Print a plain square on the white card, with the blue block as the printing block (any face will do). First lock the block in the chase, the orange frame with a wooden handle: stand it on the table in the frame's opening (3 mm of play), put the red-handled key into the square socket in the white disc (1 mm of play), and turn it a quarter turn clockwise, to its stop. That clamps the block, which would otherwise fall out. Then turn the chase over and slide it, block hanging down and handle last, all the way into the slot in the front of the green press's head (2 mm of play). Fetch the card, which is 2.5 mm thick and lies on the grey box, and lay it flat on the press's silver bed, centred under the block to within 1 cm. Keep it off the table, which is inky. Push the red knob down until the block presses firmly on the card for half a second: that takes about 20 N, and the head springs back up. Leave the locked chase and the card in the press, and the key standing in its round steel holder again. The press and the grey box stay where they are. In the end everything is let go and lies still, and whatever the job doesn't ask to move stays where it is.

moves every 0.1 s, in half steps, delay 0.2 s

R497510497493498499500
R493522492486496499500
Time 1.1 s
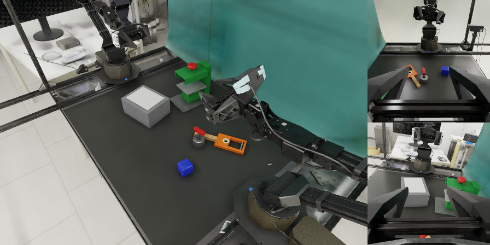C544 R516596391439501579577482561056 L463598457562503421421501438057

R487540487474494494500
R481552482465492492500
R476554478459492490500
R475552477458492489500
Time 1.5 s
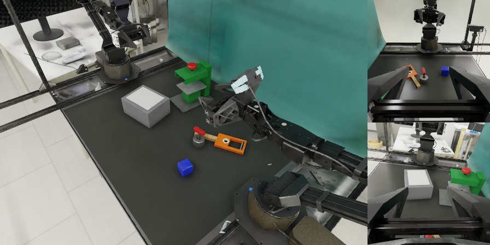C544 R515603389437514577576489564056 L463598457562503421421501438057

R475548480459494487500
R475546480460494486500
R477544481461496484500
R477542481461498484500
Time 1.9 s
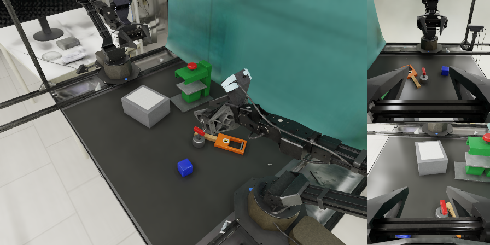C544 R512615386437539567573501568056 L463598457562503421421501438057

R478540482464498481500
R478538482465498480500
R478536485464498478500
R480536484465500477500
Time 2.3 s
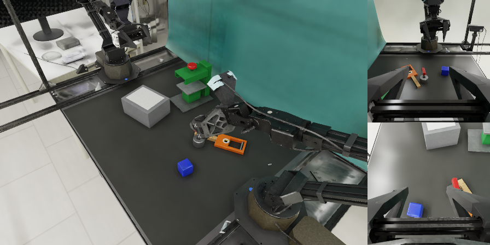C544 R509624382443562554574510567056 L463598457562503421421501438057

R480536484465502477500
R478534482468502476500
R480532484469502475500
R480532487470502473500
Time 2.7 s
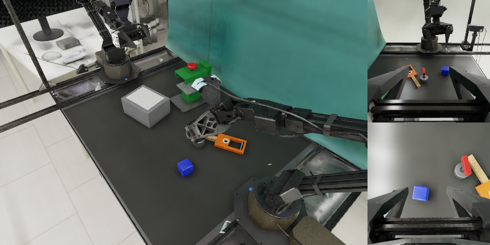C544 R506633379455581538577514562056 L463598457562503421421501438057

R480532487470502473500
R480532487471504472500
R480530484473504470500
R480530484474504469500
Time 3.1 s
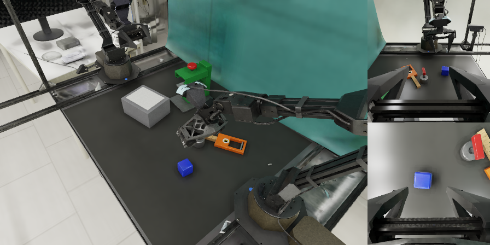C544 R504642377472593521581512557056 L463598457562503421421501438057

R481528485477504471500
R482526488479504472500
R485518490483502476500
R485512493488500483500
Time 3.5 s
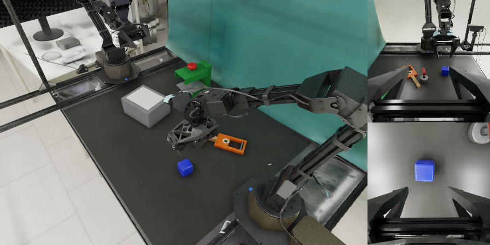C544 R502649374491599505585505552056 L463598457562503421421501438057

R488500496495500491500
R490494500
R492488501
R492488501
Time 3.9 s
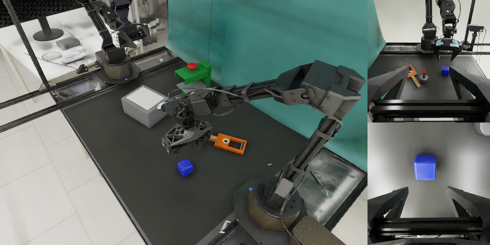C544 R502652373500600499586501551056 L463598457562503421421501438057

R492488501
R492488501
R493498502
R494508501
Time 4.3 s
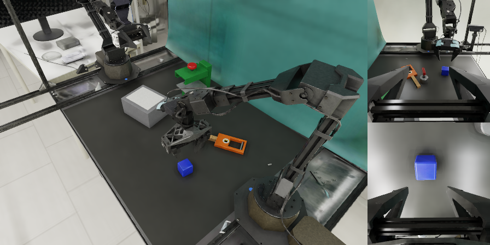C544 R501652373500600499586501551056 L463598457562503421421501438057

R496512502
R500518500
R504522498
R505522497
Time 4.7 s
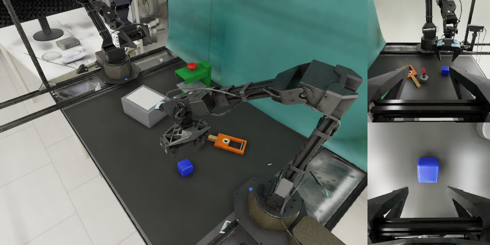C544 R500652373498600500586501552056 L463598457562503421421501438057

R508524496
R508520496
R508514496
R509510495
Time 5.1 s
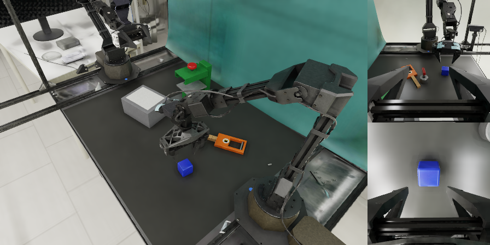C544 R499655374498600500586501552056 L463598457562503421421501438057

R509508495
R509508495
R508508496
R505504497
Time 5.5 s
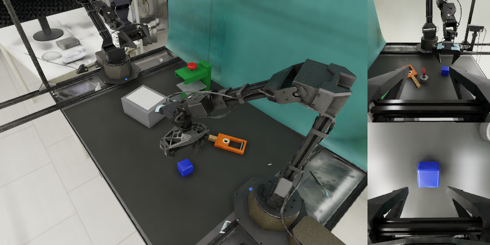C544 R500656373498600500586501552056 L463598457562503421421501438057

R504504498
hold
hold
hold
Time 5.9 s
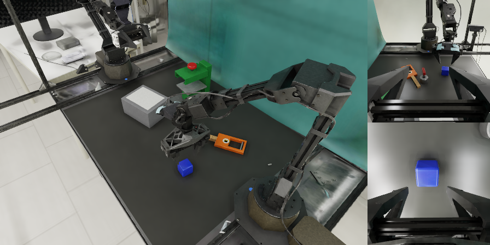C544 R500656373499600500586501552056 L463598457562503421421501438057

hold
R498520499
R498536499
R498542499
R498528499
R498522499
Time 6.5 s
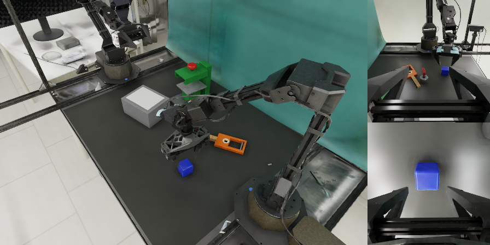C544 R500661373499600500586501552056 L463598457562503421421501438057

R498522499
R500522497
R500520497
R498520499
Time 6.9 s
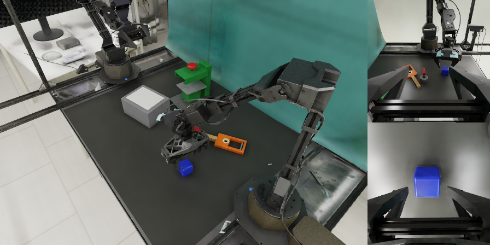C544 R500665373499600500586501552056 L463598457562503421421501438057

R498518499
R498518499
R500514497
R500508497
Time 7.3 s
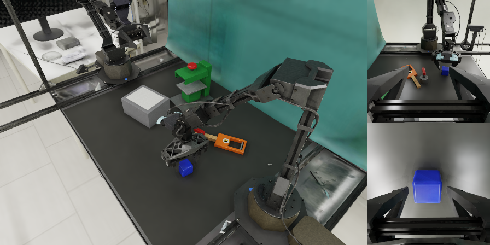C544 R500668373499600500586501552056 L463598457562503421421501438057

R498504499
hold
hold
hold
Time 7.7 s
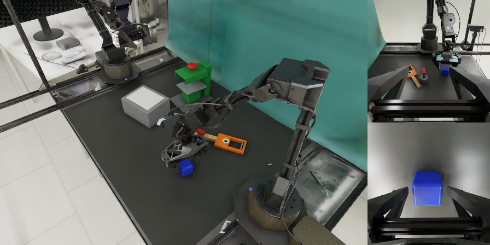C544 R500669373499600500586501552056 L463598457562503421421501438057

hold
R500500500502502501472
R501500498500502500472
R501500498500500500483
R500500500500500500488
R500500500500500500488
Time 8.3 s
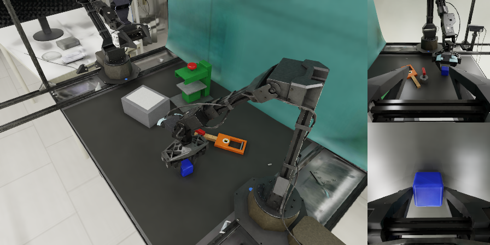C544 R500669373499600500586501551041 L463598457562503421421501438057

R500500500500500500488
R495480503502498504490
R490458510503498505490
R511446522503490505490
R535444536503482505490
R545452544502484504490
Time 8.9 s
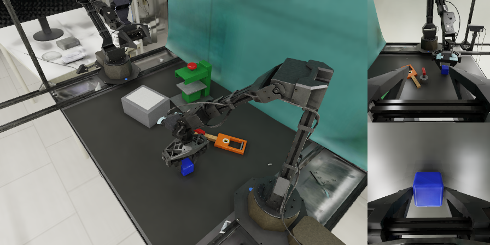C544 R501665373499600500584501554041 L463598457562503421421501438057

R559468545502484501490
R567480544500480500490
R572486545500478500490
R555490534500488500490
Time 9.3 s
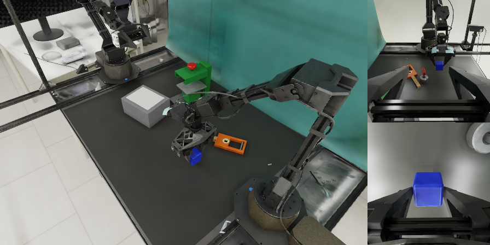C544 R510660380498600501575501566041 L463598457562503421421501438057

R553490533500486500490
R561488536500480500490
R572486545502478501490
R556490535502488501490
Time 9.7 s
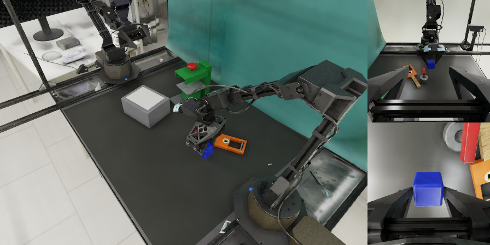C544 R520658386499600500566501576041 L463598457562503421421501438057

R555490534500488500490
R561490536500480500490
R572486545500478500490
R554486541502488501490
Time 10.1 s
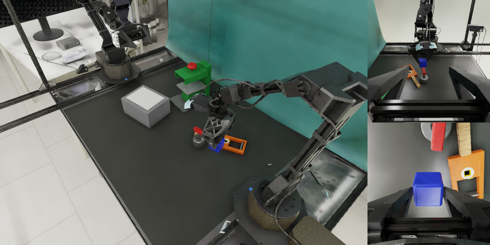C544 R530658391499600500555501583041 L463598457562503421421501438057

R551486541504488501490
R550488543504482501490
R554490541502484501490
R550492537500488500490
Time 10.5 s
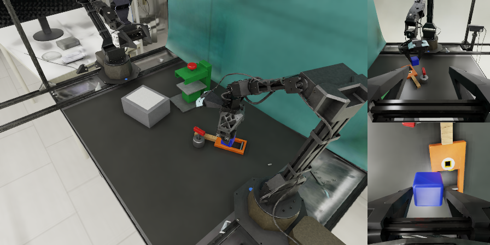C544 R540656396499600500545500590041 L463598457562504421421501438057

R530494527500494500490
R518504519502496501490
R512514517
R512518517
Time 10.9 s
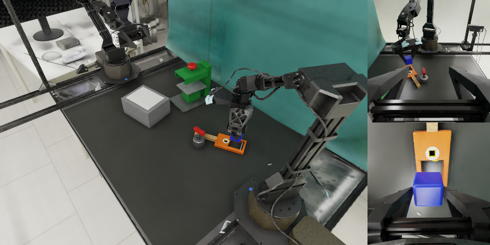C544 R546656400500600500539500592041 L463598457562504421421501438057

R508512512
R505512507
R503514503
R505518504
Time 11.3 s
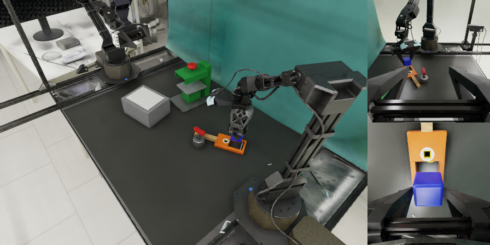C544 R547658402500600501538499592041 L463598457562504421421501438057

R504520501
R504518501
R504512501
R504506501
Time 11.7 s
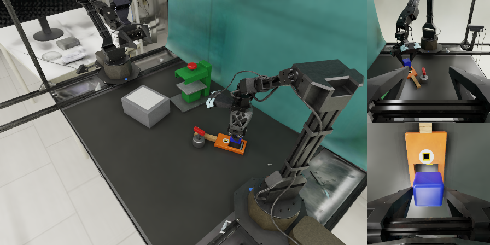C544 R547661402500600501538499593041 L463598457562504421421501438057

R504504501
R504504501
R504504501
hold
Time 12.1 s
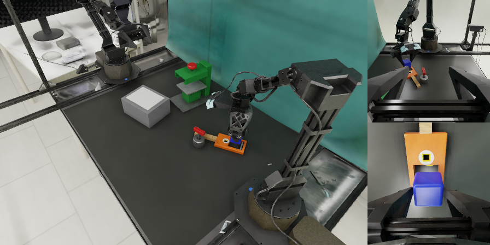C544 R547662402500600501538499592041 L463598457562504421421501438057

hold
hold
hold
hold
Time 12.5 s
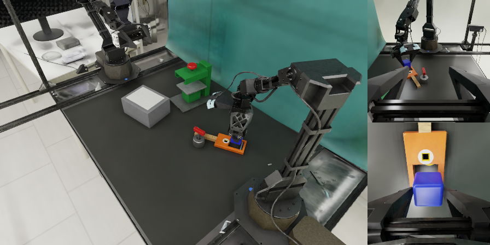C544 R548662402499600501539500592041 L463598457562504421421501438057

R500504497
R498510496500498500490
R498512496
R498514493
R497516495
R497512495
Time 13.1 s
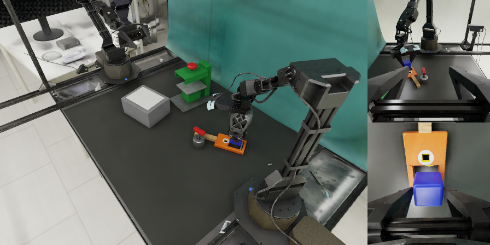C544 R548664402499600501538499592041 L463598457562504421421501438057

R497514497
R498516496
R497514497
R497514497
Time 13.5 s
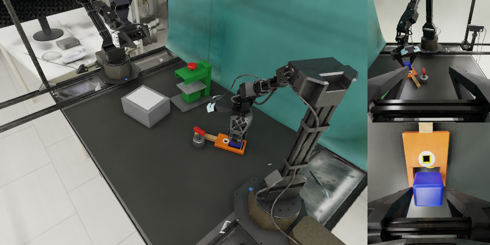C544 R548666402499600501538499592041 L463598457562504421421501438057

R497514497
R497514497
R497514497
R497516497
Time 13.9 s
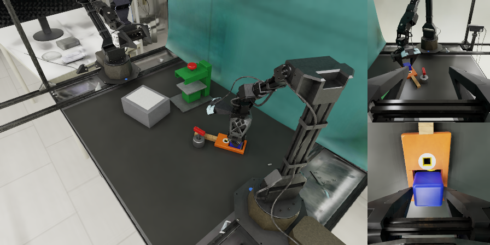C544 R548669402499600501539499592041 L463598457562504421421501438057

R498514499
R497512497
R500500500
hold
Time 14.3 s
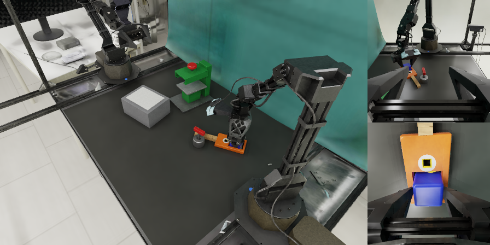C544 R548669402499600502539499592041 L463598457562504421421501438057

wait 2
R498502499500500500514
R498502499500500500513
R497500500500500500510
R497500500
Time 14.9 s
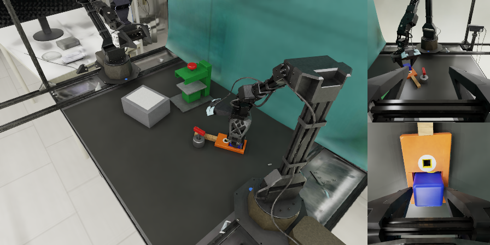C544 R548670402499600501538499592052 L463598457562504421421501438057

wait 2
R498482509504500501500
R497466516507500501500
R483434515507502501500
R470410512506506502500
R444420509504510501500
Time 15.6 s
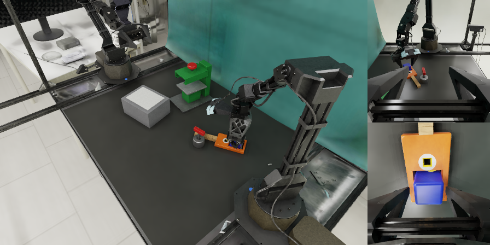C544 R547666403499600502539499592053 L463598457562504421421501438057

R428438506502514501500
R424456508502512501500
R423458507502512501500
R423458507502516501500
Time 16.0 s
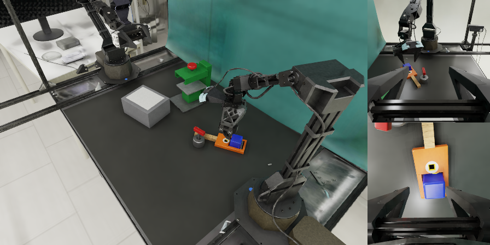C544 R537655402499600501547499588053 L463598457562504421421501438057

R424462508502516501500
R428466506500516500485
R435470507500516500485
R444472506500512500492
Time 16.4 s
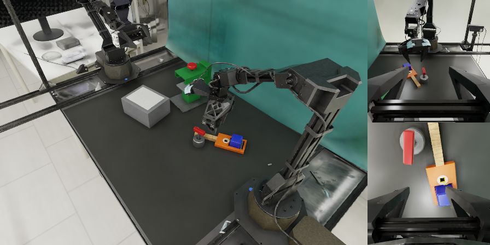C544 R525650403499600501556500583047 L463598457562504421421501438057

R454476506500510500500
R461478507502508501500
R474484507
R481496508
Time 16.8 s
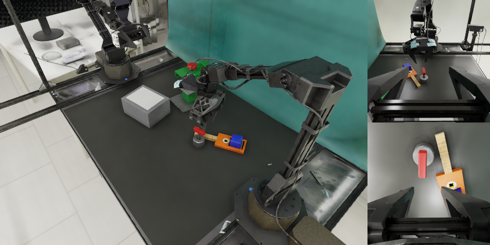C544 R517647403500600499562501578039 L463598457562504421421501438057

R485504506503502500500
R482506506
R482506506503502503500
R482506506
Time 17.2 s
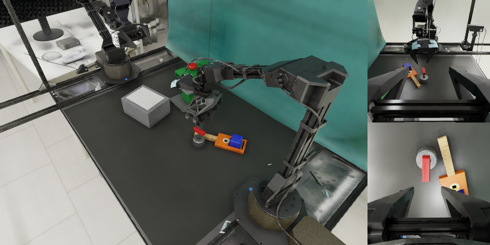C544 R516648403500600499564501577039 L463598457562504421421501438057

R484508507
R485504506504502501500
R491500505
R492496504
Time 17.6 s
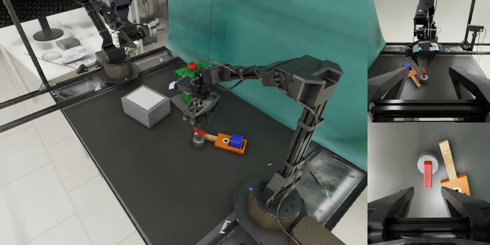C544 R514650403499600499565501576039 L463598457562504421421501438057

R495496503
R495496503
R495496503
R495496503
R497496503
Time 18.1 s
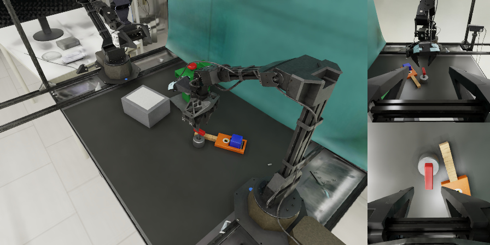C544 R513650403500600500565500576039 L463598457562504421421501438057

R499496502
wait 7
R499514502
R500528503
R500534503
R505538497
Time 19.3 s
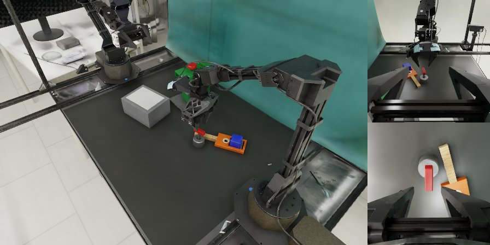C544 R512650405498600502565499576039 L463598457562504421421501438057

R506536492
R508534491
R508532491
R509532489
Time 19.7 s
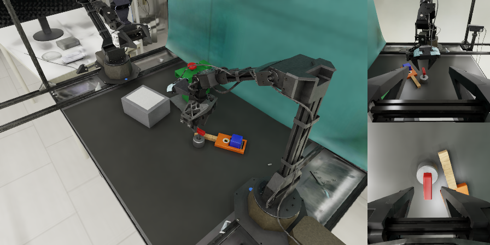C544 R512654405498600503565499576039 L463598457562504421421501438057

R509530489
R509528489
R509522489
R508518491
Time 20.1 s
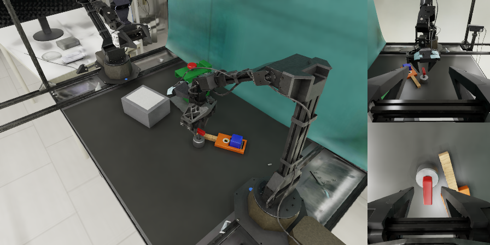C544 R512657405498600503565499576039 L463598457562504421421501438057

R508514491
R508512491
R508512491
R509514489
R506512492
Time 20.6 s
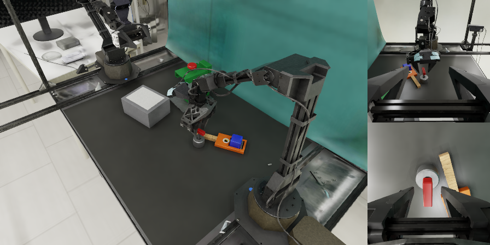C544 R512658405498600502565499576039 L463598457562504421421501438057

R504506495
hold
hold
hold
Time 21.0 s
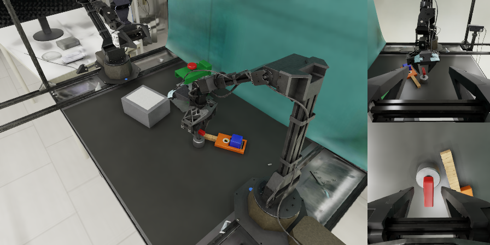C544 R513659404499600501565500576039 L463598457562504421421501438057

R502500501500498500468
R502500501500498500468
R502500501500500500481
R502500501500500500495
R500500500500500500495
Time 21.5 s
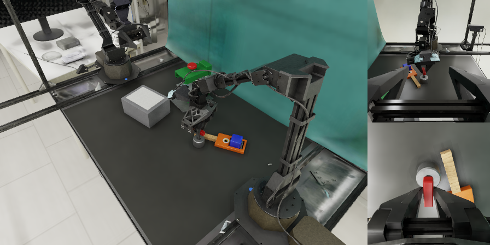C544 R513659404499600501565500576012 L463598457562504421421501438057

R500500500500500500495
R496480505503500503490
R490460510506500505490
R491430508506500505490
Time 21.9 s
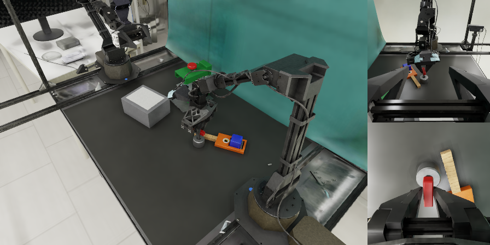C544 R513659404499600501565500576012 L463598457562504421421501438057

R490404510506500505490
R515410507505494504490
R539426506503486503490
R565456509503480503490
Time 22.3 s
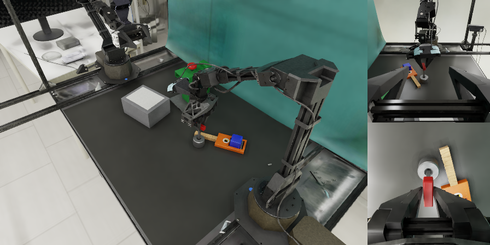C544 R513649404499600501563500578012 L463598457562504421421501438057

R578480509502478501490
R584496504500476500490
R557498500500486500490
R554500500502486501490
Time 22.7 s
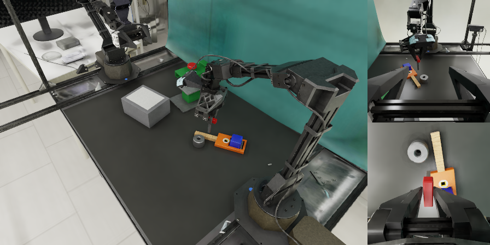C544 R525645405499600501550500587012 L463598457562504421421501438057

R550502499502482501490
R553504501500484500490
R546502501500490500490
R530510501502494501490
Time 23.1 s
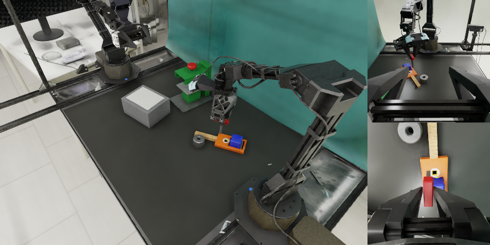C544 R535646404499600500540500591012 L463598457562504421421501438057

R516514503
R509516502
R504510501
R503512500
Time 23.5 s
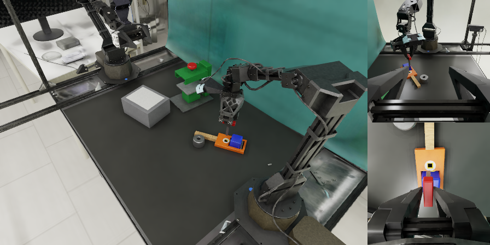C544 R538649405499600501538499593012 L463598457562504421421501438057

R502516501
R501518498
R500518500
R502518501
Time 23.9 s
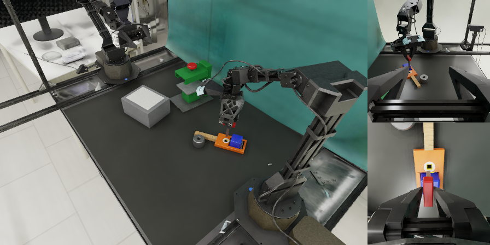C544 R539651405499600501538499593012 L463598457562504421421501438057

R500512500
R501506498
hold
hold
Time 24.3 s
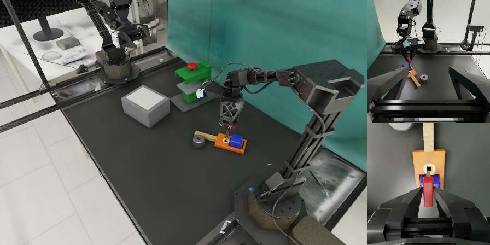C544 R539653405499600501538499593012 L463598457562504421421501438057

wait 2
R502508501500498500490
R502516504
R502522504
R500524503
R500524500
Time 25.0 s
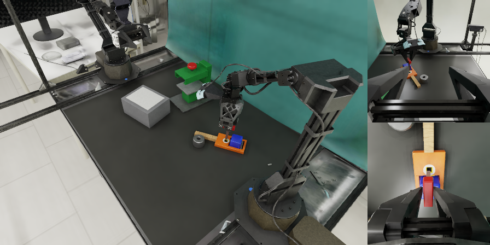C544 R539655405499600501537499593012 L463598457562504421421501438057

R500522500
R502518501
R501516498
R503516500
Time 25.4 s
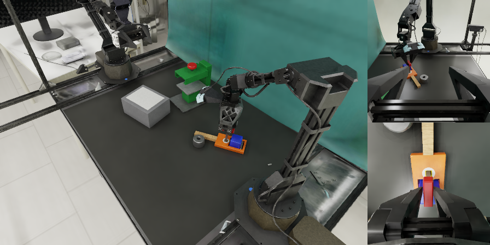C544 R539659405499600501537499593012 L463598457562504421421501438057

R502516501
R503514500
R503514500
R503512497
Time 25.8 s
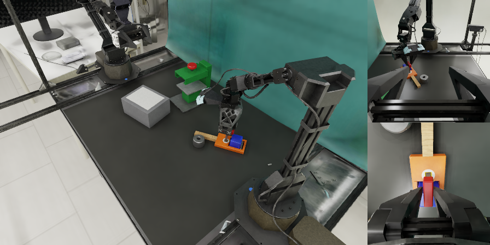C544 R539660405499600502537498593012 L463598457562504421421501438057

R503512497
R504512495
R504512495
R504512495
R504512495
R504512495
R504512495
R504512495
R504512495496530499490
R504512495497560500490
R501512496497592500490
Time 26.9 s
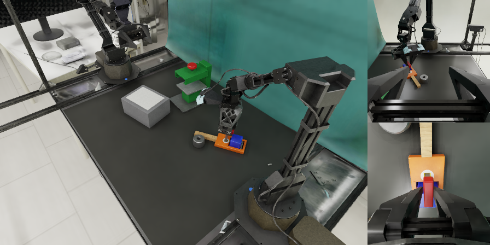C544 R539660406498600503541498591012 L463598457562504421421501438057

R502512494496608499490
R501512496496618499490
R499512494497620500490
R498512496497622500490
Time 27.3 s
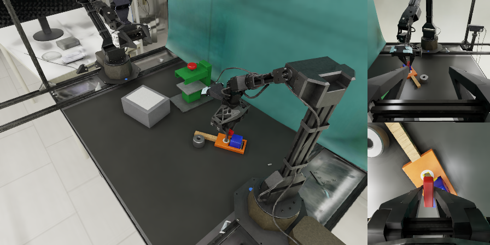C544 R540660406499600503589500546012 L463598457562504421421501438057

R498512496497622500490
R498512496497614500490
R498512496497606500490
R498512496497590500490
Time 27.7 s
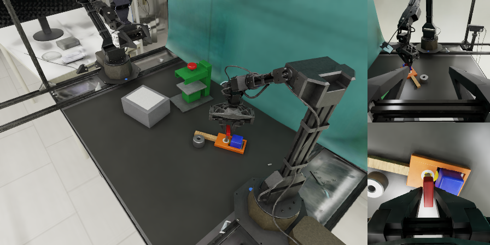C544 R540660406499600503596502471012 L463598457562504421421501438057

R499512494497576500490
R499512494497542500490
R499512494496516499490
R501512493496504499490
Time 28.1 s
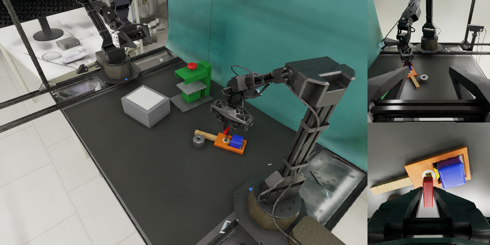C544 R540660406499600503572503431012 L463598457562504421421501438057

R501510493
R501510493
R501512493
R501512493
R501512493
R498506496498496499490
R498502499500486500490
R496492505503474500490
R496484512507466501490
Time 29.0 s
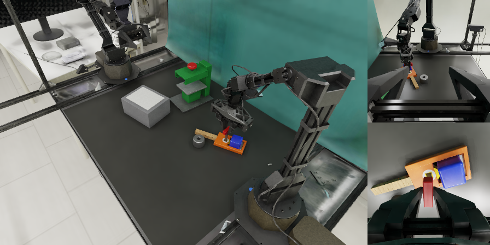C544 R540660406499600503573503432012 L463598457562504421421501438057

R495456509504474501490
R495428509504486501490
R481426508504510501490
R465442505504526501490
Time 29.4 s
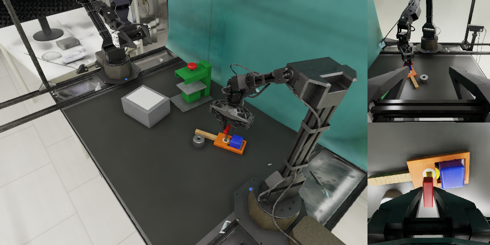C544 R540656406498600502583503444012 L463598457562504421421501438057

R449458503503534500490
R441466504503536500490
R441470504503536500490
R442474502503538500490
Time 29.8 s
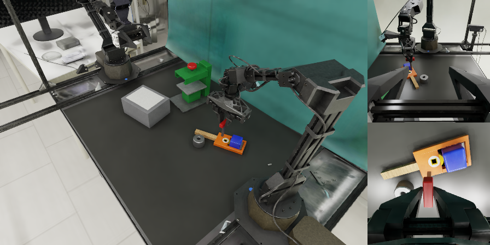C544 R533649405498600502569503428012 L463598457562504421421501438057

R443478500501538498490
R440478501500538500490
R440478501498538499490
R442478499498538499490
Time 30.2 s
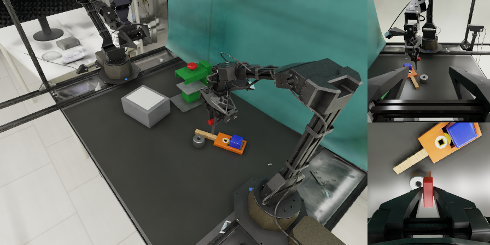C544 R524646404499600501548502412012 L463598457562504421421501438057

R459482500500522500490
R465484502502518501490
R466484504501520498490
R472486503501514498490
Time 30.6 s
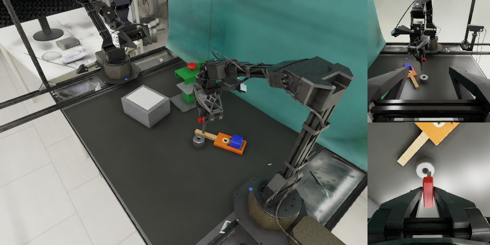C544 R517644403499600500531500405012 L463598457562504421421501438057

R480490502
R490492502
R493490505
R493490505
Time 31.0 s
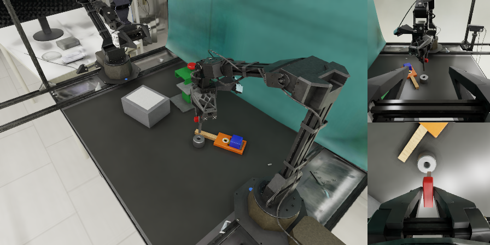C544 R514643403499600499524499403012 L463598457562504421421501438057

R493492505
R495494503
R496506502
R499516502
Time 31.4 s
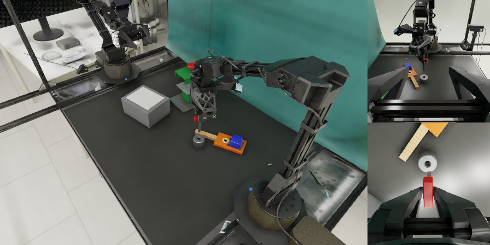C544 R514642403499600500525500403012 L463598457562504421421501438057

R500518500
R501520498
R505524494
R505526494
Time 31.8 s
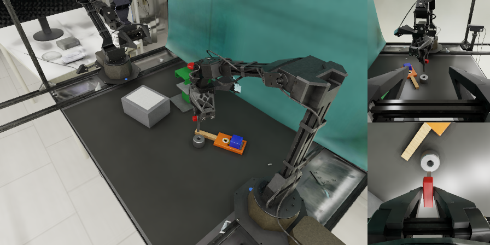C544 R513644404499600501525501403012 L463598457562504421421501438057

R505524494
R505520494
R505514494
R505510494
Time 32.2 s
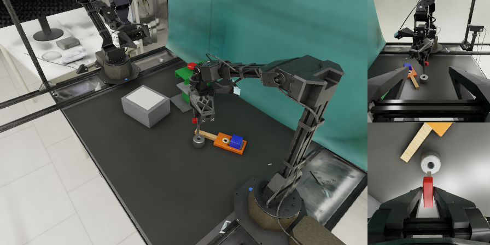C544 R513647404499600501525501403012 L463598457562504421421501438057

R505508494
R505508494
R505506494
R503504497
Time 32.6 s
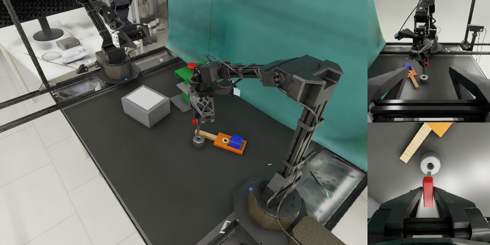C544 R513648404499600500525501403012 L463598457562504421421501438057

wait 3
R503506500
R506512502
R505512504
R505514504
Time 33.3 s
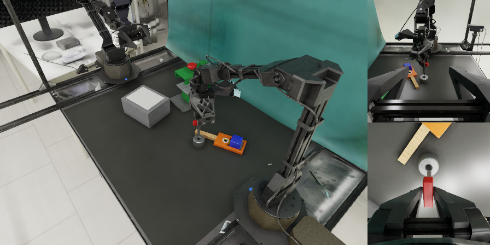C544 R513649404499600500525500403012 L463598457562504421421501438057

R506516505
R505514504
R505514504
R506516502
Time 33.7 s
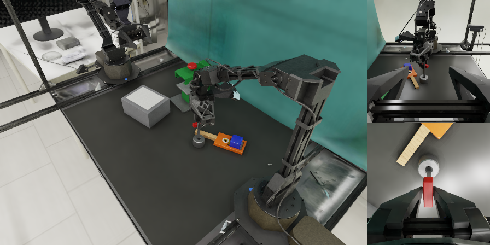C544 R513651404499600500525500403012 L463598457562504421421501438057

R505514504
R506516502
R504516501
R504516501
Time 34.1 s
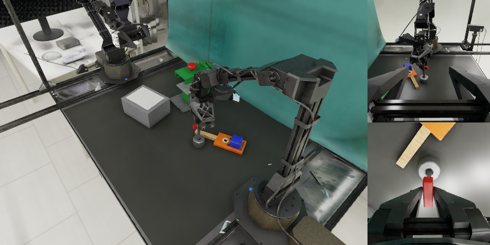C544 R514653404499600500525500403012 L463598457562504421421501438057

R503516503
R503516503
R503514503
R503514500
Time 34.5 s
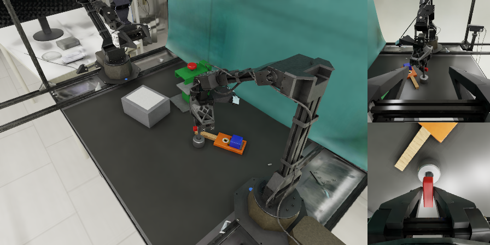C544 R514656404500600500525500403012 L463598457562504421421501438057

R503516500
R503514500
R503510500
R502504501
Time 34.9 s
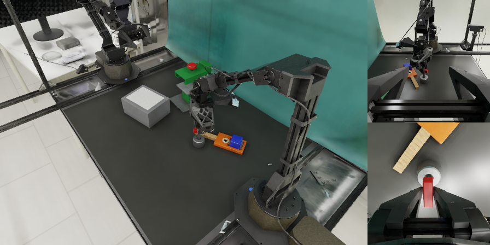C544 R514659404500600500525500403012 L463598457562504421421501438057

hold
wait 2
R503500500502502501525
R502500501502502501525
R502500501500502500519
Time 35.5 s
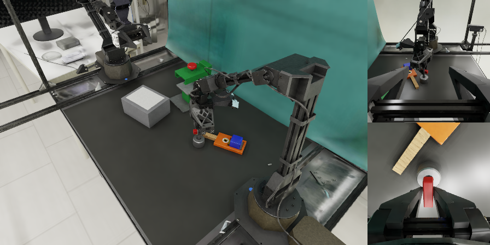C544 R514659404500600500525500403017 L463598457562504421421501438057

hold
hold
hold
hold
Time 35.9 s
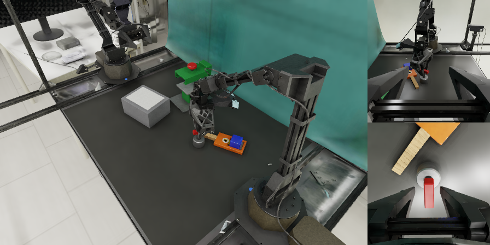C544 R514660404499600500525500403035 L463598457562504421421501438057

R493478505503500503500
R490460510505498504500
R504442495505504507500
R521434474502512510500
R541460461500524513500
R553492453497534516500
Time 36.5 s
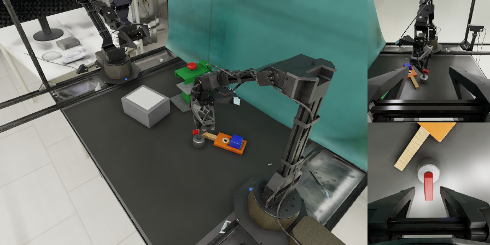C544 R515652402497600501522502402035 L463598457562504421421501438057

R549510465498538519500
R540514479499540517500
R533516494499540517500
R526516503502540517500
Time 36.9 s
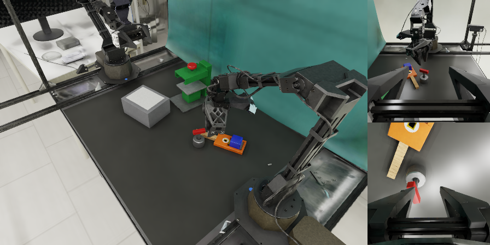C544 R523652396487599502500502400035 L463598457562504421421501438057

R522516515502540517500
R515516523502540517500
R506516538503536515500
R498518544502530514500
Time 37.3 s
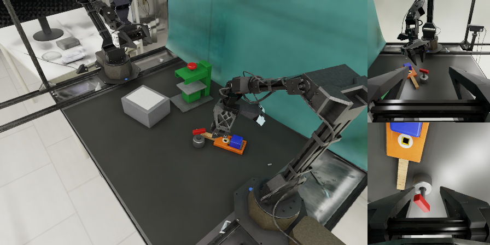C544 R528654399478597507475502403035 L463598457562504421421501438057

R493518543501524511500
R494510539501518508500
R495514529502510504500
R494518521503506503500
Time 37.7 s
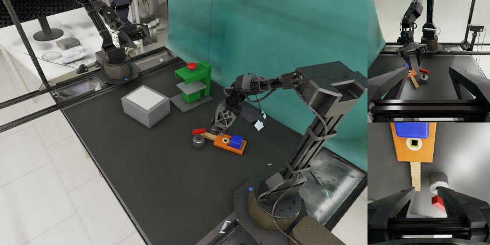C544 R527657405473596512460500408035 L463598457562504421421501438057

R495518516
R494518513
R496518512
R496516512502500501500
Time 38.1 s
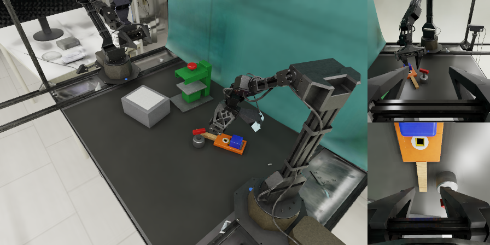C544 R527660408472595513457500410035 L463598457562504421421501438057

R496514512
R497510510
R497506507
R498502506
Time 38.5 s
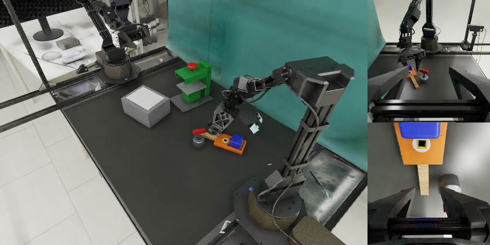C544 R527662409472595513457500410035 L463598457562504421421501438057

R498500506
R499500504
R499500504
R499500504
hold
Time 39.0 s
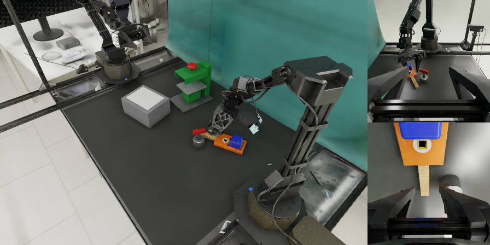C544 R527663409472595514457500410035 L463598457562504421421501438057

hold
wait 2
R500518503
R499532504
R501536506
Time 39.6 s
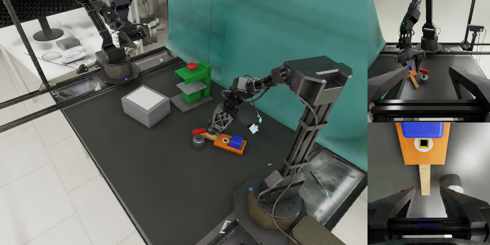C544 R526663410472595514458501409035 L463598457562504421421501438057

R502532501
R501528498
R501524496
R502522494
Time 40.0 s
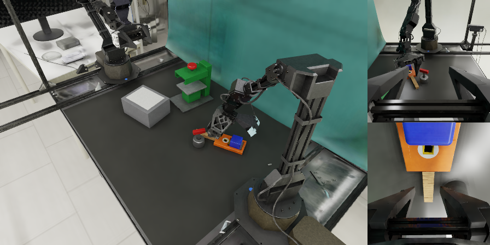C544 R526668411472595515457501410035 L463598457562504421421501438057

R502522491
R503522490
R503522487
R503516487
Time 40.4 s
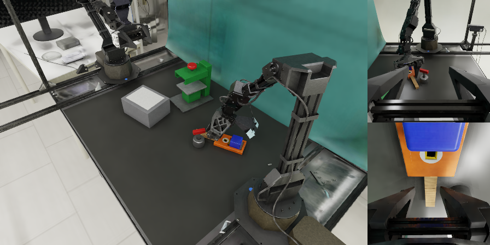C544 R526671412471595515457502410035 L463598457562504421421501438057

R503512487
R503508487
R503506487
R503506487
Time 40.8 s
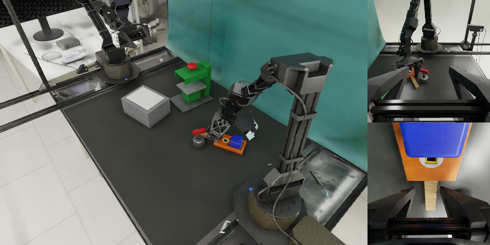C544 R526673412471595515457502410035 L463598457562504421421501438057

R503506487
R502504491
R501502496
R501502496
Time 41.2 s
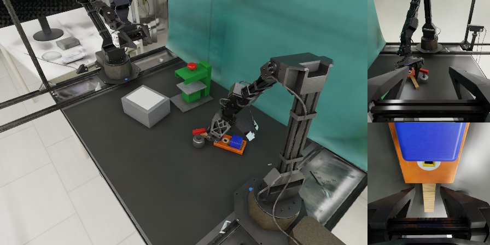C544 R526673411472595514457501410035 L463598457562504421421501438057

hold
hold
hold
hold
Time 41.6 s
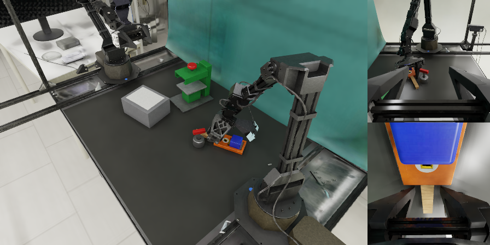C544 R526674411472595514457501410035 L463598457562504421421501438057

R500498500499502502472
R500498500499502502472
R500500500500502500485
R499500502500500500491
R500500500500500500491
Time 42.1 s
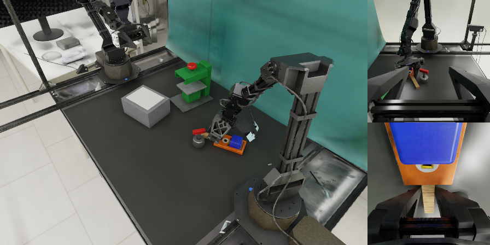C544 R526673411472595514457500410018 L463598457562504421421501438057

R500500500500500500491
R497478507504500501490
R493456515507498501490
R500430526518498499490
R508414538528498497490
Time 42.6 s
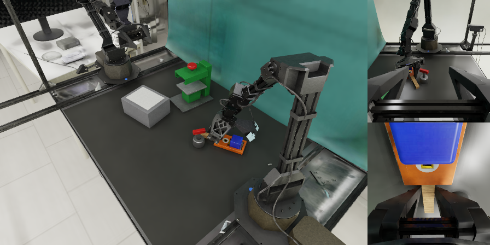C544 R527672410472595514457500410018 L463598457562504421421501438057

R514418547539496496490
R518428551546496494490
R520438549550494492490 L503498500498500506500
R518438548550494492490 L507496498496498515500
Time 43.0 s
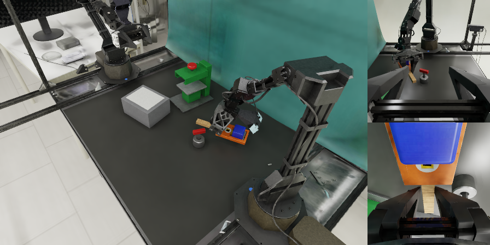C544 R529660416474591531458518411018 L463598457562504421421501438057

R514436547549492490490 L514490496493496525500
R510434544549492490490 L521484494491494531500
R506434543550490489490 L525480494488490534500
R503430544551490487490 L528478494488490537500
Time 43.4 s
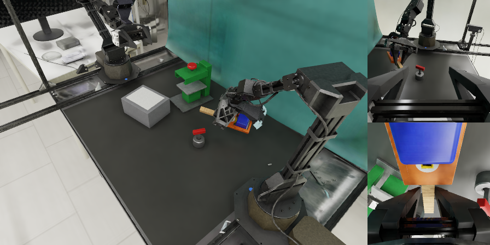C544 R532651423477581554462543418018 L464598456562509422423487437057

R496430540551488487490 L528476494486488537489
R489428540550486489490 L525478494486486537489
R483426537550486489490 L527478496487482536493
R481422536551486487490 L527478496486480533500
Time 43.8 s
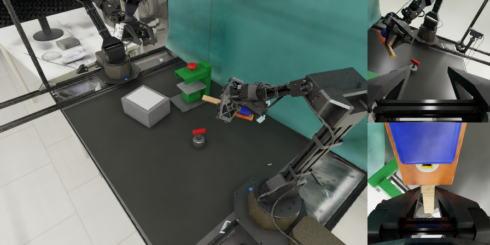C544 R534641430479565573469566432018 L468596455563519425433464435047

R480422535550486489490 L528476494489478527500
R480420535550488489490 L527476496491476524500
R476418532550486489490 L523474493492478519500
R473416530552486490490 L523472493489478517500
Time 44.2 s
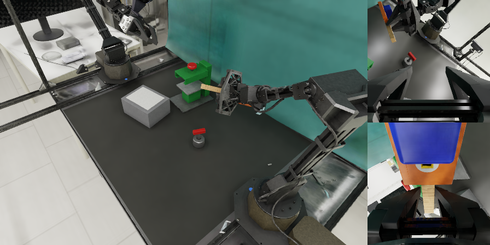C544 R532630436478545587477584451018 L472594454568528432456442432047

R469416529553486489490 L523472493485476516500
R467420528551486487490 L523474493483474517500
R463422527550486489490 L523474493483472515500
R459416526552484490490 L525474494482470513500
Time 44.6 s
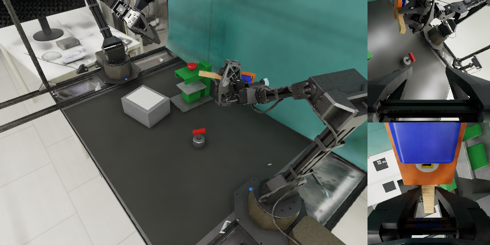C544 R529618441475521595485596475018 L476592453573532440477429433046

R453412526553484491490 L523474493481472508500
R448408523555484493490 L523472493478472505500
R442410518555484495490 L522472495476470501500
R440414514552484496490 L522472495477472500500
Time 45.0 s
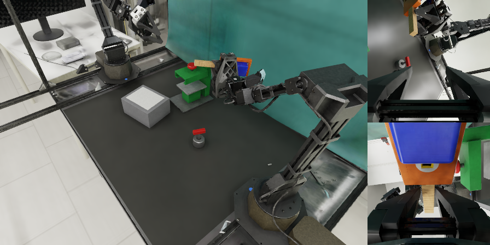C544 R524607444469497595491600500018 L480590452580533450497418442046

R452434508538486497490 L515476497485482496500
R458442505532488498490 L514478498487484494500
R461444504531490499490 L513478500484482495500
R459446503531490499490 L511480499484484495500
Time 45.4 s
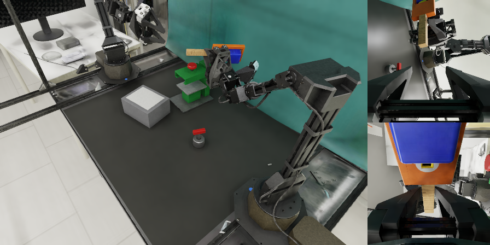C544 R518598446462479590491598520018 L483589451586529457507412454046

R467454499524492499490 L507482498489490494500
R476464498518494499490 L514482496495494493500
R478466498517496498490 L518484494499498494500
R480468499516496500490 L519484495
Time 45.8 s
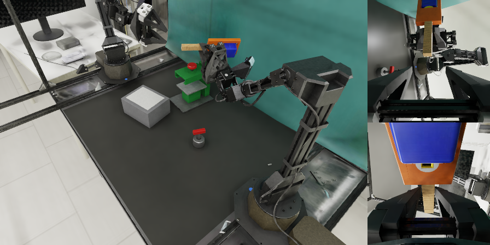C544 R514594447459470586490595529018 L484588450589526462510408462046

R478470498516496500490 L522484498499498494500
R480470499516496500490 L523484500499496494500
R480470499516496500490 L523484500499496494500
R481468498514496498490 L523484500497496495500
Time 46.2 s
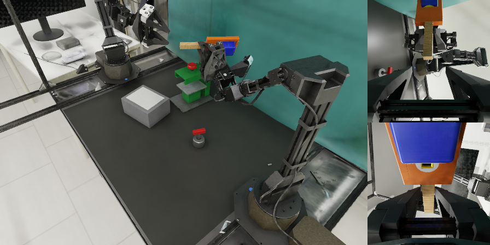C544 R513592447458466584490594533018 L487589449589526462510408462046

R483470496513496500490 L517484501498498496500
R484474497510496500490 L510482503
R487476497510498500490 L506482505499498494500
R487476497508498499490 L505484507499498494500
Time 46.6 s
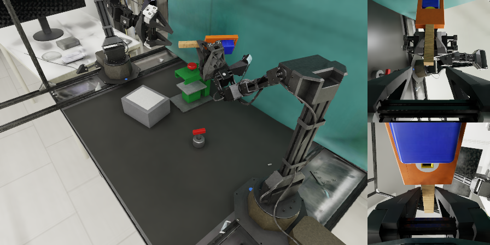C544 R512591447457464583490593535018 L489589448589526462511408463046

R487478497508498499490 L505484507499498494500
R488476498508498499490 L505486507
R491482498507498501490 L505486507
R496488499 L503488505
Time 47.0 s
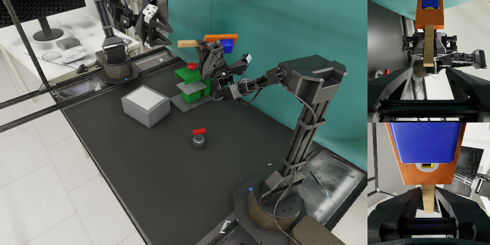C544 R511590447457463582490593536018 L489588448589525462510408463046

R497494497 L500492503
L500494503
L499496502
hold
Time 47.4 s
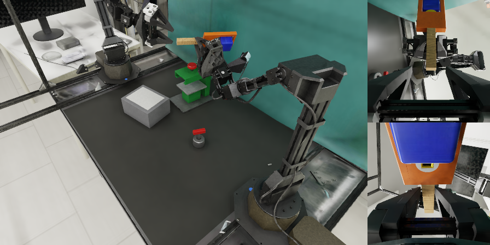C544 R510589447457461581489592538018 L490587448590524462509408463046

hold
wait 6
L516504490502504501500
L533506481503506503500
L549514478505506504500
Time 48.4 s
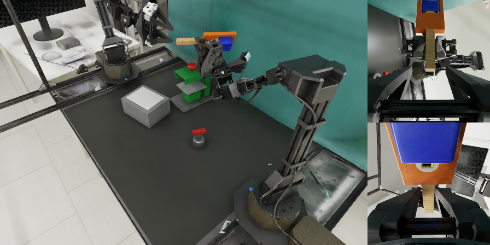C544 R510588447457461581489592538018 L490586448589523462508407463046

L548516479
L541516481
L526512487
L522510489
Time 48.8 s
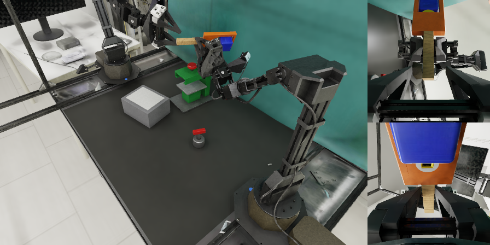C544 R510588447457461581489592538018 L497588445588525460508408461046

L522510492
L522508492
L521508494
L519508495
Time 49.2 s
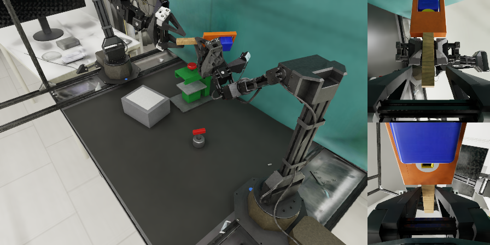C544 R510588447457461581489592538018 L500589443588525459508408461046

L519508495
L519508495
L514506496
L510502500
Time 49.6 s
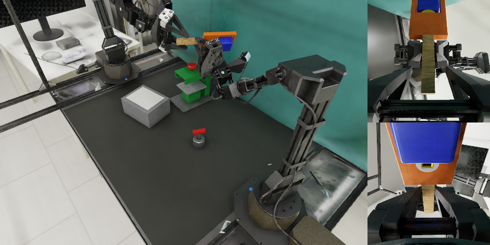C544 R510588447457461581489592538018 L503590441588525459508408461046

L506502502
L503502503
L505502504
L506504502
L503502503
hold
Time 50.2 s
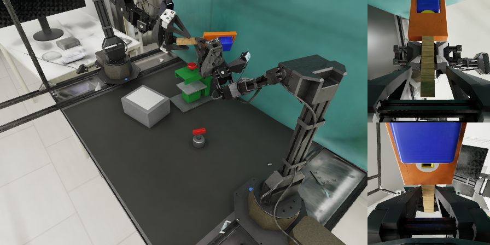C544 R510588447457461581489592538018 L504590441588525460508408461046

hold
hold
L500500500501500498462
L500500500501500498462
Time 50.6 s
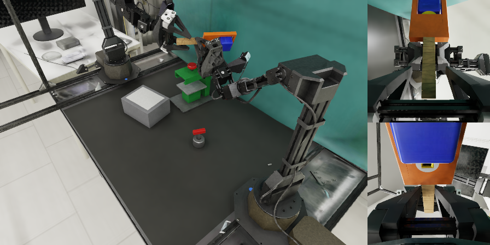C544 R510588447457461581489592538018 L504590441588525460509408461046

L500500500500500500474
L500500500500500500491
L500500500500500500491
L500500500500500500491
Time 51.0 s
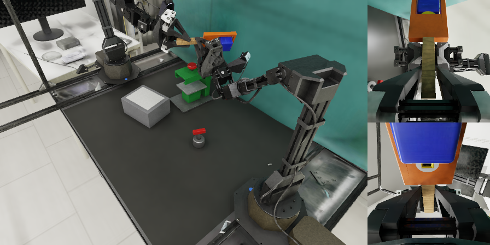C544 R510588447457461581489592538018 L504590441588525460508408461017

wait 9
R500500500501500498528
R500500500501500498528
R500500500500500500521
hold
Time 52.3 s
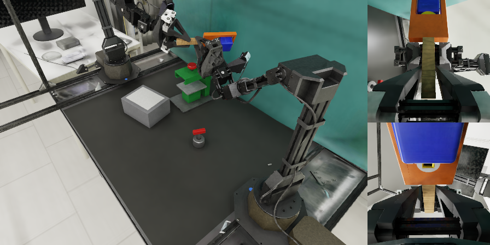C544 R510588446456461581489592539042 L504590441588525460508408461017

hold
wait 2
R512514479
R525524456
R516548454497494495500 L487500510506498502490
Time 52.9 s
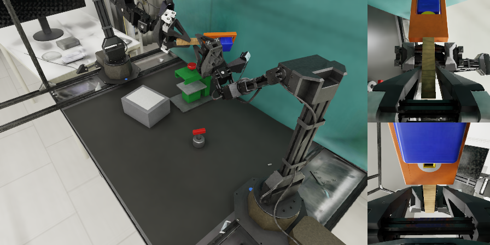C544 R510589446456461581489592538045 L504590441588525460508408461017

R505568465490490490500 L477502520512496504490
R501564480489490491500 L472498521512496504490
R490574497486488489500 L458502523515496507490
R478584508484484487500 L447508527521494509490
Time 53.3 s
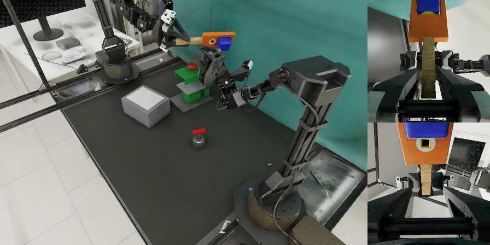C544 R511596439451465579491593536045 L502590444589529464511411456017

R473592511484482485500 L439514531524492512490
R472588516484480485500 L433522526528490513490
R471584517484480485500 L429532525533490514490
R480562515489486488500 L443530516527492511490
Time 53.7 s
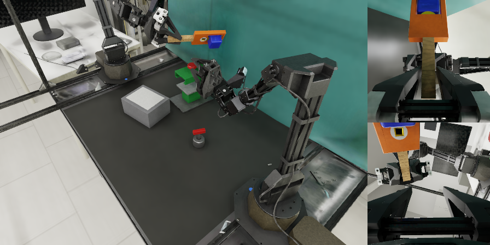C544 R505610440439476576496596527045 L494592449588538473518419445017

R491536511492494494500 L443536510528492510490
R501516508 L438546507534490512490
R505508507 L449540500528494510490
R507506508 L448544494528494510490
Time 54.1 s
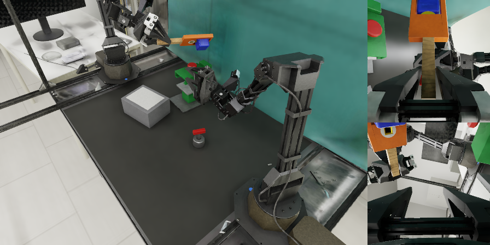C544 R502617441433483572500597523045 L484597452587548487528431433017

R507508508 L447546493532490511490
R507506508 L453538491527492509490
R506506505 L452542487528492510490
R503504503 L447550486531490509490
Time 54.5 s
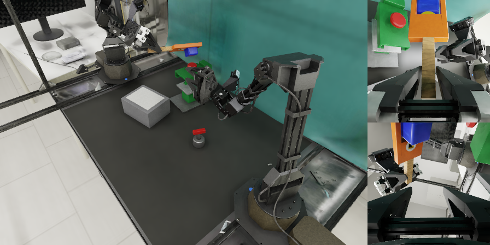C544 R502618441433483573500597522045 L475605452584555500536446424017

L452544487528492510490
L453548482527492509490
L454552478527492509490
L454554478527492509490
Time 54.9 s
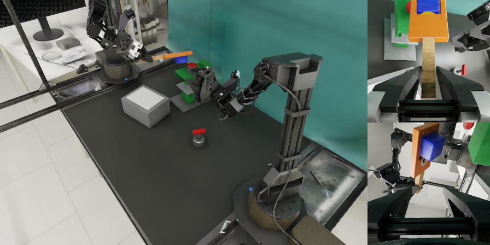C544 R502618442434484573500598522045 L468613449580559514543461419017

L453556472525492510490
L455560469527490509490
L455564466527490509490
L468542476516494505490
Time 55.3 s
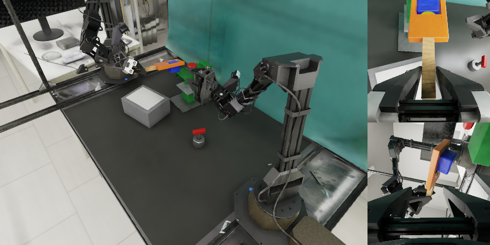C544 R503618442434484573500598522045 L460623445575560528549478416017

L472540477515494504490
L476540476515492504490
L474542474516492505490
L476534478513494503490
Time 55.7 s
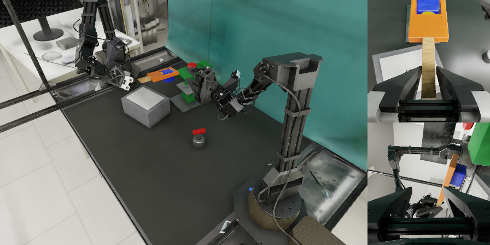C544 R503618442434484573500598522045 L456632440571559537553489416017

L478528482510496503490
L483518489509498502490
L494510498506498502490
L503506505
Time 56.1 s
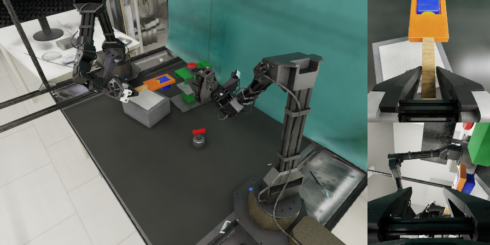C544 R503618442434484573500598522045 L453638436569558543556496417017

L508506506
L511508509503498500490
L514508511
L516508513506498499490
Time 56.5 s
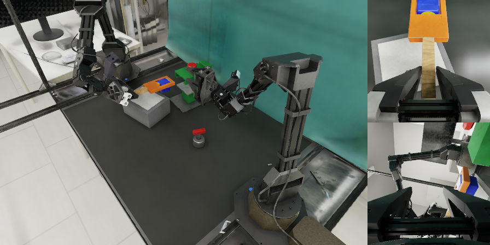C544 R503618442434484573500598522045 L454639436568559544556497417017

L512504514
L507502513
L504500511
L501500511
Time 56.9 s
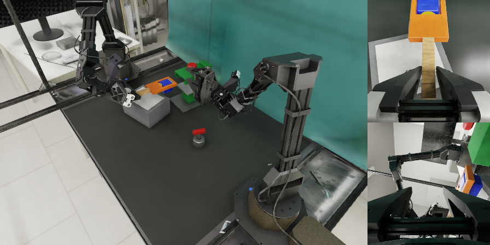C544 R503618442434484573500598522045 L456640436568558545556498417017

L501500511
L501500511
L501500508
L501498506
L500498503
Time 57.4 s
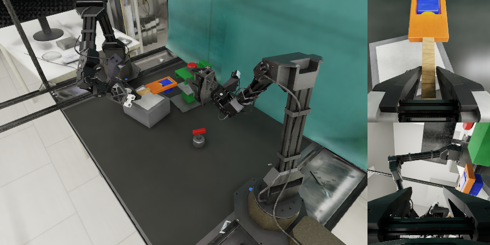C544 R503618442434484573500598522045 L456641437568558545556499417017

hold
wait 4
L508500506502502501490
L513502513
L514500511502502504490
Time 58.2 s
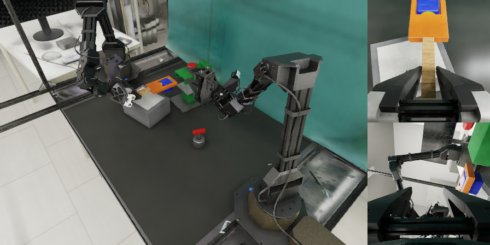C544 R503618442434484573500598522045 L456641438568557546556500417017

L515496510
L515494507
L515494507
L515494507
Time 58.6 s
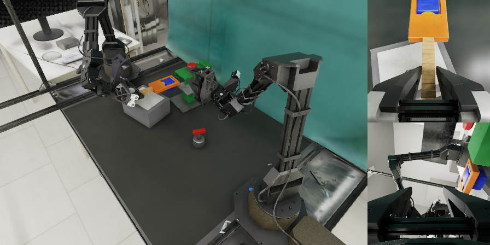C544 R503618442434484573500598522045 L459642440567557547556502417017

L510494503
L504494501
L500496497
L500496497
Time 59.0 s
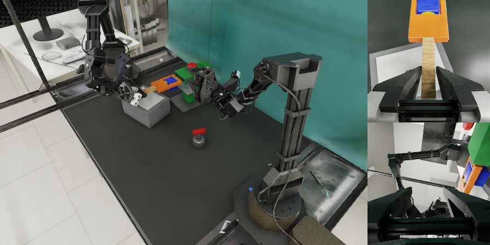C544 R503618442434484573500598522045 L460642441567557547556502417017

L500496497
L501494498
L500496497
hold
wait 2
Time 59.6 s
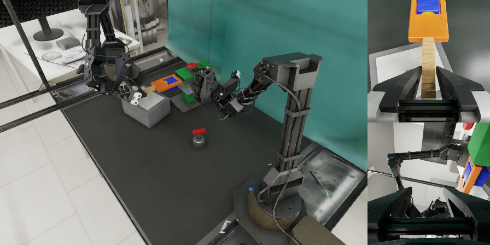C544 R503618442434484573500598522045 L461641441567557546556502417017

L506500502
L511500506
L512500507
L512500510503500500490
L512500510
L512500507
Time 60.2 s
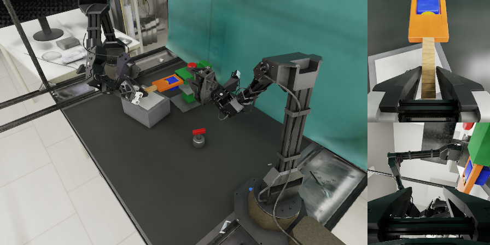C544 R503618442434484573500598522045 L462641442568558546555502417017

L514502508
L514502511
L512500510
L512500510
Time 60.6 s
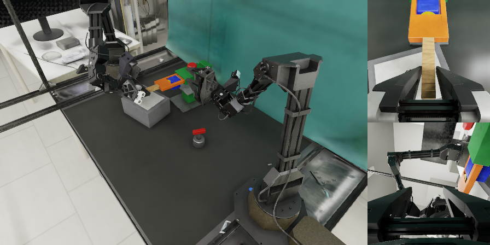C544 R503618442434484573500598522045 L464641443568557546555502417017

L514500508
L514502508
L514502508
L512502510
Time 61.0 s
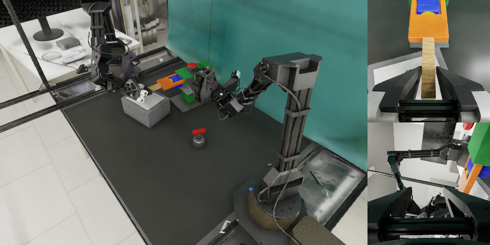C544 R503618442434484573500598522045 L466641445568557546555502417017

L511502509
L512502510
L515502510
L514500508
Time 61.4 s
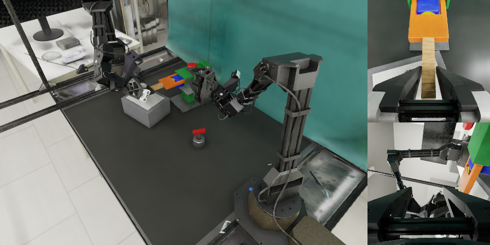C544 R503618442434484573500598522045 L468641446568557546555502417017

L514500508
L514502511
L511502509
L512502510
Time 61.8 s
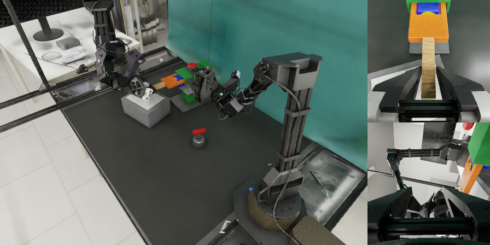C544 R503618442434484573500598522045 L470641448568557546555502417017

L514500508
L514502508
L514502508
L514502508
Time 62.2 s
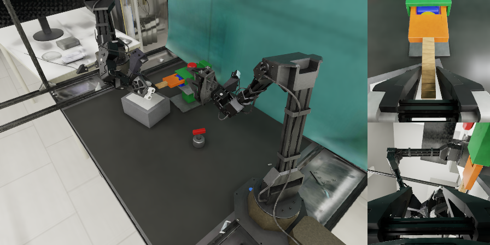C544 R503618442434484573500598522045 L472641449568557546555502417017

L512500507
L514502508
L512502510
L512502510
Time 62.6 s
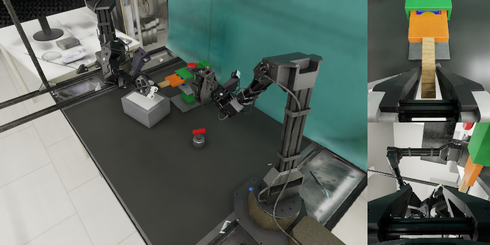C544 R503618442434484573500598522045 L474641450568557546555502417017

L514502508
L514502508
L511502509
L512502510
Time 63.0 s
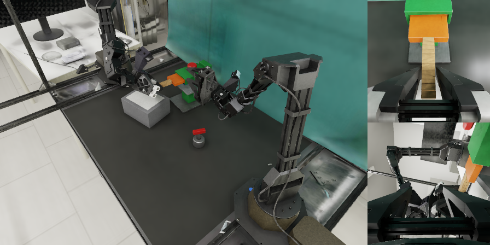C544 R503618442434484573500598522045 L477641452568557546555502417017

L515502510
L514502508
L512502510
L512502510
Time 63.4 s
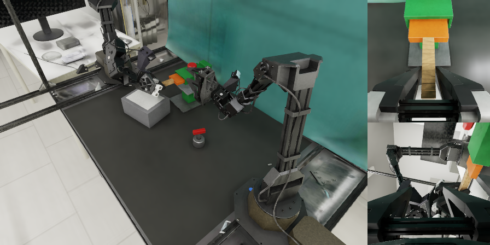C544 R503618442434484573500598522045 L479641453568557546555502417017

L512502507
L514502508
L514502508
L512502510
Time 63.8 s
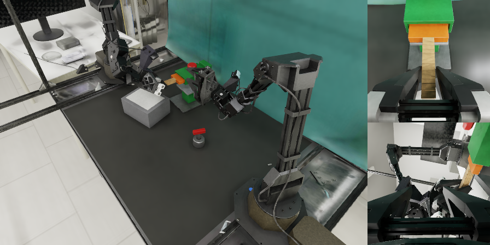C544 R503618442434484573500598522045 L481641455568557546555502417017

L514502508
L515504510
L512504507
L512502510
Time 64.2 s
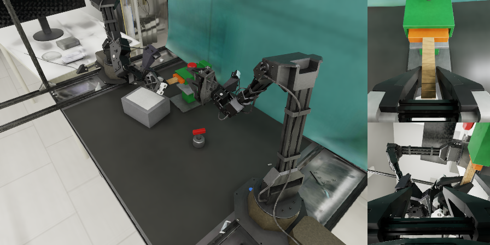C544 R503618442434484573500598522045 L482641456568557546555502417017

L511502509
L511502509
L500500500500500500490
hold
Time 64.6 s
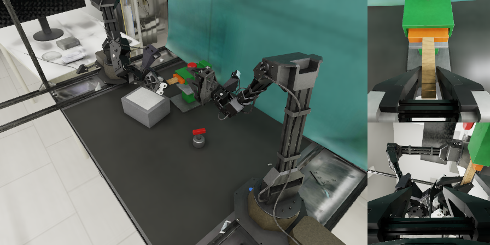C544 R503618442434484573500598522045 L482641456568558545555501416017

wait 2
L500500503500500500526
L502500501500500500526
L499502502500500500519
L494504498
L495504496
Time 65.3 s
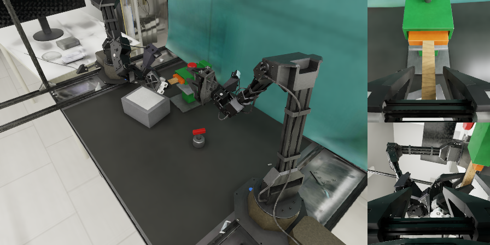C544 R503618442434484573500598522045 L483640456568557546555501416041

L495504496
L497504497
R492516494497494500500 L488480490
R484532487493486499500 L480454484497500500500
R475554480490478497500 L465440482493496502500
R470566476488474496500 L453436485490492502500
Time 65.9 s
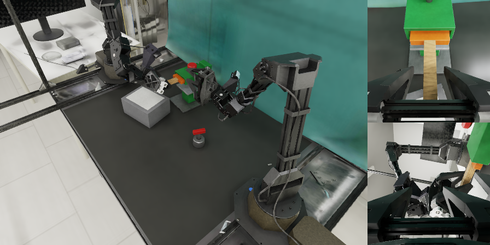C544 R501621441431485571499598520045 L481638456568557546555502416041

R468568476487474497500 L449442490489492504500
R466568475488472498500 L438466501488488508500
R466568475488472498500 L427492511487482510500
R467568474488472498500 L423504515488480511500
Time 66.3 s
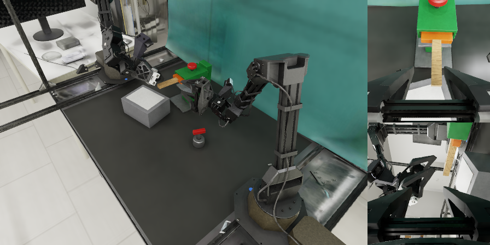C544 R495633437421492560498599512045 L473630455564562546559500419041

R468566476487474497485 L421518521490480512500
R468560479490474497485 L422528524490480512500
R468556482490476497491 L423532523490482512500
R466546491493484499500 L430540520493484512460
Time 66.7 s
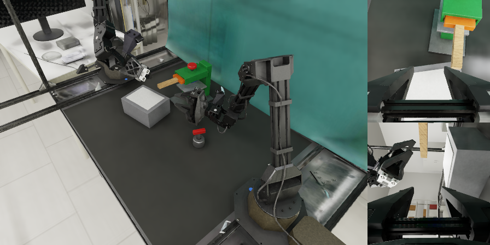C544 R490645433412497547499600504031 L459632458553569548569497428041

R464532500497492500500 L439542518493484512460
R466522504 L449544515494486511472
R468514502 L460538511495490509492
R477508500 L472526509498494506500
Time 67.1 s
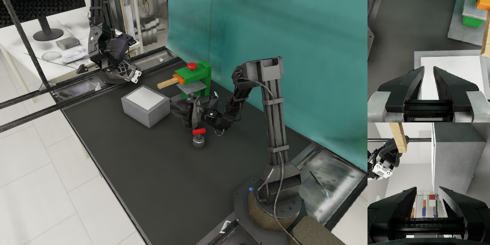C544 R485652433409499542499600500031 L449639462544575550576498435000

R486504499 L483524505
R491500498 L489526504
R493498497 L492526501
R494498495 L492526501
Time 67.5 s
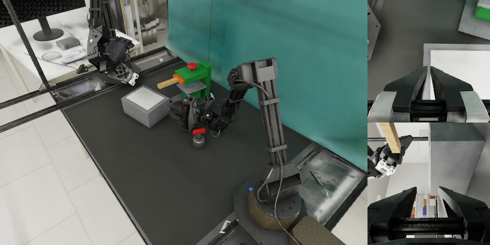C544 R483653434409499541499600500031 L446642463541577549578498437000

R494498495 L493526502
R495498496 L495526503
R495498496 L493526502
L493522502
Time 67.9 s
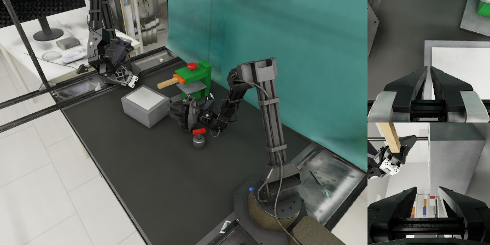C544 R482653433409499541499600500031 L445645463541577548578498437000

L495516503
L496512505
L495510503
L496510505
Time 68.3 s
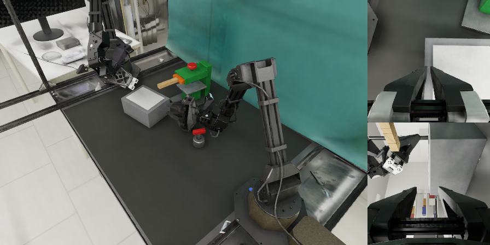C544 R482653433409499541499600500031 L444647463541577548578498437000

L496508502
L497508503
L497506503
L499504502
hold
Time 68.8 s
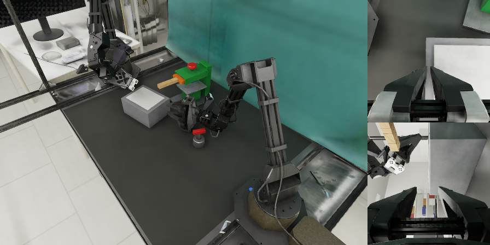C544 R482653433409499541499600500031 L444648463541577549578499437000

hold
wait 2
L497510500
L496522502
L497530503
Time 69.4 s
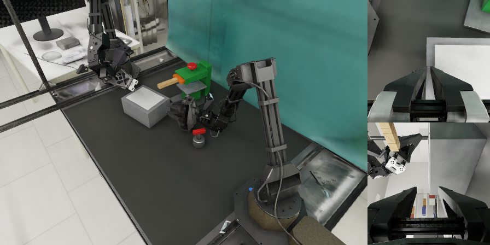C544 R482653433409499541499600500031 L444648463541577550578500437000

L500530503
L503522505
L505514504
L505510504
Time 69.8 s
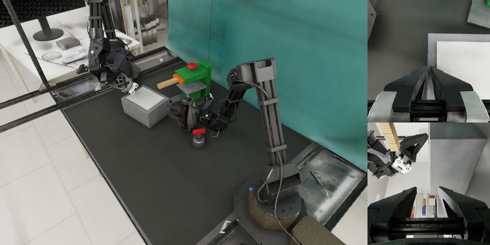C544 R482653433409499541499600500031 L444653463541577550578500437000

L503508503
L512504492
L521502481
L529500474
L536498468
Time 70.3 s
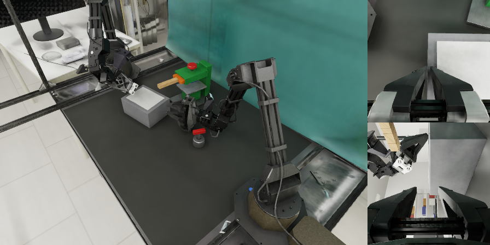C544 R482653433409499541499600500031 L444653463541576551577501437000

L536500468
L534502474
L530500478
L525500479
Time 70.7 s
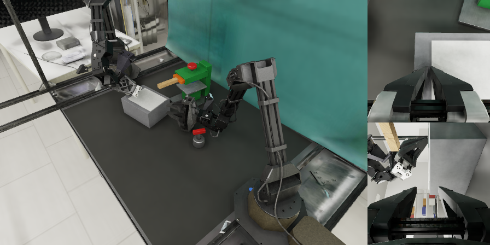C544 R482653433409499541499600500031 L448653459541576551578500437000

L528502479
L523502485
L524500483
L525500482
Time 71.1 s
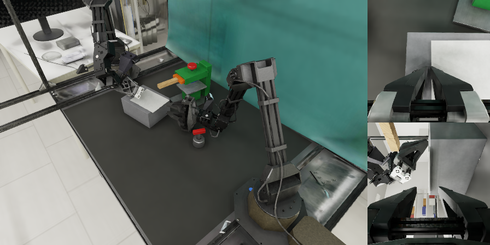C544 R482653433409499541499600500031 L451653457541576551578501437000

L522498482
L516498487
L512500492
L509498492
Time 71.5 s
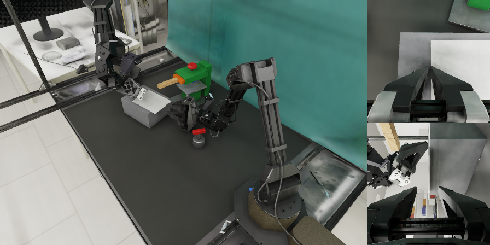C544 R482653433409499541499600500031 L453653455541576551578501437000

L509498492
L500500500500500500500
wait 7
R488502506500498500500 L500488500
R478502508500496500500 L499478502
R474502513 L497472503
R477506510 L498470499
R481508511 L497470497
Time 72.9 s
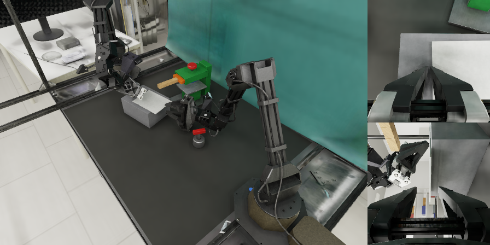C544 R480652434408499540499600501031 L452651456540575552578502437000

R486510512 L498470496
R486512512 L499470494
R486512512 L498470493
R487512510 L499472492
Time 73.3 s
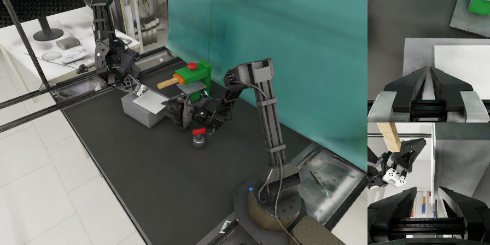C544 R477652435408498539499600502031 L452648457540575553578502438000

R492512509 L499476492
R497510507 L499482492
R498512506 L498486490
R498512506 L500486490
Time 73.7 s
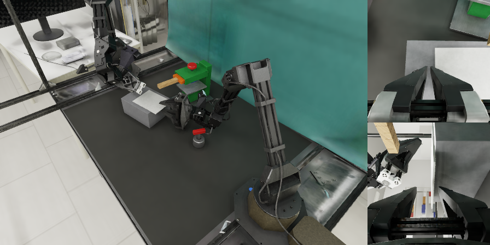C544 R475652435408498539499600502031 L452647457540575553578502438000

R501512506 L500486490
R499508504 L499490492
R499506502 L498494496
hold
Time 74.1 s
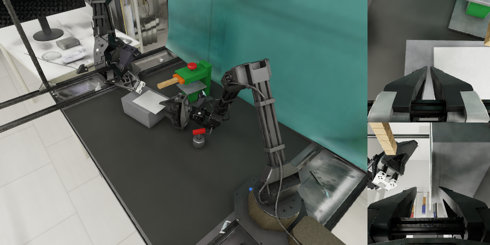C544 R475653436408499539499600501031 L452645457540576551578501437000

hold
hold
hold
R500500500500498500470
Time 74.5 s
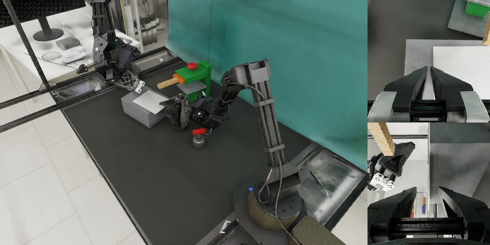C544 R475653436408499539499600500031 L452645456541576551578501437000

R500500500500498500470
R500500500500500500484
hold
hold
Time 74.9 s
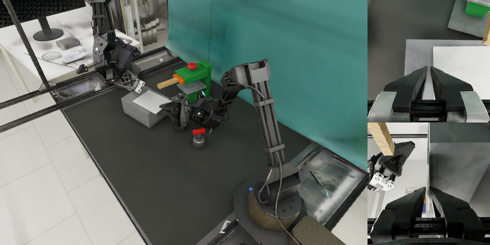C544 R475653436408499539499600500002 L452645456541576551578501437000

hold
R499480504504500501499 L509474505499498502500
R497460507507502503499 L516446505496498502500
R517462504506504502499 L541444513487494507500
R540464499504508501499 L563458520480488509500
R559472494503510500499 L577468526476484511500
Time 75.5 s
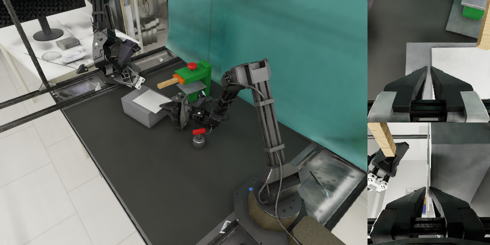C544 R475651436408498540498600501002 L454638457540578549577501436000

R551478500504510501499 L555482518482488509500
R558484498504510501499 L551482516482490509500
R567490490502510501499 L559480516480490512500
R581490488502514501499 L575474522474486513500
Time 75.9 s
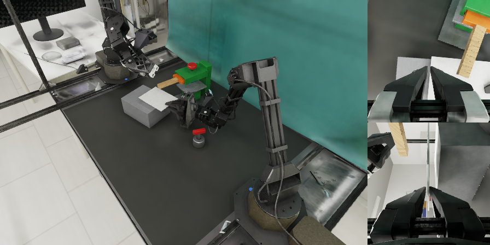C544 R483650435410498544499600502002 L464634460532585542581499441000

R563488495503512500499 L556482517481488508500
R563490495503510500499 L553482514481490508500
R567492487503510500499 L558478514480490509500
R581494486502512501499 L575472522476486511500
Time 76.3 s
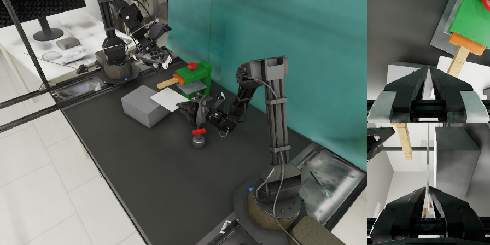C544 R494650434413498549499600501002 L474630464524591533584498446000

R563492495502512501499 L556482517482488509500
R563494492503510500499 L556482514482488509500
R567496484501510498499 L561482513480490512500
R579498484501514498499 L575480522476486514500
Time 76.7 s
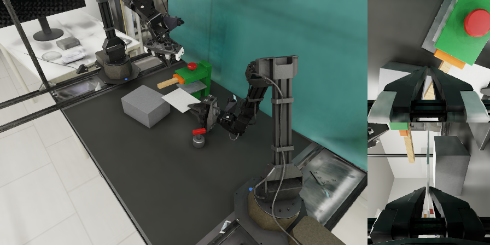C544 R505650432416498555499600501002 L484625467517596523587497451000

R563496492500512500499 L557488518482488509500
R557496490500510500499 L553488514484490510500
R554496487500508500499 L551488507484492510500
R557496487500508500499 L556488514482490509500
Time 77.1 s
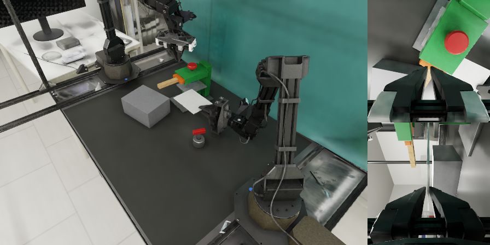C544 R516651431420499560499600501002 L494621470510599513590497456000

R554496490500510500499 L550492515485490509500
R543496488501508498499 L542492511487492507500
R526496490 L527498504492494507500
R516496500 L522508502495496503500
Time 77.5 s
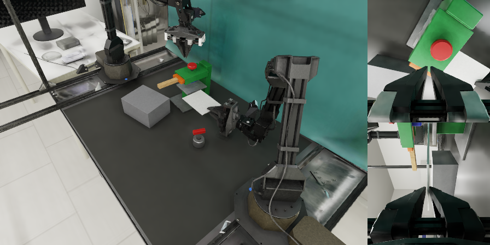C544 R524651430423499564499600500002 L502618472505600505591498460000

R509496508 L517516501495496503500
R508496512 L519520502495496503500
R507496516502504501499 L520522503495496503500
R509498518 L520520503496496502500
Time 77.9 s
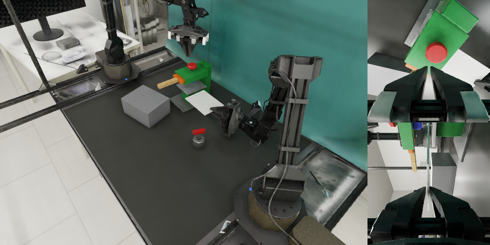C544 R526651430423499564500600501002 L504619473502600503592499461000

R509500518 L520518503494496501500
R507502513 L517516504494496501500
R507504508 L513512503
R506506502 L509510502
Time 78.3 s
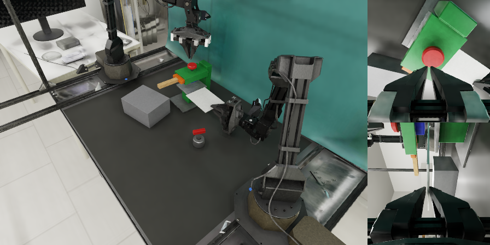C544 R526650433424498565499600502002 L506621473502600500592498462000

R504506501 L507510501
R506506499 L507508501
R506504499 L507508501
R506504499 L506506502
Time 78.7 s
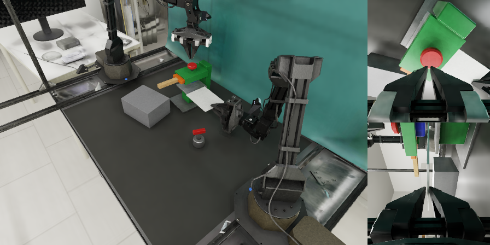C544 R526650433424498565499600502002 L506622473502600500593499462000

R503504500 L504502501
hold
hold
hold
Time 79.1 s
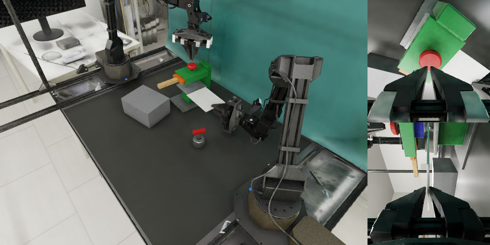C544 R527650433424499565499600502002 L507622473501600500593499463000

hold
R492500517
R484500533500500503499
R472498554
R460496565
R455494572
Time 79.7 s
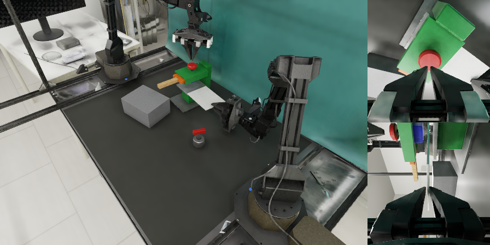C544 R526651439425498566498600501002 L507622473501600499593499463000

R454492576
R457492573
R461492564
R469490552
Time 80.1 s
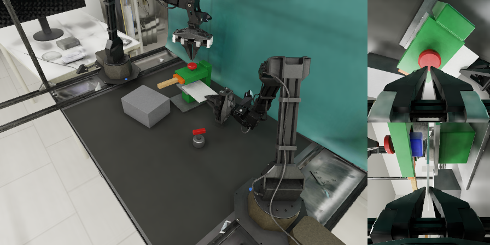C544 R520650451425498566498600500002 L507622473501600499593499463000

R473492543
R477494535
R478494531
R478492524
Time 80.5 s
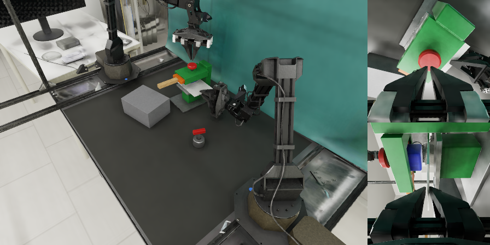C544 R517651459425498566498600500002 L507622473501600499593499463000

R481492521
R484496513
R488502508
R489504504
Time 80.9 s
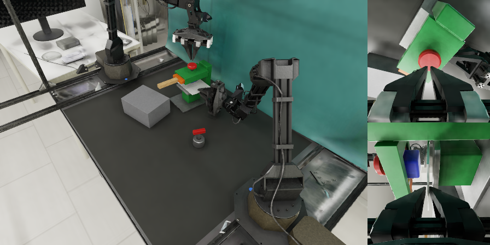C544 R515652462425499566498600500002 L507622473501600499593499463000

R490500502
R489496501
R489496501
R489496501
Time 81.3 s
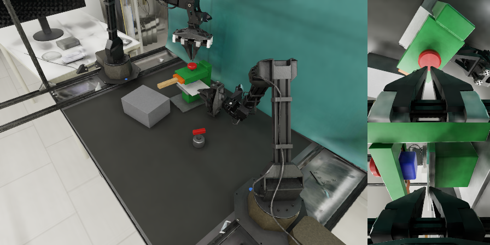C544 R515653462425498566498600500002 L507622473501600499593499463000

R489496501
R489496501
R490496500
R493496499
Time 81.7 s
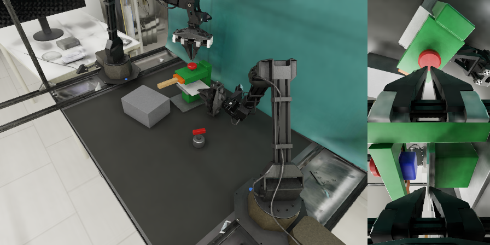C544 R514653462425498566498600501002 L507622473501600499593499463000

R496496499
hold
hold
R502496501
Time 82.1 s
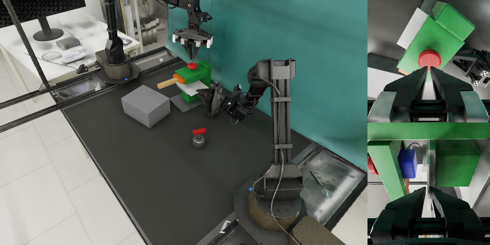C544 R513653462424498565498600501002 L507622473501600499593499463000

R502496501
R502496501
R502496501
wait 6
R502498501500500500525
R502498501500500500525
R502498501500500500518
hold
hold
hold
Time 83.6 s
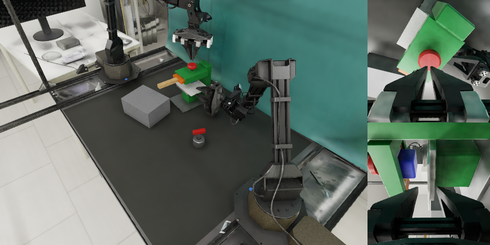C544 R513653462424498565498600501026 L507622473501600499593499463000

hold
R514500488
R523500478
R527500476
R529500480
R522502479
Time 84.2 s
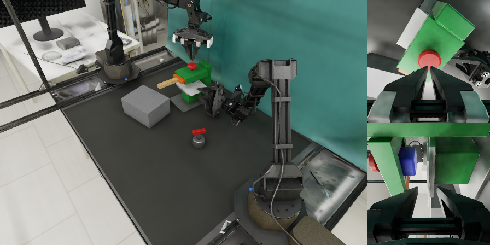C544 R515653460424497565498600501026 L507622473501600499593499463000

R519502479
R518502481
R518500484
R518502484
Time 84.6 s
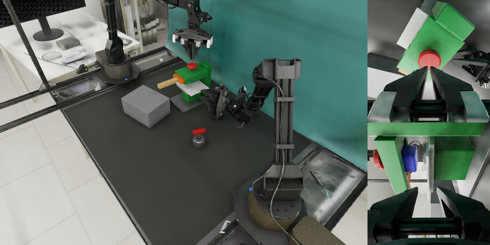C544 R518653457424497565498600502026 L507622473501600499593499463000

R517502483
R515502484
R509502489
R506500492
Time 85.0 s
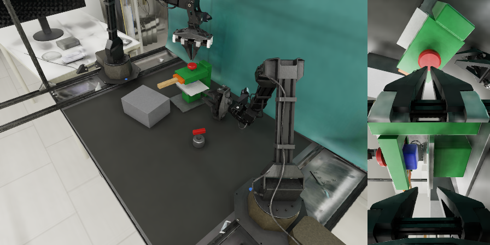C544 R521653456424497565498600502026 L507622473501600499593499463000

R503500493
R505500494
R505500494
R504502495
R503502497
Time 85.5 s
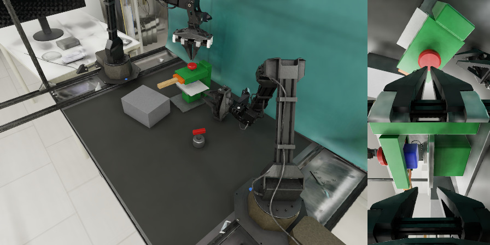C544 R521653455424497565498600502026 L507622473501600499593499463000

hold
hold
hold
hold
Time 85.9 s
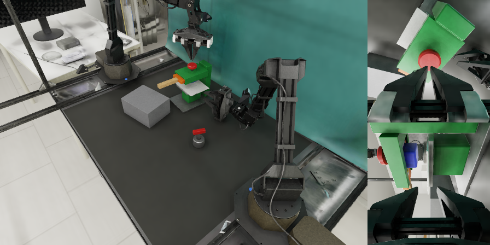C544 R521653455424498565498600501026 L507622473501600499593499463000

L500518497
L501540493
L497554497503500503500
L490560500503500505500
L489560501503500505500
L487558500502500507500
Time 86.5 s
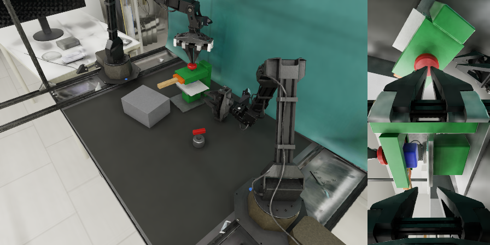C544 R521653455424498565498600501026 L508628473502600499593497463000

L486548502504500508500
L483544502505500509500
L479544504506502512500
L478544505507502513500
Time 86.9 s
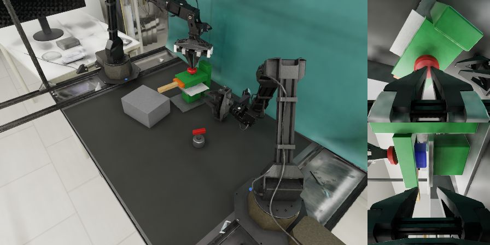C544 R521653455424498565498600501026 L508633473502600499593498463000

L478542505506502512500
L477544507507502513500
L474548507506500515500
L471554507507500516500
L470558509509502518500
L468562508509502520500
L468562511509502520500
L470560509509500518500
L470560509509500518500
L470560509509502518500
L470560509509502518500
L470560509508502519500
L470560509508502519500
L470560509508500519500
L468560508508502519500
L470560509509502518500
L470560509509502518500
L468560508509502518500
L470560509508500519500
L470560509509500518500
L470560509509502518500
L468560508508502519500
L470560509509502520500
L470560509509500518500
L468560508509502518500
L470560509509502518500
L474540507507502516500
L478516505506502512500
L485490503504502508500
L491464498500500503500
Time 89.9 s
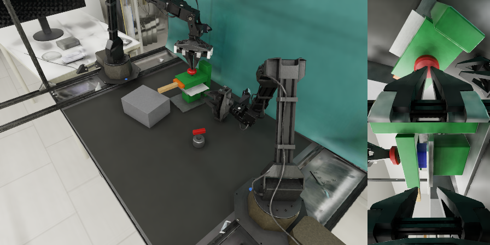C544 R521653455424498565498600501026 L508633473501600500593499463000

L495436496500502500540
L499414494498502496540
L499404494498500496530
L497398495498500496511
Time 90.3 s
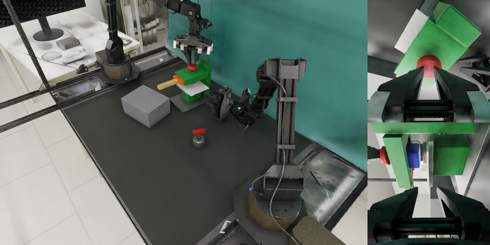C544 R521653455424498565498600501026 L507625473499600500593501463029

L495426496
L494458498
L495480496
L495486496
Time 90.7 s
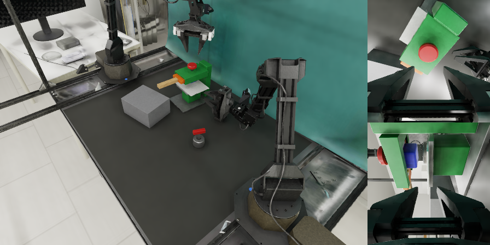C544 R521653455424498565498600501026 L508614473500600500593500463039

L494488498
L497492497
L497494497
hold
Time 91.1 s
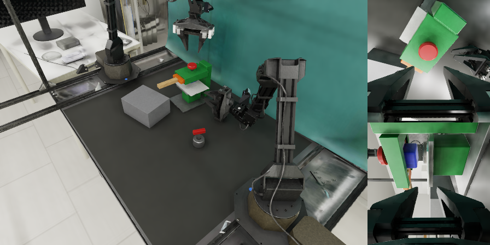C544 R521653455424498565498600501026 L507613473501600500593499463039

hold
hold
hold
hold
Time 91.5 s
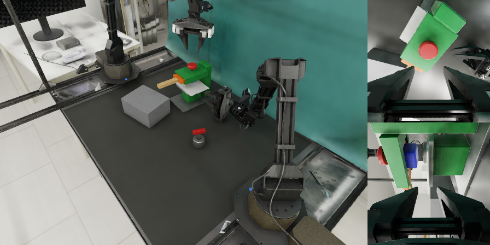C544 R521653455424498565498600501026 L507612473502600499593498463039

hold
hold
hold
hold
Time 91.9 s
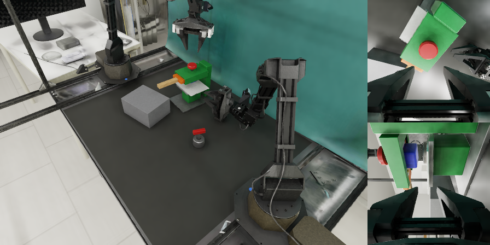C544 R521653455424498565498600501026 L507612473502600499593498463039

hold
hold
hold
hold
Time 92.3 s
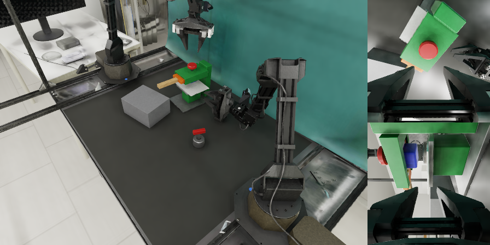C544 R521653455424498565498600501026 L507612473502600499593498463039

done
